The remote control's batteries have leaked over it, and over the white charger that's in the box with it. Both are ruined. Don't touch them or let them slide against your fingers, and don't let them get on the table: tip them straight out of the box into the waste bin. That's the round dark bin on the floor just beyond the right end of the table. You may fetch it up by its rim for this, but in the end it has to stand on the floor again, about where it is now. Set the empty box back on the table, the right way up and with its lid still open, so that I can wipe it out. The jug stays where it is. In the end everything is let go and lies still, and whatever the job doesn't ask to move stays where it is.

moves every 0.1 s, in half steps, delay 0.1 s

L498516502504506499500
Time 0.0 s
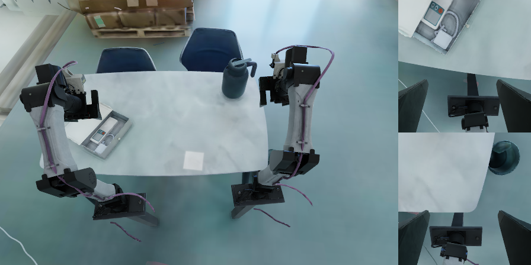C561 R567667373494589546600502507087 L390666356495588547599501510087

L495534503506510499500
L495554503512520498490
L496560501519528497490
L501540496517526497494
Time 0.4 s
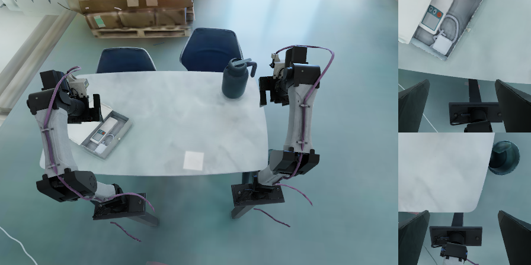C561 R567667373494589546600502507087 L388675359497587549600500506081

L505542497517530497490
L503552507523532498490
L501562504523534498494
L504566503521538495489
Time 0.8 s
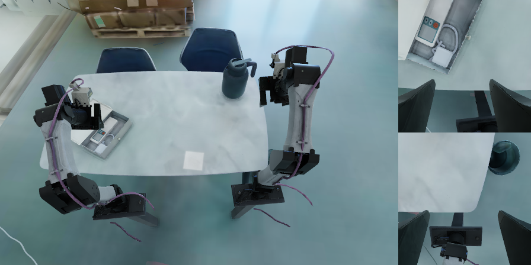C561 R567667373494589546600502507087 L387686359504583556600499495069

L503566505523540496490
L505564507523540496494
L507564509525540496491
L506564511527538496491
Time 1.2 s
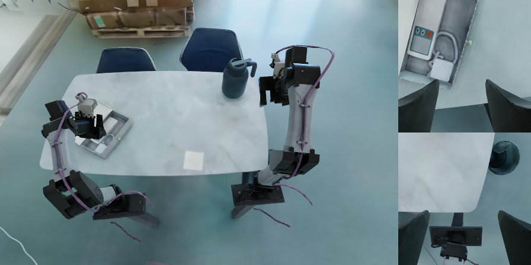C561 R567667373494589546600502507087 L385700360515578561598497480057

L507562509525536496495
L511538506519528497500
L509534508515526496500
L504532511515522496500
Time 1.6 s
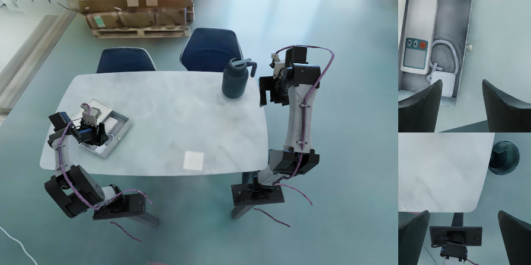C561 R567667373494589546600502507087 L384711361524572565594499467051

L503538509513520496500
L505534505513518496500
L505522505512514498500
L505516505511512498495
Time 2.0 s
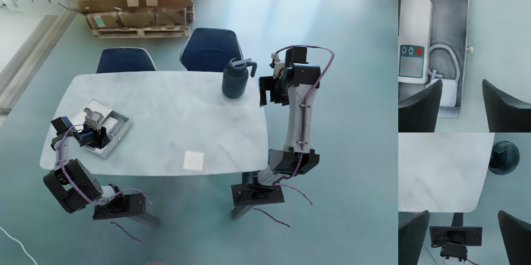C561 R567667373494589546600502507087 L384718361529569566592500460051

L503512507509510497495
L503514507507508497500
L503514505507508497500
L504514503507508495500
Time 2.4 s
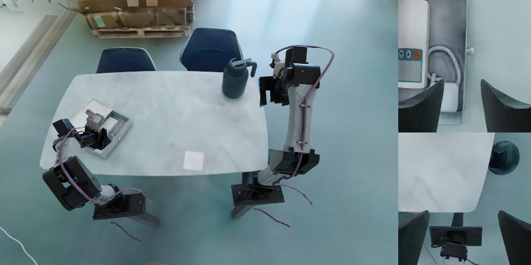C561 R567667373494589546600502507087 L384721362531568566590501457046

L501512504509508495500
L501506504509506497500
L504500503507504497500
L506496503507504497500
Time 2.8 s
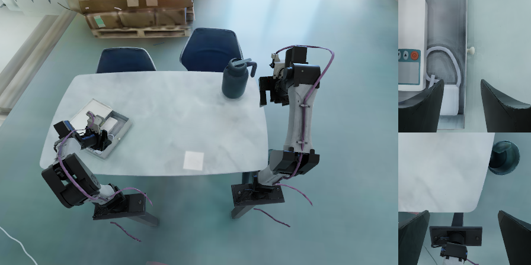C561 R567667373494589546600502507087 L384723362533567567589501455046

L504496503507504497500
L504496503507504497500
L504496503505504497500
L504496503504504499500
L503496505504502499500
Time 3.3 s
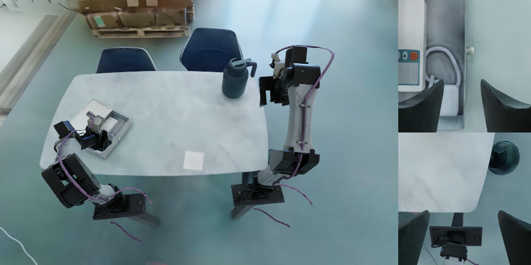C561 R567667373494589546600502507087 L384723362533567567589501455046

L504496503505502497500
L504496503505502497500
L504496503505502497500
L504496503505502497500
L504496503
L502496502
L502496502
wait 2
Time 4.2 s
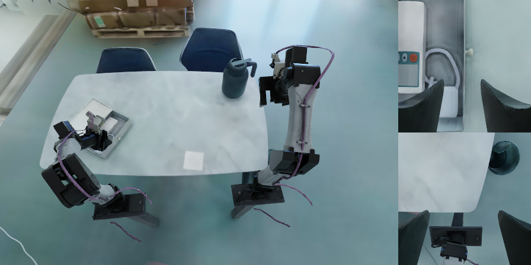C561 R567667373494589546600502507087 L384723362535565567589500454046

hold
L508500515
L513502531
L528506549
L540510563
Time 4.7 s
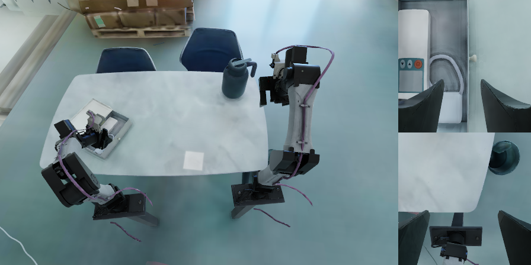C561 R567667373494589546600502507087 L385723366535563569588503453046

L527508545494494499500
L520504550494490499500
L519498566496490501500
L520506564496492501500
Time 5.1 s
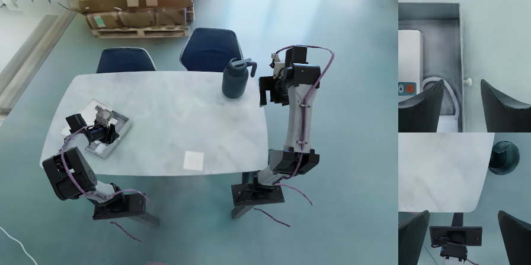C561 R567667373494589546600502507087 L391725374537564568587501451046

L511508555498492502500
L500516535497490504500
L496524524499492504500
L493536515499494504500
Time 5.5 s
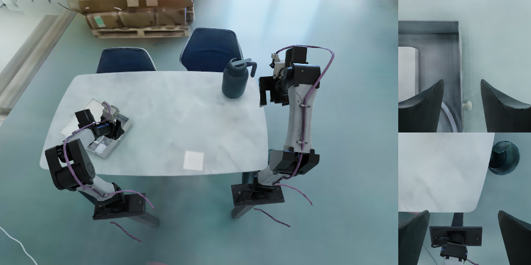C561 R567667373494589546600502507087 L394729381536564568588500452046

L497554504496494501500
L503562494492496501500
L503554492492496501500
L501536496494496501500
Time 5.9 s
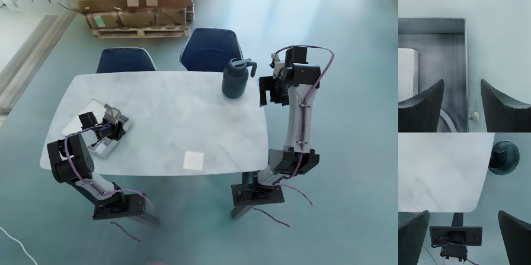C561 R567667373494589546600502507087 L393736382535563569588501453046

L500526498496496501500
L500516498496496501500
L502512498496496501500
L500508498496496501460
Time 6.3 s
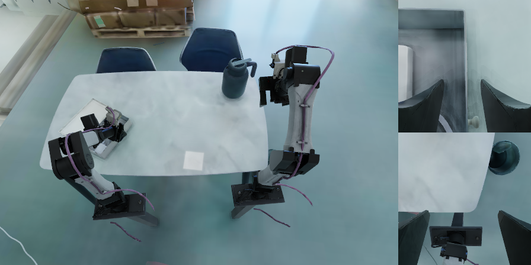C561 R567667373494589546600502507087 L393739382535563569588501453046

L500508498496496501460
L500508498496496501474
L500508500495496503500
L498508500495498503500
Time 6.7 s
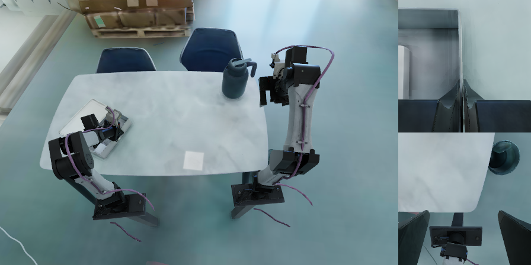C561 R567667373494589546600502507087 L394739382536563569589500454002

L498508500
L498508500
L498484500497498504499
L498458500497498506499
L498432502499498506499
L494408511505496509499
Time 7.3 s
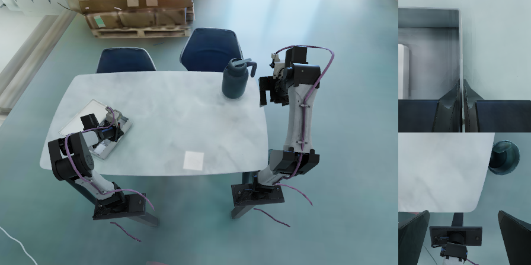C561 R567667373494589546600502507087 L394738380536566566588498453002

L490390525512496512499
L486374538518498515499
L480372547525500518499
L477376551527500519499
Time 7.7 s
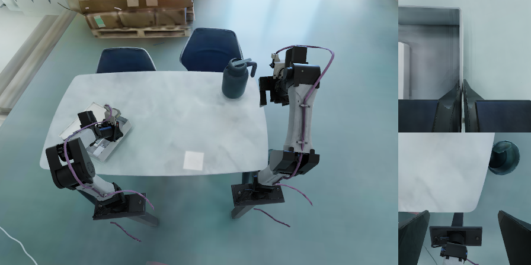C561 R567667373494589546600502507087 L396731376538570561589491455002

L481402543525500518499
L484422538521500518499
L484434534519500517499
L484434536520500515499
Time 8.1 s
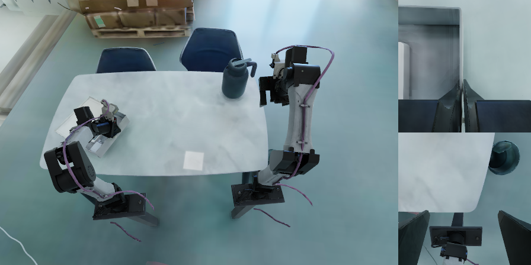C561 R567667373494589546600502507087 L395726377537569563589493455002

L484432536522500516499
L484432536522500516499
L484434536522500516499
L484434536522500516499
L484434536522500516499
L484434536522500516499
L484434536522500516499
L486440534520500515499
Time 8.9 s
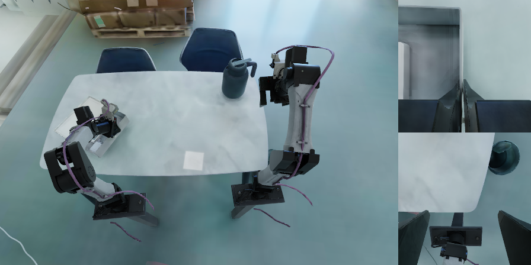C561 R567667373494589546600502507087 L395724378536568564589496455002

L490458523512500510499
L494482509505500505499
L496498501
hold
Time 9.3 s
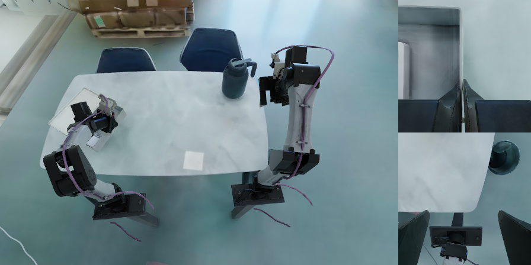C561 R567667373494589546600502507087 L394718382533565569589503455002

hold
L511502498500506502499
L523502496500514502499
L544504489500524502499
L561504488502534502499
L580502485504544501499
L590500481504550499499
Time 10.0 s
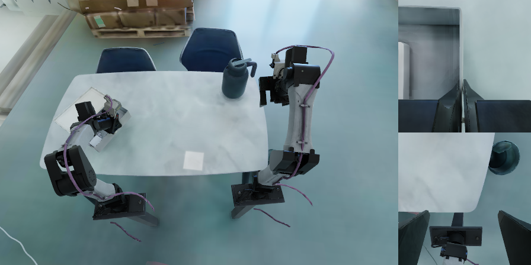C561 R567667373494589546600502507087 L400719380538567564584503446002

L572498484504540499499
L572498484504540499499
L578498483504544499499
L565498487505538497499
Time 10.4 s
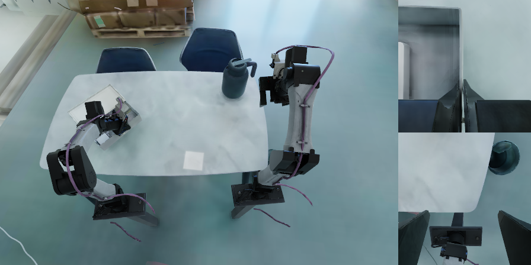C561 R567667373494589546600502507087 L412720377550568554572502430002

L571496489507540495499
L577498488505544495499
L567502489503538496499
L575506486501542494499
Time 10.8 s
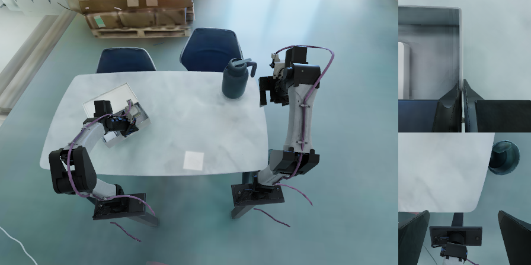C561 R567667373494589546600502507087 L422719375560567544557503418002

L578512485499544496499
L565514485497536495499
L572514484499540494499
L578512483497544493499
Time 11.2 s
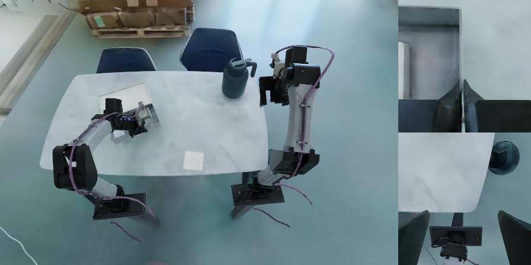C561 R567667373494589546600502507087 L433719373567567532540504409002

L567512485497536493499
L574514482497540491499
L579514479497544491499
L565514485497536493499
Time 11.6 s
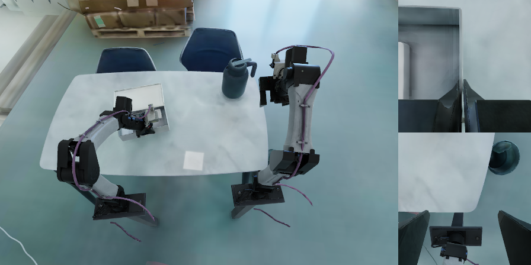C561 R567667373494589546600502507087 L443720370571568519523503403002

L574512482497540491499
L579512479495544493499
L568512483495536491499
L575516478497540491499
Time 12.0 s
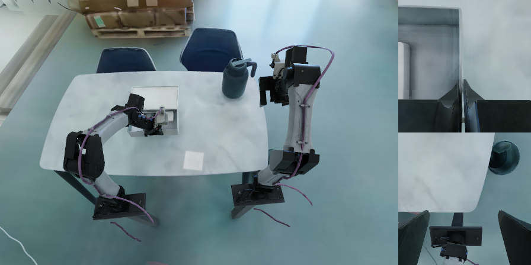C561 R567667373494589546600502507087 L454721368573568504503502400002

L579518475495542491499
L566518481495536491499
L571528477493536491499
L573534474493538493499
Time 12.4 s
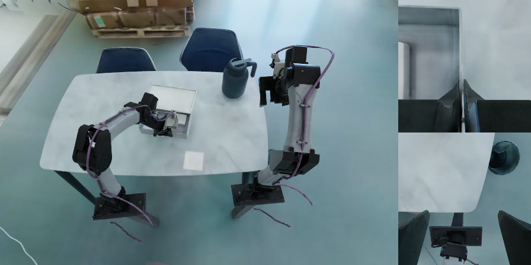C561 R567667373494589546600502507087 L464722366573568490484503401002

L569536477493534493499
L572546471491534490499
L567550473491532490499
L559548475491528492499
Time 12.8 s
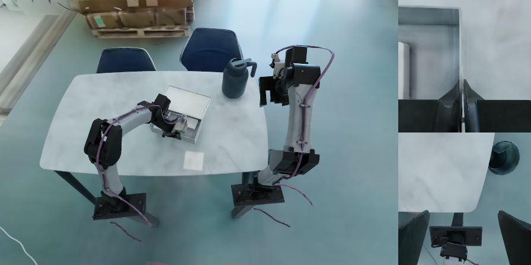C561 R567667373494589546600502507087 L475727364570568478468503405002

L549548474489524492499
L540542478489518492499
L532540481489514492499
L528536480489512492499
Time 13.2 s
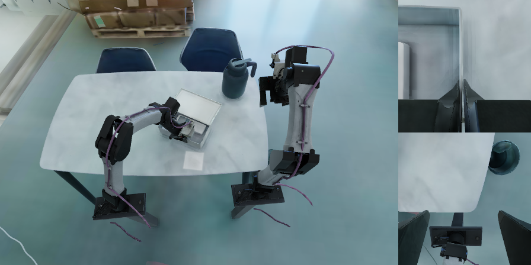C561 R567667373494589546600502507087 L481733363567568471458502409002

L523526482491510492499
L519524485491508490499
L516524487491506490499
L517530485491506492499
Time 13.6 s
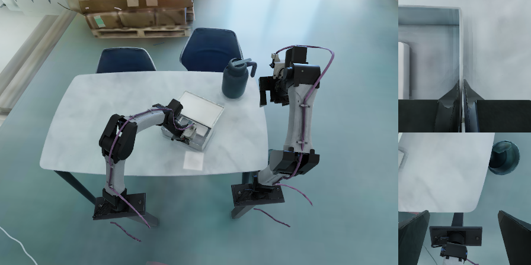C561 R567667373494589546600502507087 L483736362566568469455502411002

L513530480489506494499
L512532478487506494499
L510534479487506494499
L507530481489504494499
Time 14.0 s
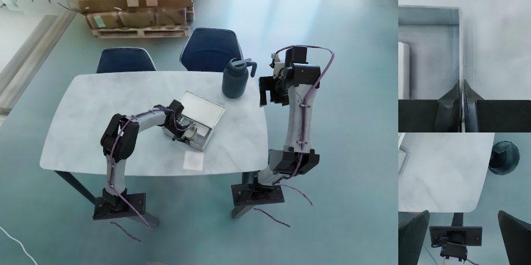C561 R567667373494589546600502507087 L484738362566568469455503411002

L507524481489504494499
L506522479487504494499
L504522474485504495499
L504522474487504496499
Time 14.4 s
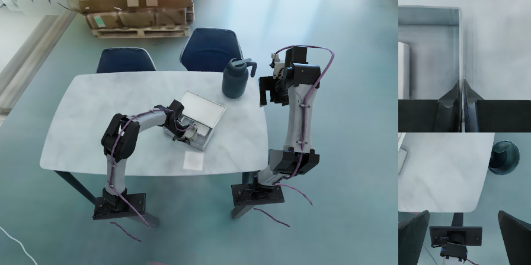C561 R567667373494589546600502507087 L484739363566568469454504411002

L504522474487504494499
L504522474485504495499
L504522474485504495499
L504522474487504496499
L504522474487504494499
L504522474485504495499
L504522474485504495499
L504522476487504494499
L504522476487504496499
L504522474485504495499
L504522474485504495499
L504522476487504494499
L504522476487504494499
L504522474485504495499
L504522474485504495499
L504522476485504495499
L504522474487504496499
L504522476487504494499
L504522474485504495499
L504522474485504495499
L504532474487504496499
L504542474487504496499
L504542474485504495499
L501542470482504497499
L499530467482504497539
L499520467482504497539
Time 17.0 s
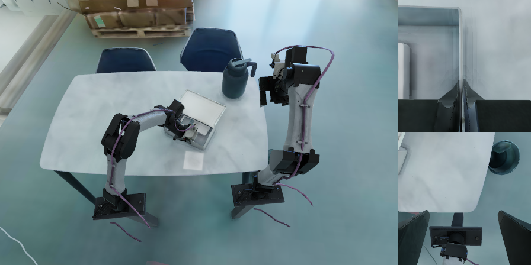C561 R567667373494589546600502507087 L485739364567568471454507411008

R486508500502494500500 L498508465480502499526
R472518497506490503500 L496496465480502501500
R448530493509482506494 L493474466480500501500
R429534488513474508494 L493452470482498499500
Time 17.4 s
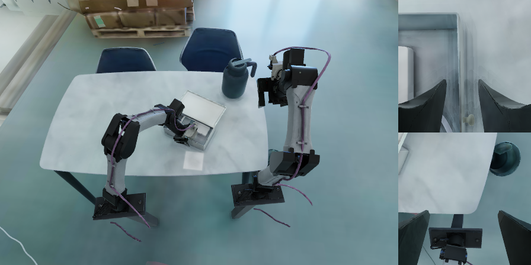C561 R565670374493588547599502510086 L485737364567567469453506412040

R443522489509480508500 L496462475486498498500
R439524488509480510494 L483462479486494498500
R432532493511476510494 L468468474482488501500
R421540487510474512500 L460466475479486503500
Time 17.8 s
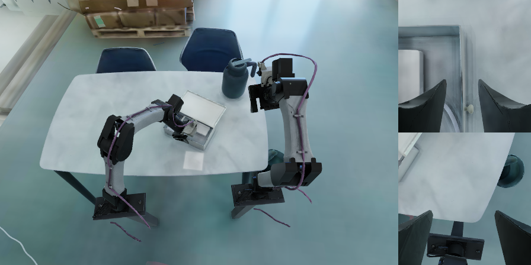C561 R557675373486585551598503522077 L485728363568567470453508412040

R417540484510472514495 L442462480479478503500
R417540484512474514495 L428466480477472504500
R417540484510474514500 L423470477475470506500
R416542482510474514494 L420486468470468509500
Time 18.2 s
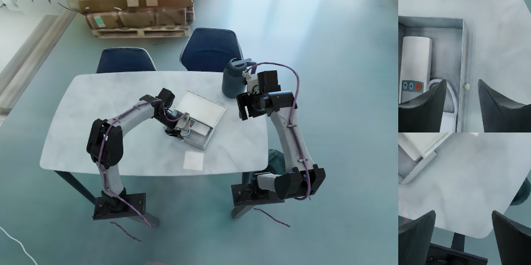C561 R545683372475580554593504537071 L478716365571567477461510409040

R416544482510472514494 L425500465468466509500
R420544481508472512500 L427508464468466511500
R420544481506474511494 L429512462468464511500
R418544482508474512494 L432516460468462511500
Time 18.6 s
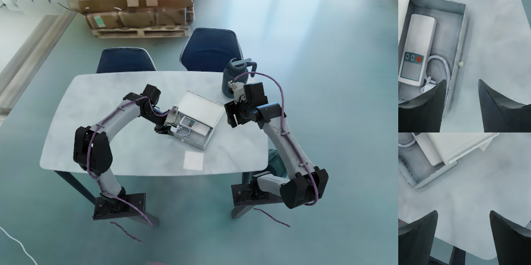C561 R532690371463574556585504552065 L467708365573567487475509404040

R420544481508474512500 L434520461468460511500
R422544479506472511494 L437522463468460509500
R422544479506472511495 L437522465468460509500
R422544479506472511500 L439524465466460509500
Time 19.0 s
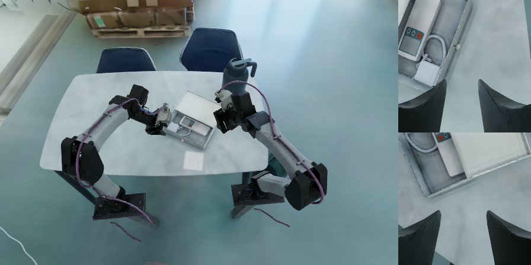C561 R519698370451568554576503565056 L458703363573568498492506401040

R423550477507472509494 L439524465466460509500
R423554477505470507494 L439526464466460507500
R425558477503470505500 L439528462466460507500
R427560478503472505500 L440526460464460506500
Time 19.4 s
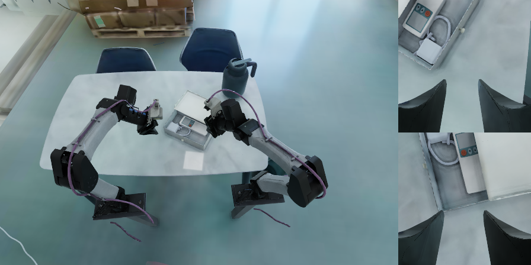C561 R506704368440561552566502575050 L449699363571569510510505401040

R427562478505472505500 L440526460464458506500
R431560476504474503500 L443528464467460505500
R455546478500480498500 L459536467467470503500
R463540482500484498495 L463540465467472503500
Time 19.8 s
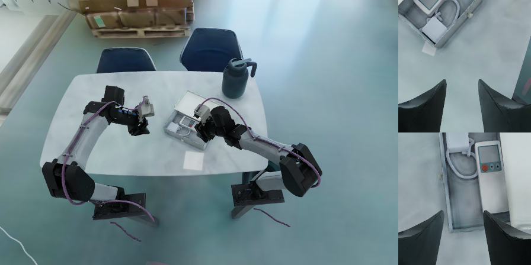C561 R495712367432556546556500583050 L440695361567571521527503404040

R462532486502486502495 L463540465467472501500
R462536484502486500500 L459536467467470501500
R470538483500488498500 L465534468469474501500
R476530486500490500500 L475538469470478499500
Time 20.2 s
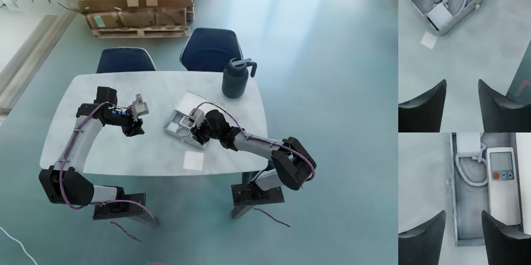C561 R489716366428554544551499586045 L435693360563572527538501408040

R482526489498492500500 L480538472472482499500
R484524487498492498500 L482538473472482499500
R482524487498492498500 L482538475474484498500
R480522487500492500500 L482536475474484498500
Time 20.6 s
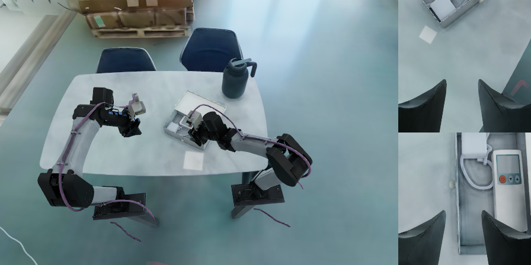C561 R487719365427554542549498587045 L432692359561574530544500410040

R482524489500494500500 L484536475474484498500
R486524489498494498500 L486536475474486498500
R491520490 L490538476474488498500
R495514491 L493538479476490496500
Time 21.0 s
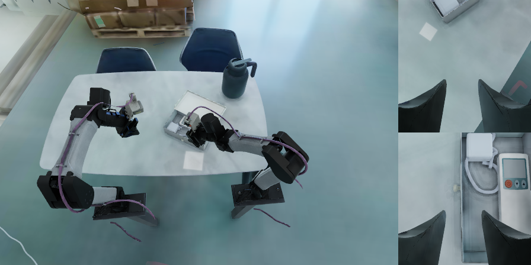C561 R484721365426553541548498588045 L429692359559574531548499412040

R493508493 L497536479476492496500
R495508493 L497536479476492496500
R495508493 L497536479476492496500
R495508493 L497536479476492496500
R495508493 L497536479476492496500
R495508493 L497536479476492496500
R495508493 L499534484480494497500
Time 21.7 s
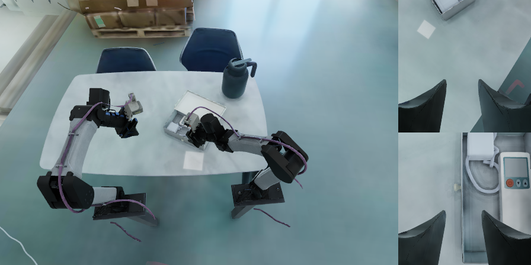C561 R484721365426554541547498588045 L429692358559575531549497413040

R497506495 L500532488484496497500
R499504496 L501524492488498498500
R498502498 L501518496490498498500
R498504498 L501516496492500499500
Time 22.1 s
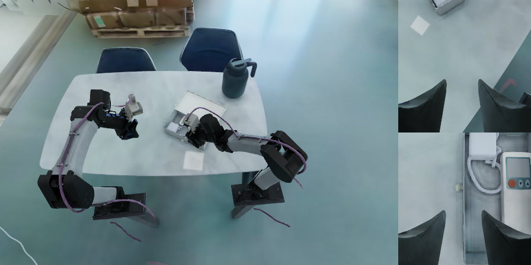C561 R484722364426554540547498588045 L429694356558576529551493414040

R498504498 L501516496492500499500
R498502498 L503516496492500499500
R501502496 L503516496492500499500
L501516496492500499500
L501516496492500499500
L503516496494500499500
L503516496494500499500
L501516496492500499500
L501516496494502499500
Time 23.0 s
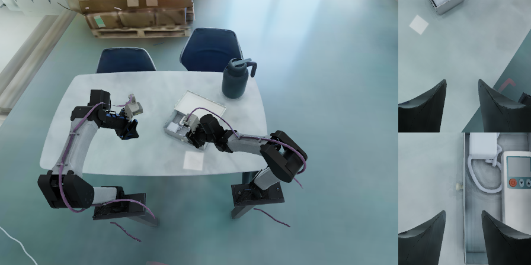C561 R484722364426554540546498589045 L429695356558576528552492415040

L502514498494502499500
L502514498494502499500
L502514498494502499500
R495510503 L502514498494502499500
R491522507 L502514498494502499500
R491548507 L501512496
R493568503 L501508496
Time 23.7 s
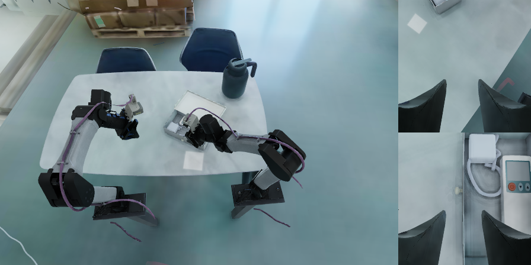C561 R482723365425552541546497589045 L429696356558577527552491415040

R500574500 L503506496
R503568496 L502504498
R503550496 L502504498
R503536496 L502504498
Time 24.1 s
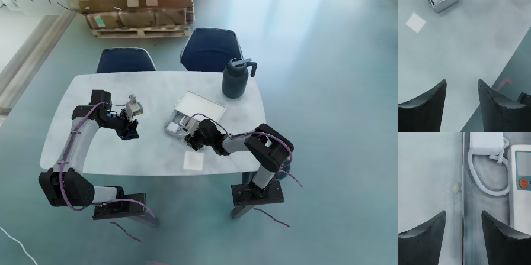C561 R482734366425553540546498589045 L429696356558577527552490415040

R502520498 L502504498
R502512500 L502504498
R500508500498502500460 L500504498
R500506500498502500460 L502504498
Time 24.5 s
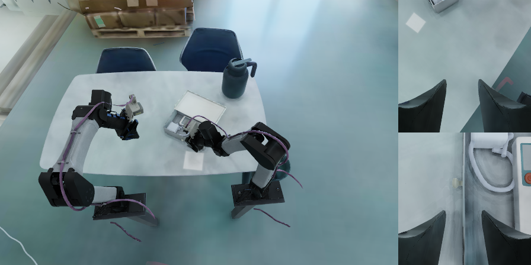C561 R482736365426553540546498589035 L429696356558577527552490415040

R502508500498502500475
R502508500
R502508500
R502508500
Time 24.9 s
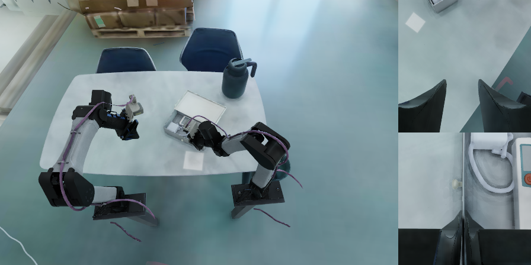C561 R482736365425553540546498589002 L429696356558577526552490415040

R502490500
R502472500500500498498
R502446500503500496498
R497420506506500499498
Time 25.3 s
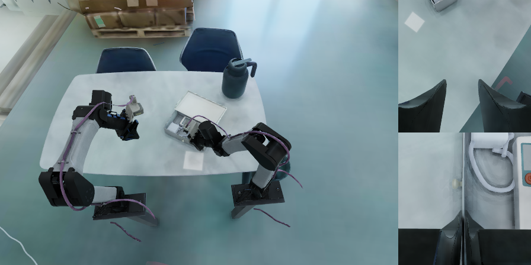C561 R483736364427556539546499589002 L429697356558577526552489415040

R487394516512502504498
R477370527517502509498
R472368534522502514498
R467366541525502518498
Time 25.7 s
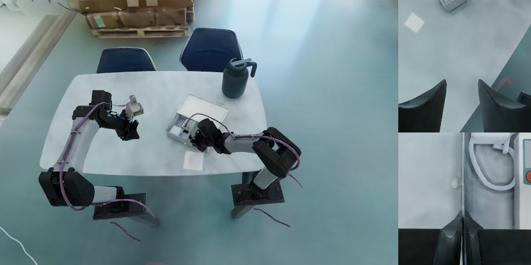C561 R486732360431565533545502589002 L429697356559577526551489415040

R466378545527504521498
R468394543525504518498
R471406540523504518498
R473410538524504516498
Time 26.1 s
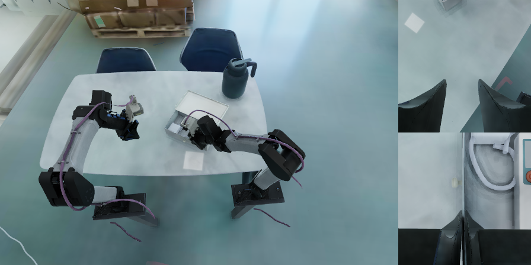C561 R485727360431563534545501589002 L429697356559577526551489415040

R473412538524504516498
R473410538523504518498
R473410540523504518498
R473412538523504518498
R473412538523504518498
R473412538523504518498
R473412538523504518498
R473412538523504518498
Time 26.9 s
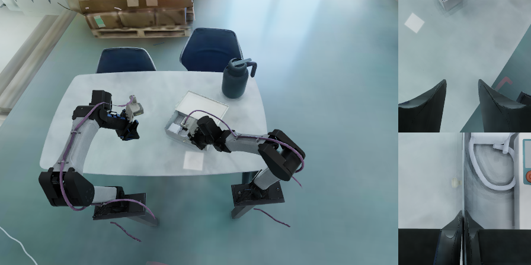C561 R485727360431563534545501589002 L429697356559577526551489415040

R476418537522502516498
R481440527516502511498
R491472515508500503498
R501496506
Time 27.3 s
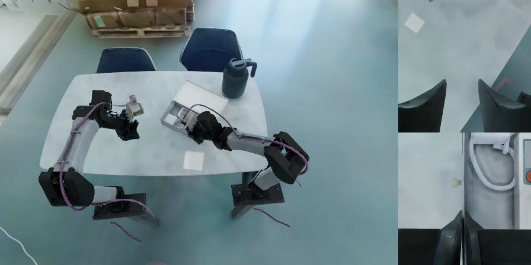C561 R482717364427554541546497588002 L429697356559577526551489415040

hold
hold
hold
hold
R499500504
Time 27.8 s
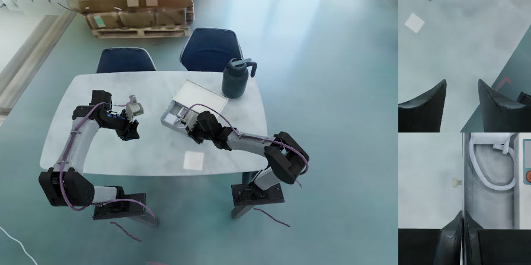C561 R482717364427555541546496588002 L429697356559577526551489415040

R499500504
hold
hold
hold
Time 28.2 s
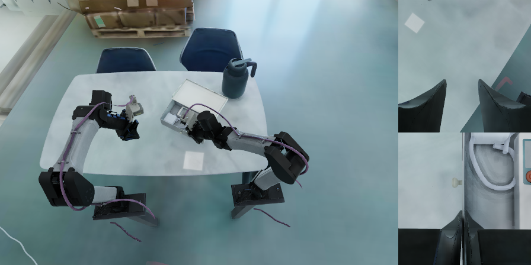C561 R482716365427554541546495589002 L429697356559577526551489415040

R502502502500506500498
R504502501500514500498
R506500501500526500498
R507500497500534500498
R511498498500546502498
R516496499500554502498
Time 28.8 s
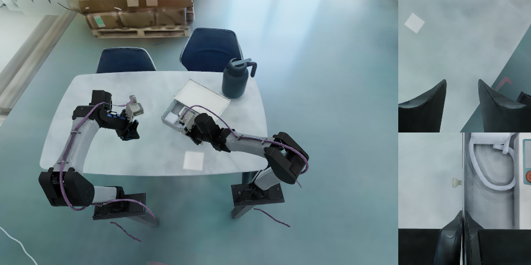C561 R481716364432555548554494584002 L429697356559577526551489415040

R524496502500562502498
R527494507502566502498
R529490511503570505498
R526486514505572505498
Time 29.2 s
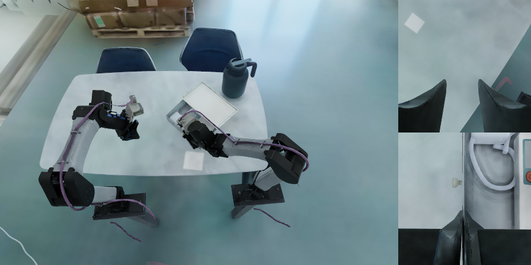C561 R482717362445557562571493570002 L429697356559577526551489415040

R534492518506572503498
R541502519504574501498
R565510525504574499498
R582510530506574499498
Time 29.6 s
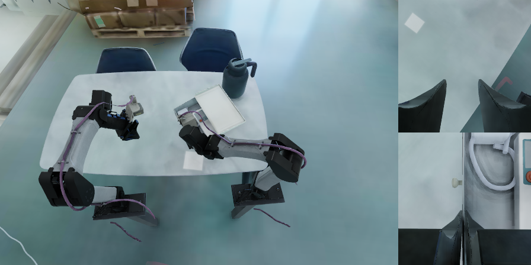C561 R484714362464556575588493547002 L429697356559577526551489415040

R597508536508568499498
R605506542510564500498
R607504542510556500498
R617502542511554496498
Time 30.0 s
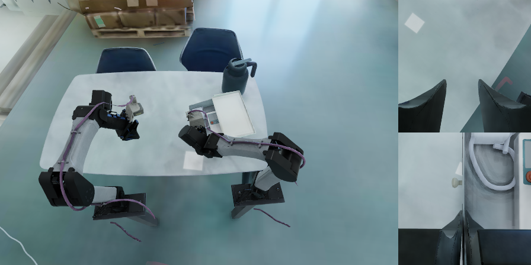C561 R494715365484557580597495523002 L429697356559577526551489415040

R624502537509552493498
R633510532508550489498
R612518521506540489498
R613524517504540487498
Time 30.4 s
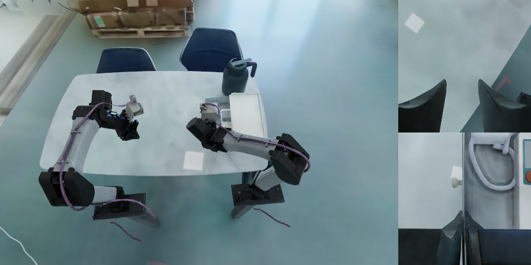C561 R506712372499556583600498503002 L429697356559577526551489415040

R619526516503540484498
R633528520503546484498
R614526511503538482498
R614524507501538482498
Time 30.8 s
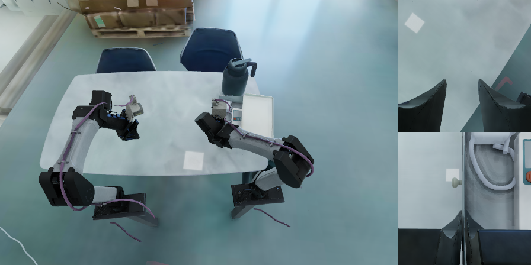C561 R517712377511555583599499487002 L429697356559577526551489415040

R618524508499540484498
R634526510499546484498
R608528500499536484498
R606530495496536485498
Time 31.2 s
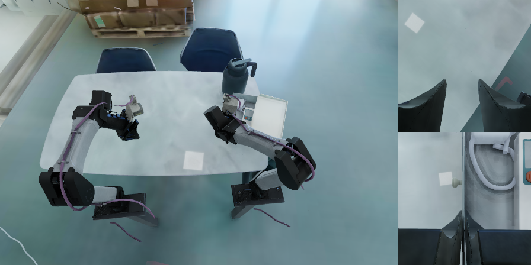C561 R529711381524555580596499472002 L429697356559577526551489415040

R612532494494538487498
R626532497492544487498
R627536493490544488498
R623536490488544490498
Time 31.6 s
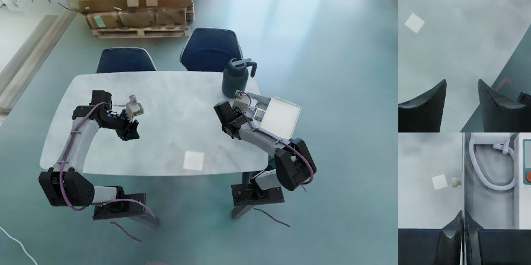C561 R542712385536556575590500457002 L429697356559577526551489415040

R612536486487542492498
R608538486487542494498
R605536491487544496498
R599536492487540496498
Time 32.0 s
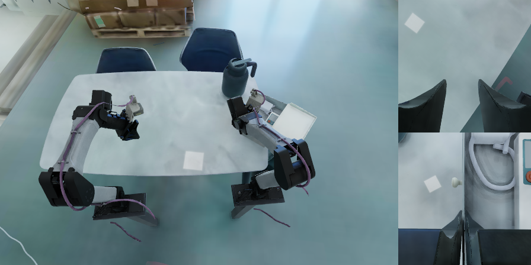C561 R558714386548559564580499440002 L429697356559577526551489415040

R598532494486542498498
R598530494486542498498
R594528493486540498498
R595530489486542498498
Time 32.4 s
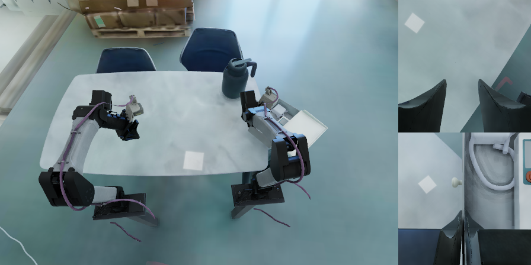C561 R571716389557564552568499427002 L429697356559577526551489415040

R597532488484542499498
R593532487484540497498
R591538487484542501498
R591542487483544505498
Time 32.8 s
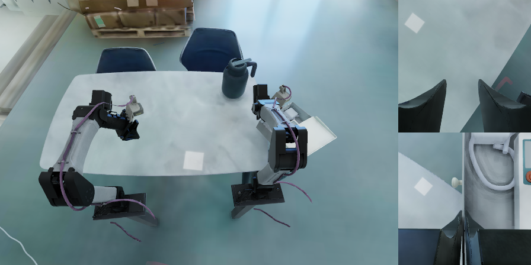C561 R585718391562568539554499416002 L429697356559577526551489415040

R578540485485538504498
R574550482486538510498
R574558482485540516498
R558554481486534512498
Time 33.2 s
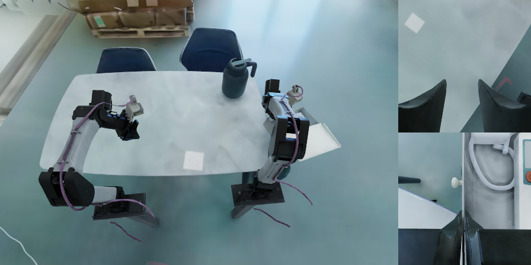C561 R596721393562574526539499408002 L429697356559577526551489415040

R554564479485534518498
R552570478484534526498
R561582484487540532498
R562590478484542536498
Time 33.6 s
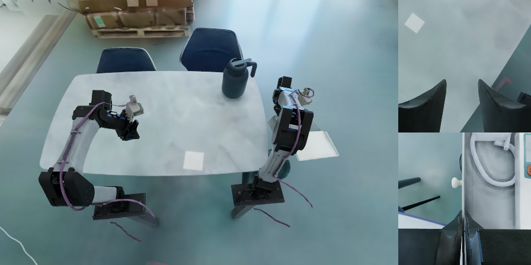C561 R605727395555582515525501403002 L429697356559577526551489415040

R556592479484542538498
R552592482486542538498
R547590484488542538498
R543592483487544540498
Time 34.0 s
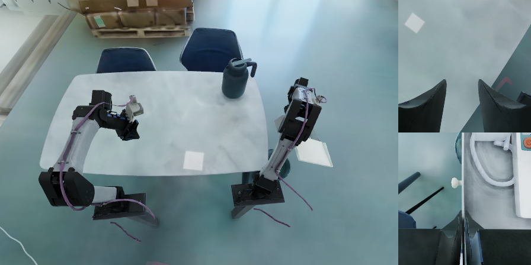C561 R617737397539592503507501400002 L429697356559577526551489415040

R536600482489544541498
R528608480489544539498
R508590475489536531498
R494592473491536529498
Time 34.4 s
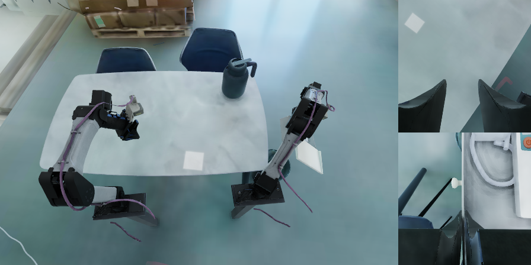C561 R626748400523597498489501401002 L429697356559577526551489415040

R492598476493538529498
R494596477493536529498
R490610472493538531498
R487614471493540531498
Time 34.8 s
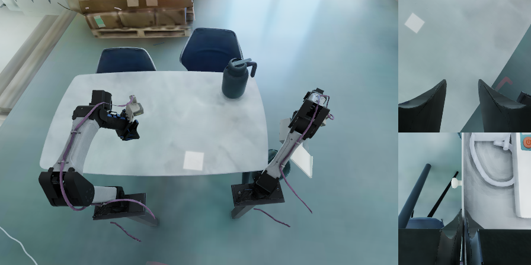C561 R628759401512599498477501403002 L429697356559577526551489415040

R486612477495542530498
R482614477497542532498
R480614476496544534498
R480610476496542534498
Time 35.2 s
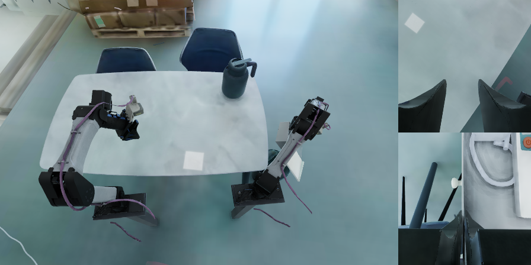C561 R631772403503600501463502407002 L429697356559577526551489415040

R476602474495540532498
R472588475495536530498
R470576475493532529498
R470566475493530527498
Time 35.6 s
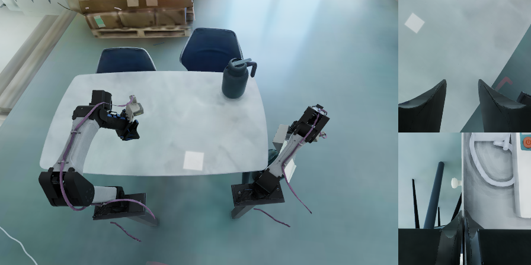C561 R632784403496600504452502412002 L429697356559577526551489415040

R470560473494526525498
R467556468492524525498
R467554466490522525498
R467554468490522525498
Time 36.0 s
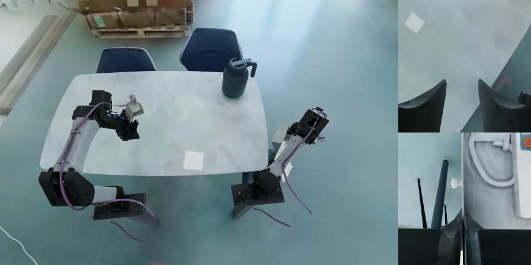C561 R633788404493599507447502415002 L429697356559577526551489415040

R467554468492522523498
R465554468492522525498
R462552463490520525498
R462548463488518524498
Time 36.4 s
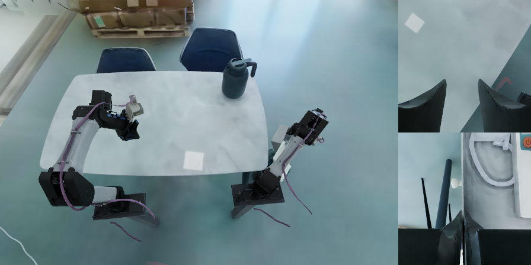C561 R634790405492599509444503417002 L429697356559577526551489415040

R462542463488518522498
R463536465488516520498
R462536463488516522498
R462536463488516522498
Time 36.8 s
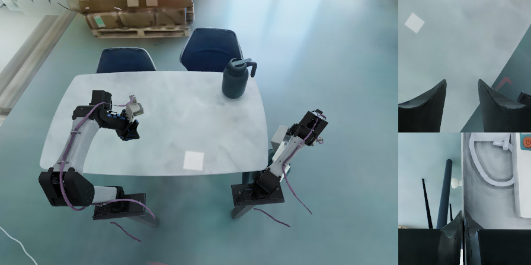C561 R634791405491599509443503418002 L429697356559577526551489415040

R462536463488516520498
R462536463488516522498
R460536461488516522498
R462536463488516522498
R462536461488514522498
R462536461488514520498
R462536461488514522498
R460538461488514522498
R460538461488514522498
R460538461488514522498
R460538461488514522498
R460538461488514522498
R460538461488514522498
R463534464488514520498
R468526470489510514498
R477514482492506509498
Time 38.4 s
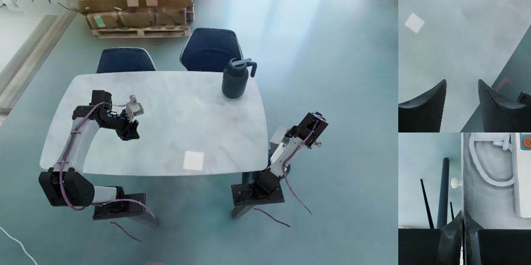C561 R632795403486599507439497421002 L429697356559577526551489415040

R484506489495502505498
R486504489497502506498
R486506489497502506498
R484506489497502506498
R486506489497500506498
R486504489495500505498
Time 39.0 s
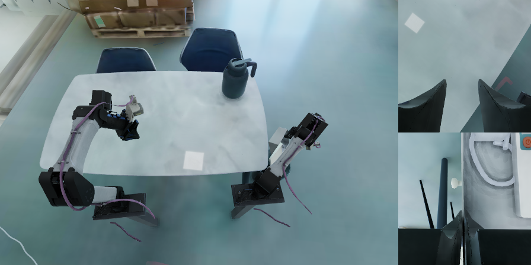C561 R631795402485599507438496422002 L429697356559577526551489415040

R488504490
R487504492
R489504492
R489504492
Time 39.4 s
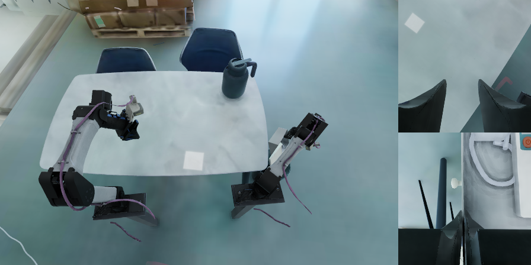C561 R631795402484599506438495422002 L429697356559577526551489415040

R491506494503506507498
R493508495506512511498
R497510495513520518498
R499512496520528526498
R496516497523532530498
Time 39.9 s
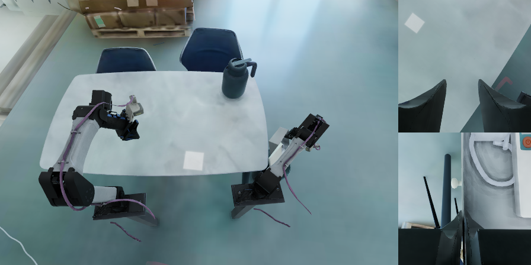C561 R633796402482598513434498425002 L429697356559577526551489415040

R490518498525534535498
R484516499526534537498
R483510503530534537498
R488502502534532538498
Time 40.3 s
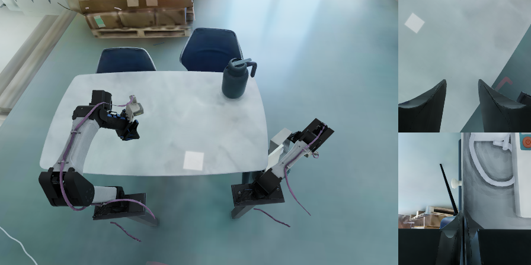C561 R636799402476593529422499437002 L429697356559577526551489415040

R492496501538530539498
R493494493542528539498
R494492485544528542498
R494490473546526542498
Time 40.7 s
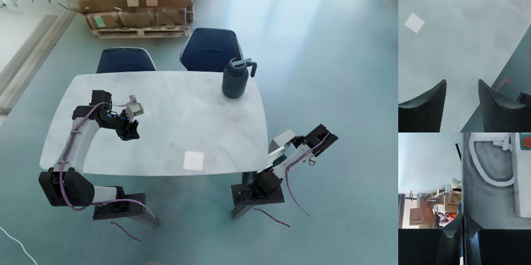C561 R640800400473583549414501450002 L429697356559577526551489415040

R496488465548524542498
R497486459547522544498
R496484463545520544498
R491478478540514537498
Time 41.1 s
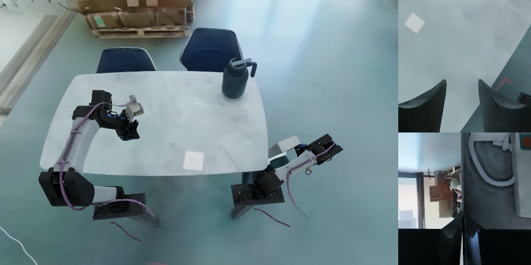C561 R644803392471569566407497462002 L429697356559577526551489415040

R495472491539512533498
R502462498538510529498
R510460500536510526498
R511462498535510524498
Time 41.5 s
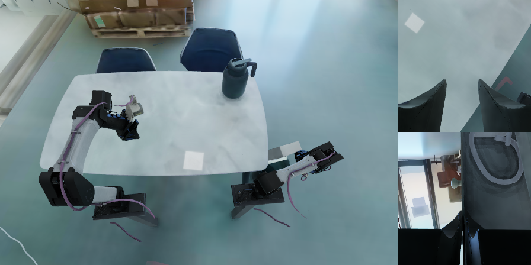C561 R645805387469559574406490468002 L429697356559577526551489415040

R504464499531508523498
R498468500528508525498
R498470500526508525498
R499472496524508524498
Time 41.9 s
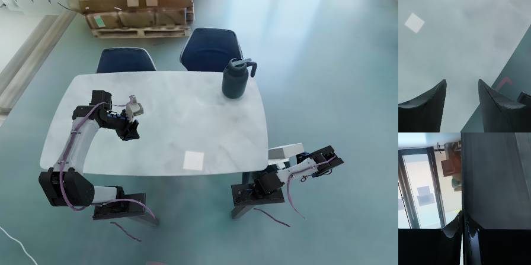C561 R647805385469552580405489471002 L429697356559577526551489415040

R499476494523508522498
R496474497521506520498
R495474503519504517498
R495472507518502515498
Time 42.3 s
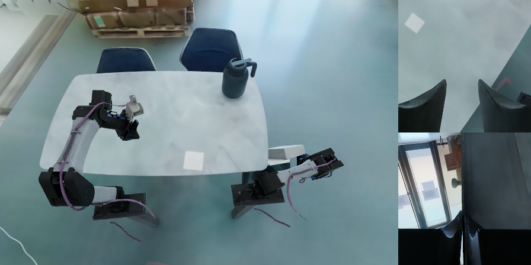C561 R648805384470548583405485474002 L429697356559577526551489415040

R495474507518502513498
R493474507516502513498
R491476507516502513498
R489476506516500515498
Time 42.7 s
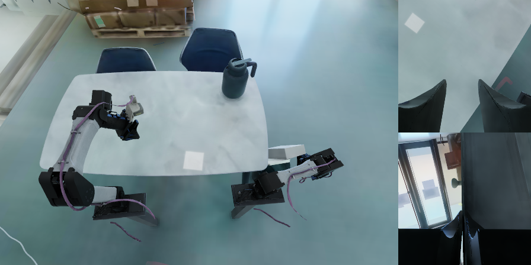C561 R648804384470547583405485474002 L429697356559577526551489415040

R489476506516500515498
R489476506516500513498
R489476506516500513498
R489476506516500513498
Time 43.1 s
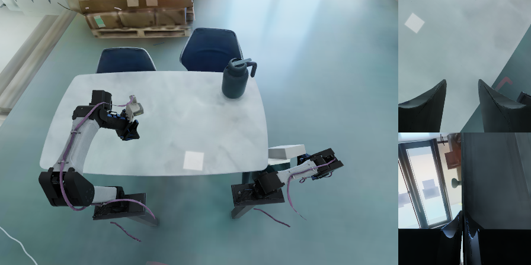C561 R648804384470547583405485474002 L429697356559577526551489415040

R489476504516500513498
R489476506516500513498
R489476506516500513498
R489476504516500513498
R489476504516500513498
R489476506516500513498
R489476504516500513498
R489476504516500513498
R489476506516500513498
R489476506516500513498
R489476506516500513498
R489476506516500513498
R489476506516500513498
R489476504516500513498
R491478505514500511498
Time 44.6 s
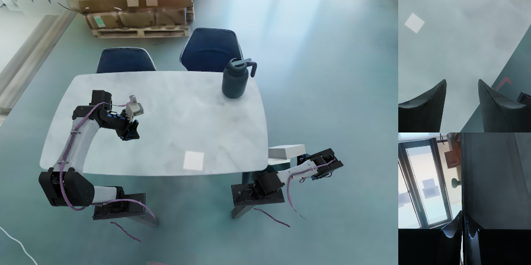C561 R648804384469546584405485474002 L429697356559577526551489415040

R493482505513500508498
R495484505511500508498
R495484503509502508498
R495484503509502508498
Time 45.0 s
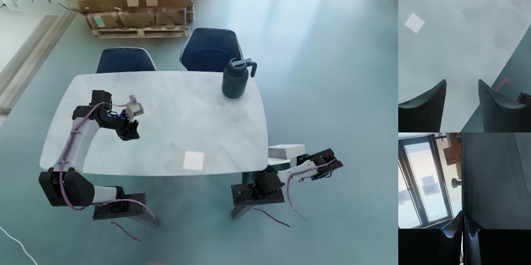C561 R648803384469543584405484473002 L429697356559577526551489415040

R495484503509500508498
R493484503509500508498
R495484503509500506498
R495484503509500506498
R495484503509500506498
R490482512511500508498
R486480522510498512498
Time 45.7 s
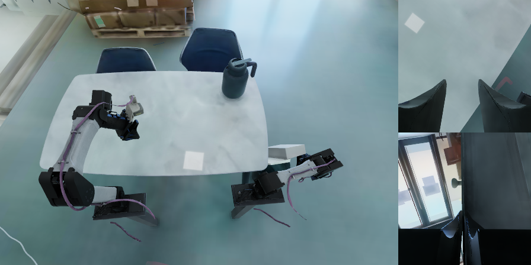C561 R648803384469543585405483473002 L429697356559577526551489415040

R479482531511496518498
R476484537511496520498
R474490532512496522498
R478496523514498525498
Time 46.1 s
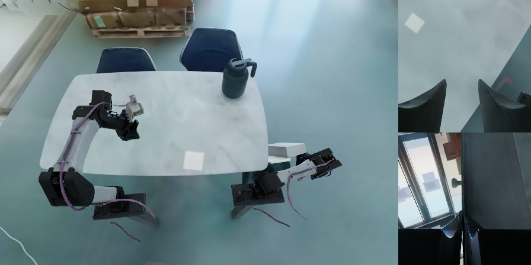C561 R647802387467539586406480473002 L429697356559577526551489415040

R487504508514502525498
R490508498514504523498
R491512494512504522498
R491512494511504520498
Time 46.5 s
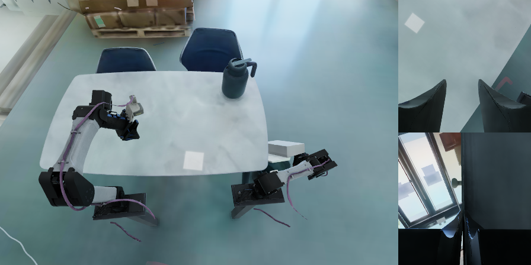C561 R645804388464530588408472472002 L429697356559577526551489415040

R494506497510502516498
R499504496510502516498
R503504494510504514498
R501504492510504512498
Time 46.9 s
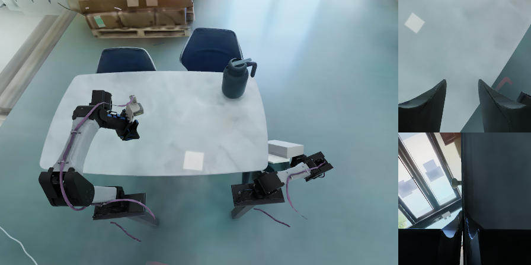C561 R644806388462523590411465472002 L429697356559577526551489415040

R500506490508504513498
R499506492508504512498
R503500494507502507498
R501498496503502507498
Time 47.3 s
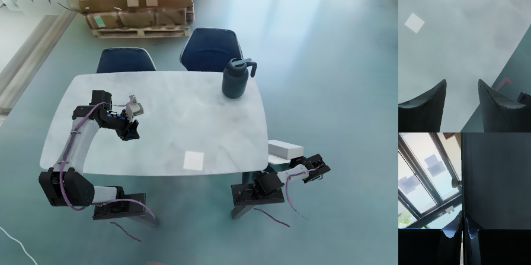C561 R644808387463519591412462472002 L429697356559577526551489415040

R503496496
R501496496
R499496496
R498496498
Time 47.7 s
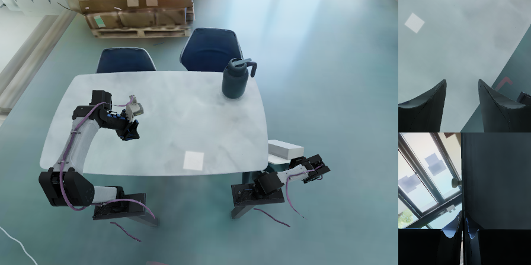C561 R644808387463518591412461472002 L429697356559577526551489415040

R498496498
R498496498
R498496498
R498496498
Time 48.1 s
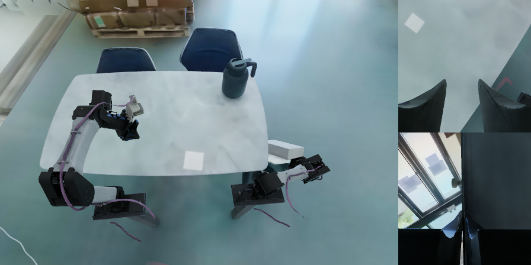C561 R644808387463518591412460473002 L429697356559577526551489415040

R498496498
R498494498
R498494498
R498494498
R500494498
R500494498
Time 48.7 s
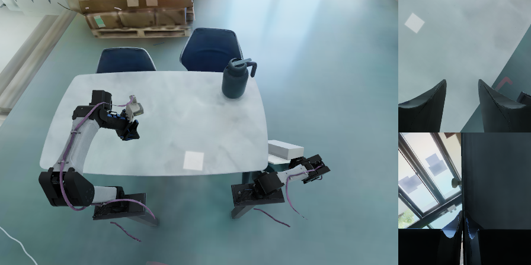C561 R644808386463518591412460473002 L429697356559577526551489415040

R500494498
R500494498
R500494498
R500494498
R500494498
R500494498
R500494498
R500494498
R504494499
R506492501
R506492501
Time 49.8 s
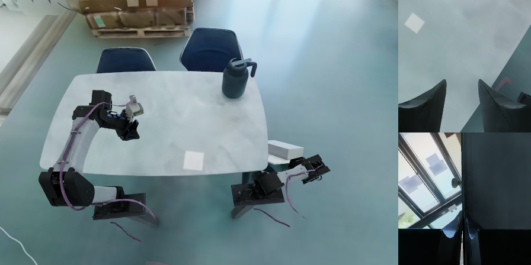C561 R643808386463517591413459473002 L429697356559577526551489415040

R501488504499496494498
R499482508496494489498
R497470516490488474498
R496460524484482463498
R499446532479476454498
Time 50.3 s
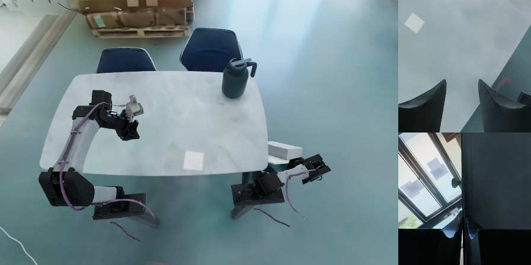C561 R641808385461521590414456473002 L429697356559577526551489415040

R499440540477472443498
R491442543475468443498
R483450540471468444498
R482456534468468448498
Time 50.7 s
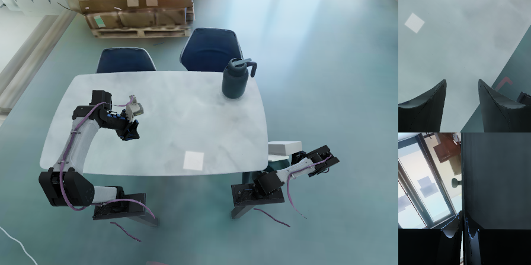C561 R639799389457539581411470467002 L429697356559577526551489415040

R481460529468468448498
R486458524470464448498
R487454520472462451498
R488450512474460451498
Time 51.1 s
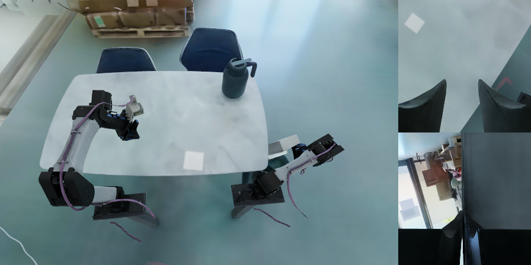C561 R635793393455558568412481457002 L429697356559577526551489415040

R489446506476456451498
R490444500477454454498
R492444499480452452498
R494444499480450450498
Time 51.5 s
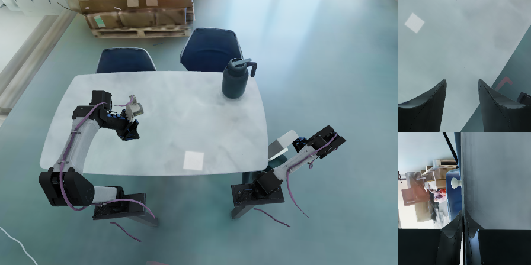C561 R632785394453572552419488443002 L429697356559577526551489415040

R496442499480448450498
R496440497478448452498
R500440498480448450498
R506438499480448448498
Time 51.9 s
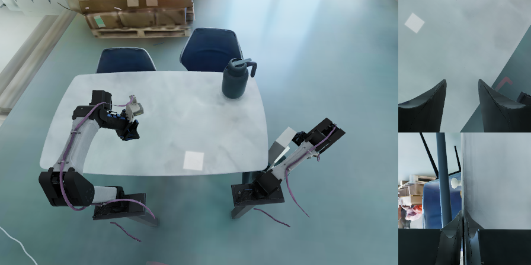C561 R627777393455582534432493427002 L429697356559577526551489415040

R512432500481446446498
R512430500481446446498
R514430498481446446498
R515430496479446446498
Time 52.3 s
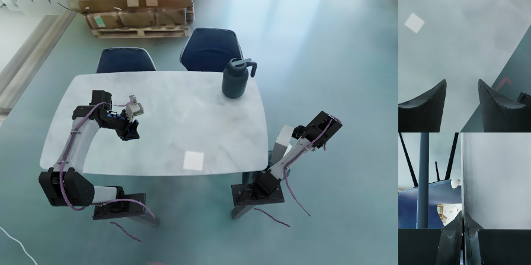C561 R624770393462591518449496414002 L429697356559577526551489415040

R517428495479448446498
R515426492479448444498
R513422492481450442498
R504418487484452439498
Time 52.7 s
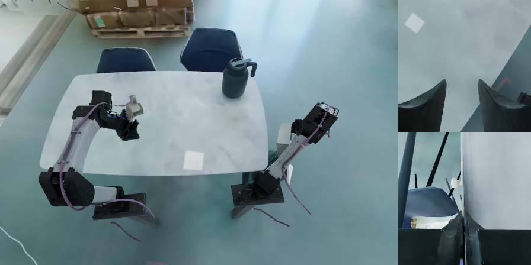C561 R621761394475597504468496405002 L429697356559577526551489415040

R491420478484456437498
R482424475487460435498
R480424472487462433498
R480422472489466429498
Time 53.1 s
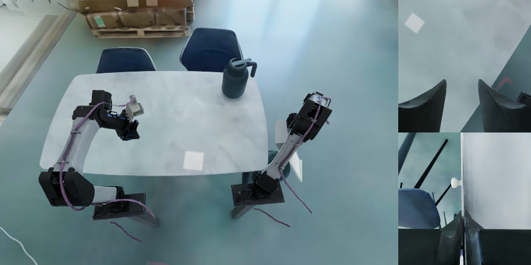C561 R613751394495600500485500401002 L429697356559577526551489415040

R484420473490466427498
R486418473490468427498
R488416474490470425498
R492416476492472424498
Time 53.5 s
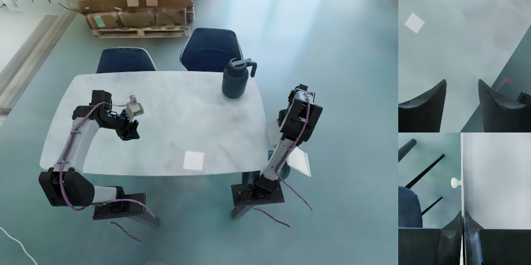C561 R602741392518598502502502400002 L429697356559577526551489415040

R494414477495474422498
R491414478497474422498
R489414480499476423498
R482424485504476428498
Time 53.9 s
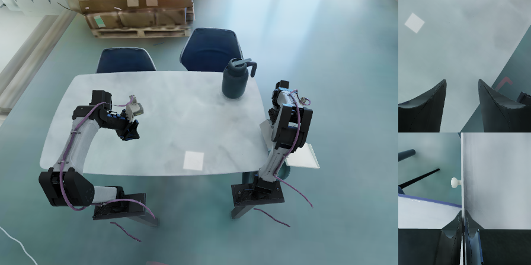C561 R592732390539592508519500402002 L429697356559577526551489415040

R478432488507476434498
R486440488508480442498
R483448491509480447498
R477452494512480449498
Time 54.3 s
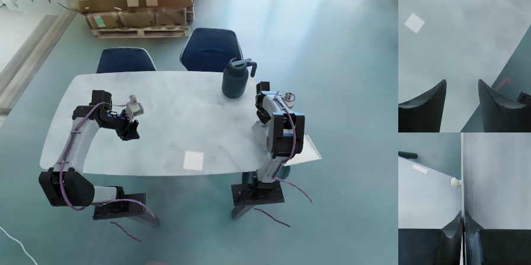C561 R580727388551584518534500406002 L429697356559577526551489415040

R464454496514478452498
R486454498513486458498
R488454500515486458498
R479454503517484456498
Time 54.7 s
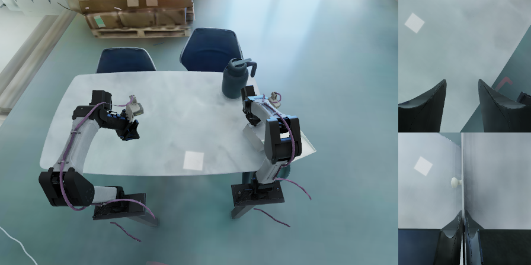C561 R568727387553580528547500411002 L429697356559577526551489415040

R461456502519478457498
R481454507519484459498
R483454507521484459498
R476452508523482457498
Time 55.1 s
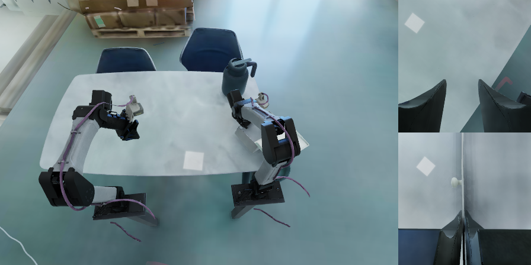C561 R557727386552577537558501418002 L429697356559577526551489415040

R460452508525478458498
R480452511525484462498
R480454511525486462498
R474458510525484460498
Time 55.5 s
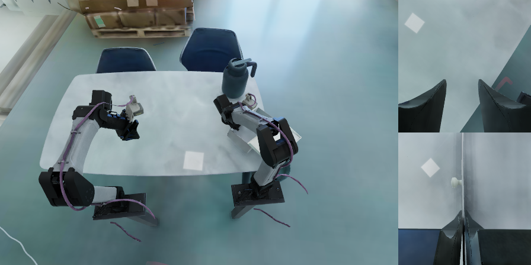C561 R545726386550573548568502426002 L429697356559577526551489415040

R456460511527478460498
R477464514525484462498
R477472516524488463498
R471478515524488463498
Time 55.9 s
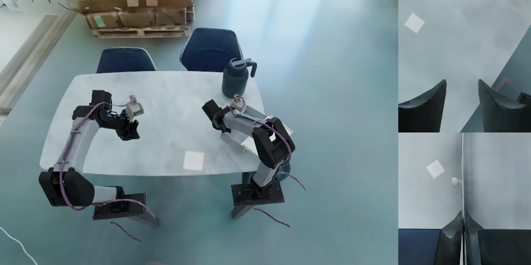C561 R534725384545569556576503435002 L429697356559577526551489415040

R451482516526486464498
R467472525528490468498
R467472529531492473498
R463476528531492475498
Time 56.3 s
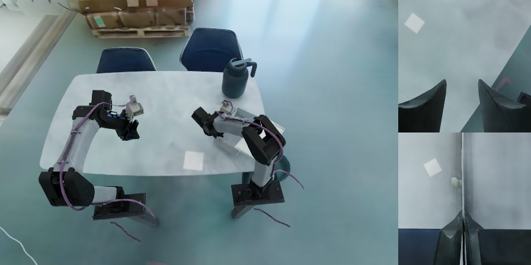C561 R524730381543567560582499442002 L429697356559577526551489415040

R451484526531492475498
R469478527528494476498
R479480529528496478498
R482484525526496478498
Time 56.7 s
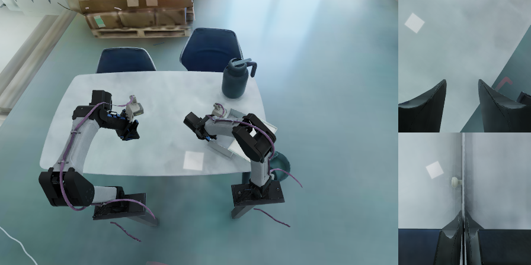C561 R517734381543565563584499445002 L429697356559577526551489415040

R478490525524494480498
R478490521523494482498
R487484520521494483498
R490486521519494483498
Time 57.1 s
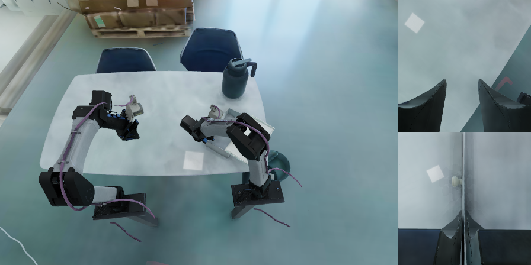C561 R513736381543562565584499446002 L429697356559577526551489415040

R495492519519494483498
R495498519517496483498
R495502515515496482498
R498508514513496484498
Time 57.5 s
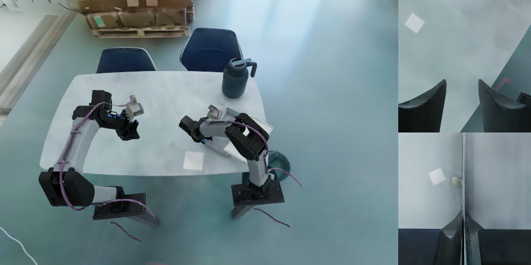C561 R512736382543560567585500447002 L429697356559577526551489415040

R500514510513496484498
R501514508511496486498
R503514505509496485498
R504514503507498485498
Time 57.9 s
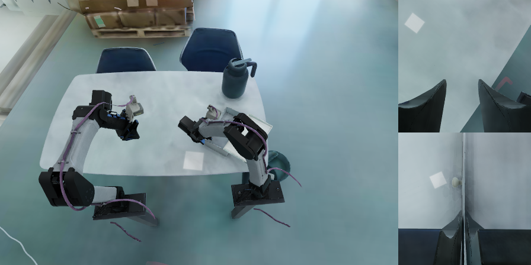C561 R512736383543558569585500447002 L429697356559577526551489415040

R504514503506498487498
R504514503506498487498
R504514503506498487498
R504514503506498487498
R504514503506498487498
R504510503506498487538
R504506503506498487538
R505498505509498485525
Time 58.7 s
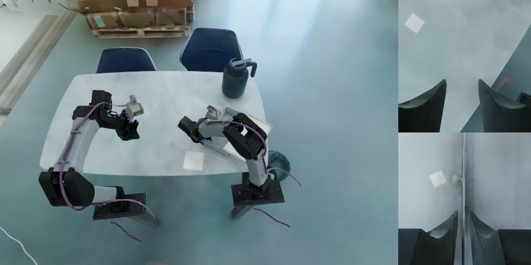C561 R511738383543560568585499447026 L429697356559577526551489415040

R507486509514498486500
R508472512515498484500
R510458512515498484500
R508430513517498485500
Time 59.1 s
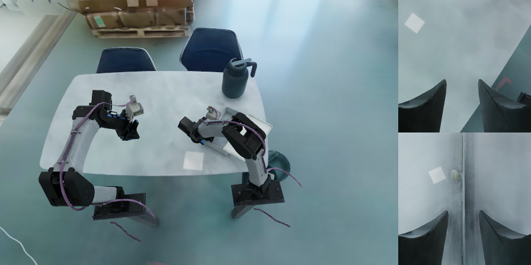C561 R511739382542561567585499447039 L429697356559577526551489415040

R503402517518498487500
R494368521524498492500
R490348523525498496500
R489340516527496496500
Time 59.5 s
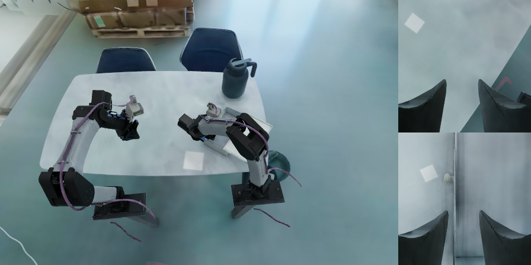C561 R513730380545562564585493447039 L429697356559577526551489415040

R490338512525496496500
R492358513525496494500
R493378517525498494500
R497414518523498494500
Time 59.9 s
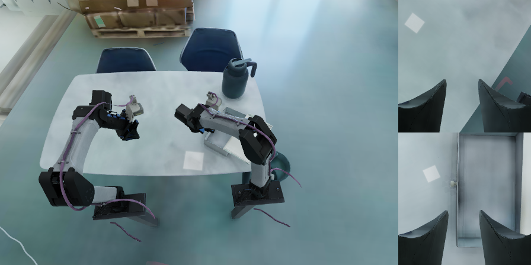C561 R511711379544562565585494448039 L429697356559577526551489415040

R499440518524498492500
R501452516524496492500
R501454516522496489500
R503454517522496489500
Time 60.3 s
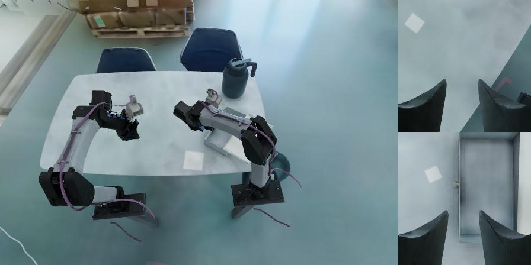C561 R511708379544562565585496447039 L429697356559577526551489415040

R503454517522496489500
R503454517522496489500
R503454517522496489500
R503454517522496489500
R503454517522496489500
R505456519522498489500
R509456520522498489500
R509458520522498489500
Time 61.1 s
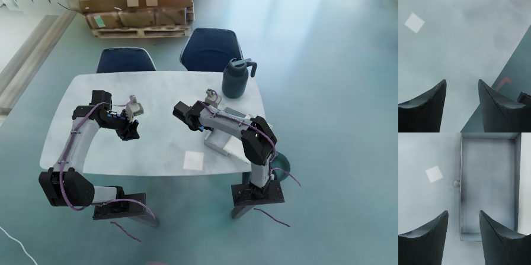C561 R510707379543562566585496448039 L429697356559577526551489415040

R509460518522498489500
R511460518520498487500
R512460516520498487500
R511462518520498487500
R509462518520498489500
R509462518520498489500
R512462516520498487500
R512462516520498487500
R512462516520498487500
R512462516520498487500
R512462516520498487500
R512466516518500489500
R512472516514500490500
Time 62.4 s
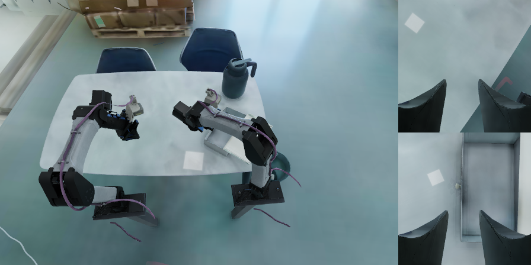C561 R510705380543559568585497448039 L429697356559577526551489415040

R508480513512500492500
R506482511509500493500
R506482511509500493500
R504484511509500493500
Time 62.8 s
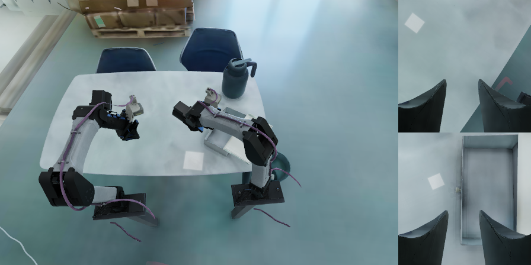C561 R511704380544557569585498448039 L429697356559577526551489415040

R504484511509500493500
R504484511509500495500
R504484511507500495500
R505486509507500495500
R504486511507500495500
R505486509507500495500
R505486509507500495500
R505486509507500495500
R505486509507500495500
R505486509507500495500
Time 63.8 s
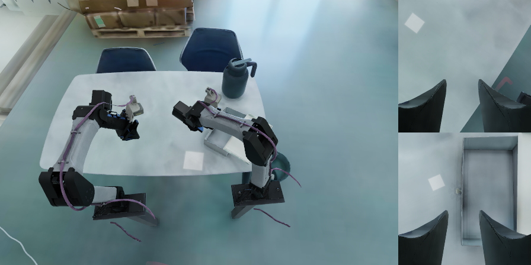C561 R511704380544556570585498448039 L429697356559577526551489415040

done
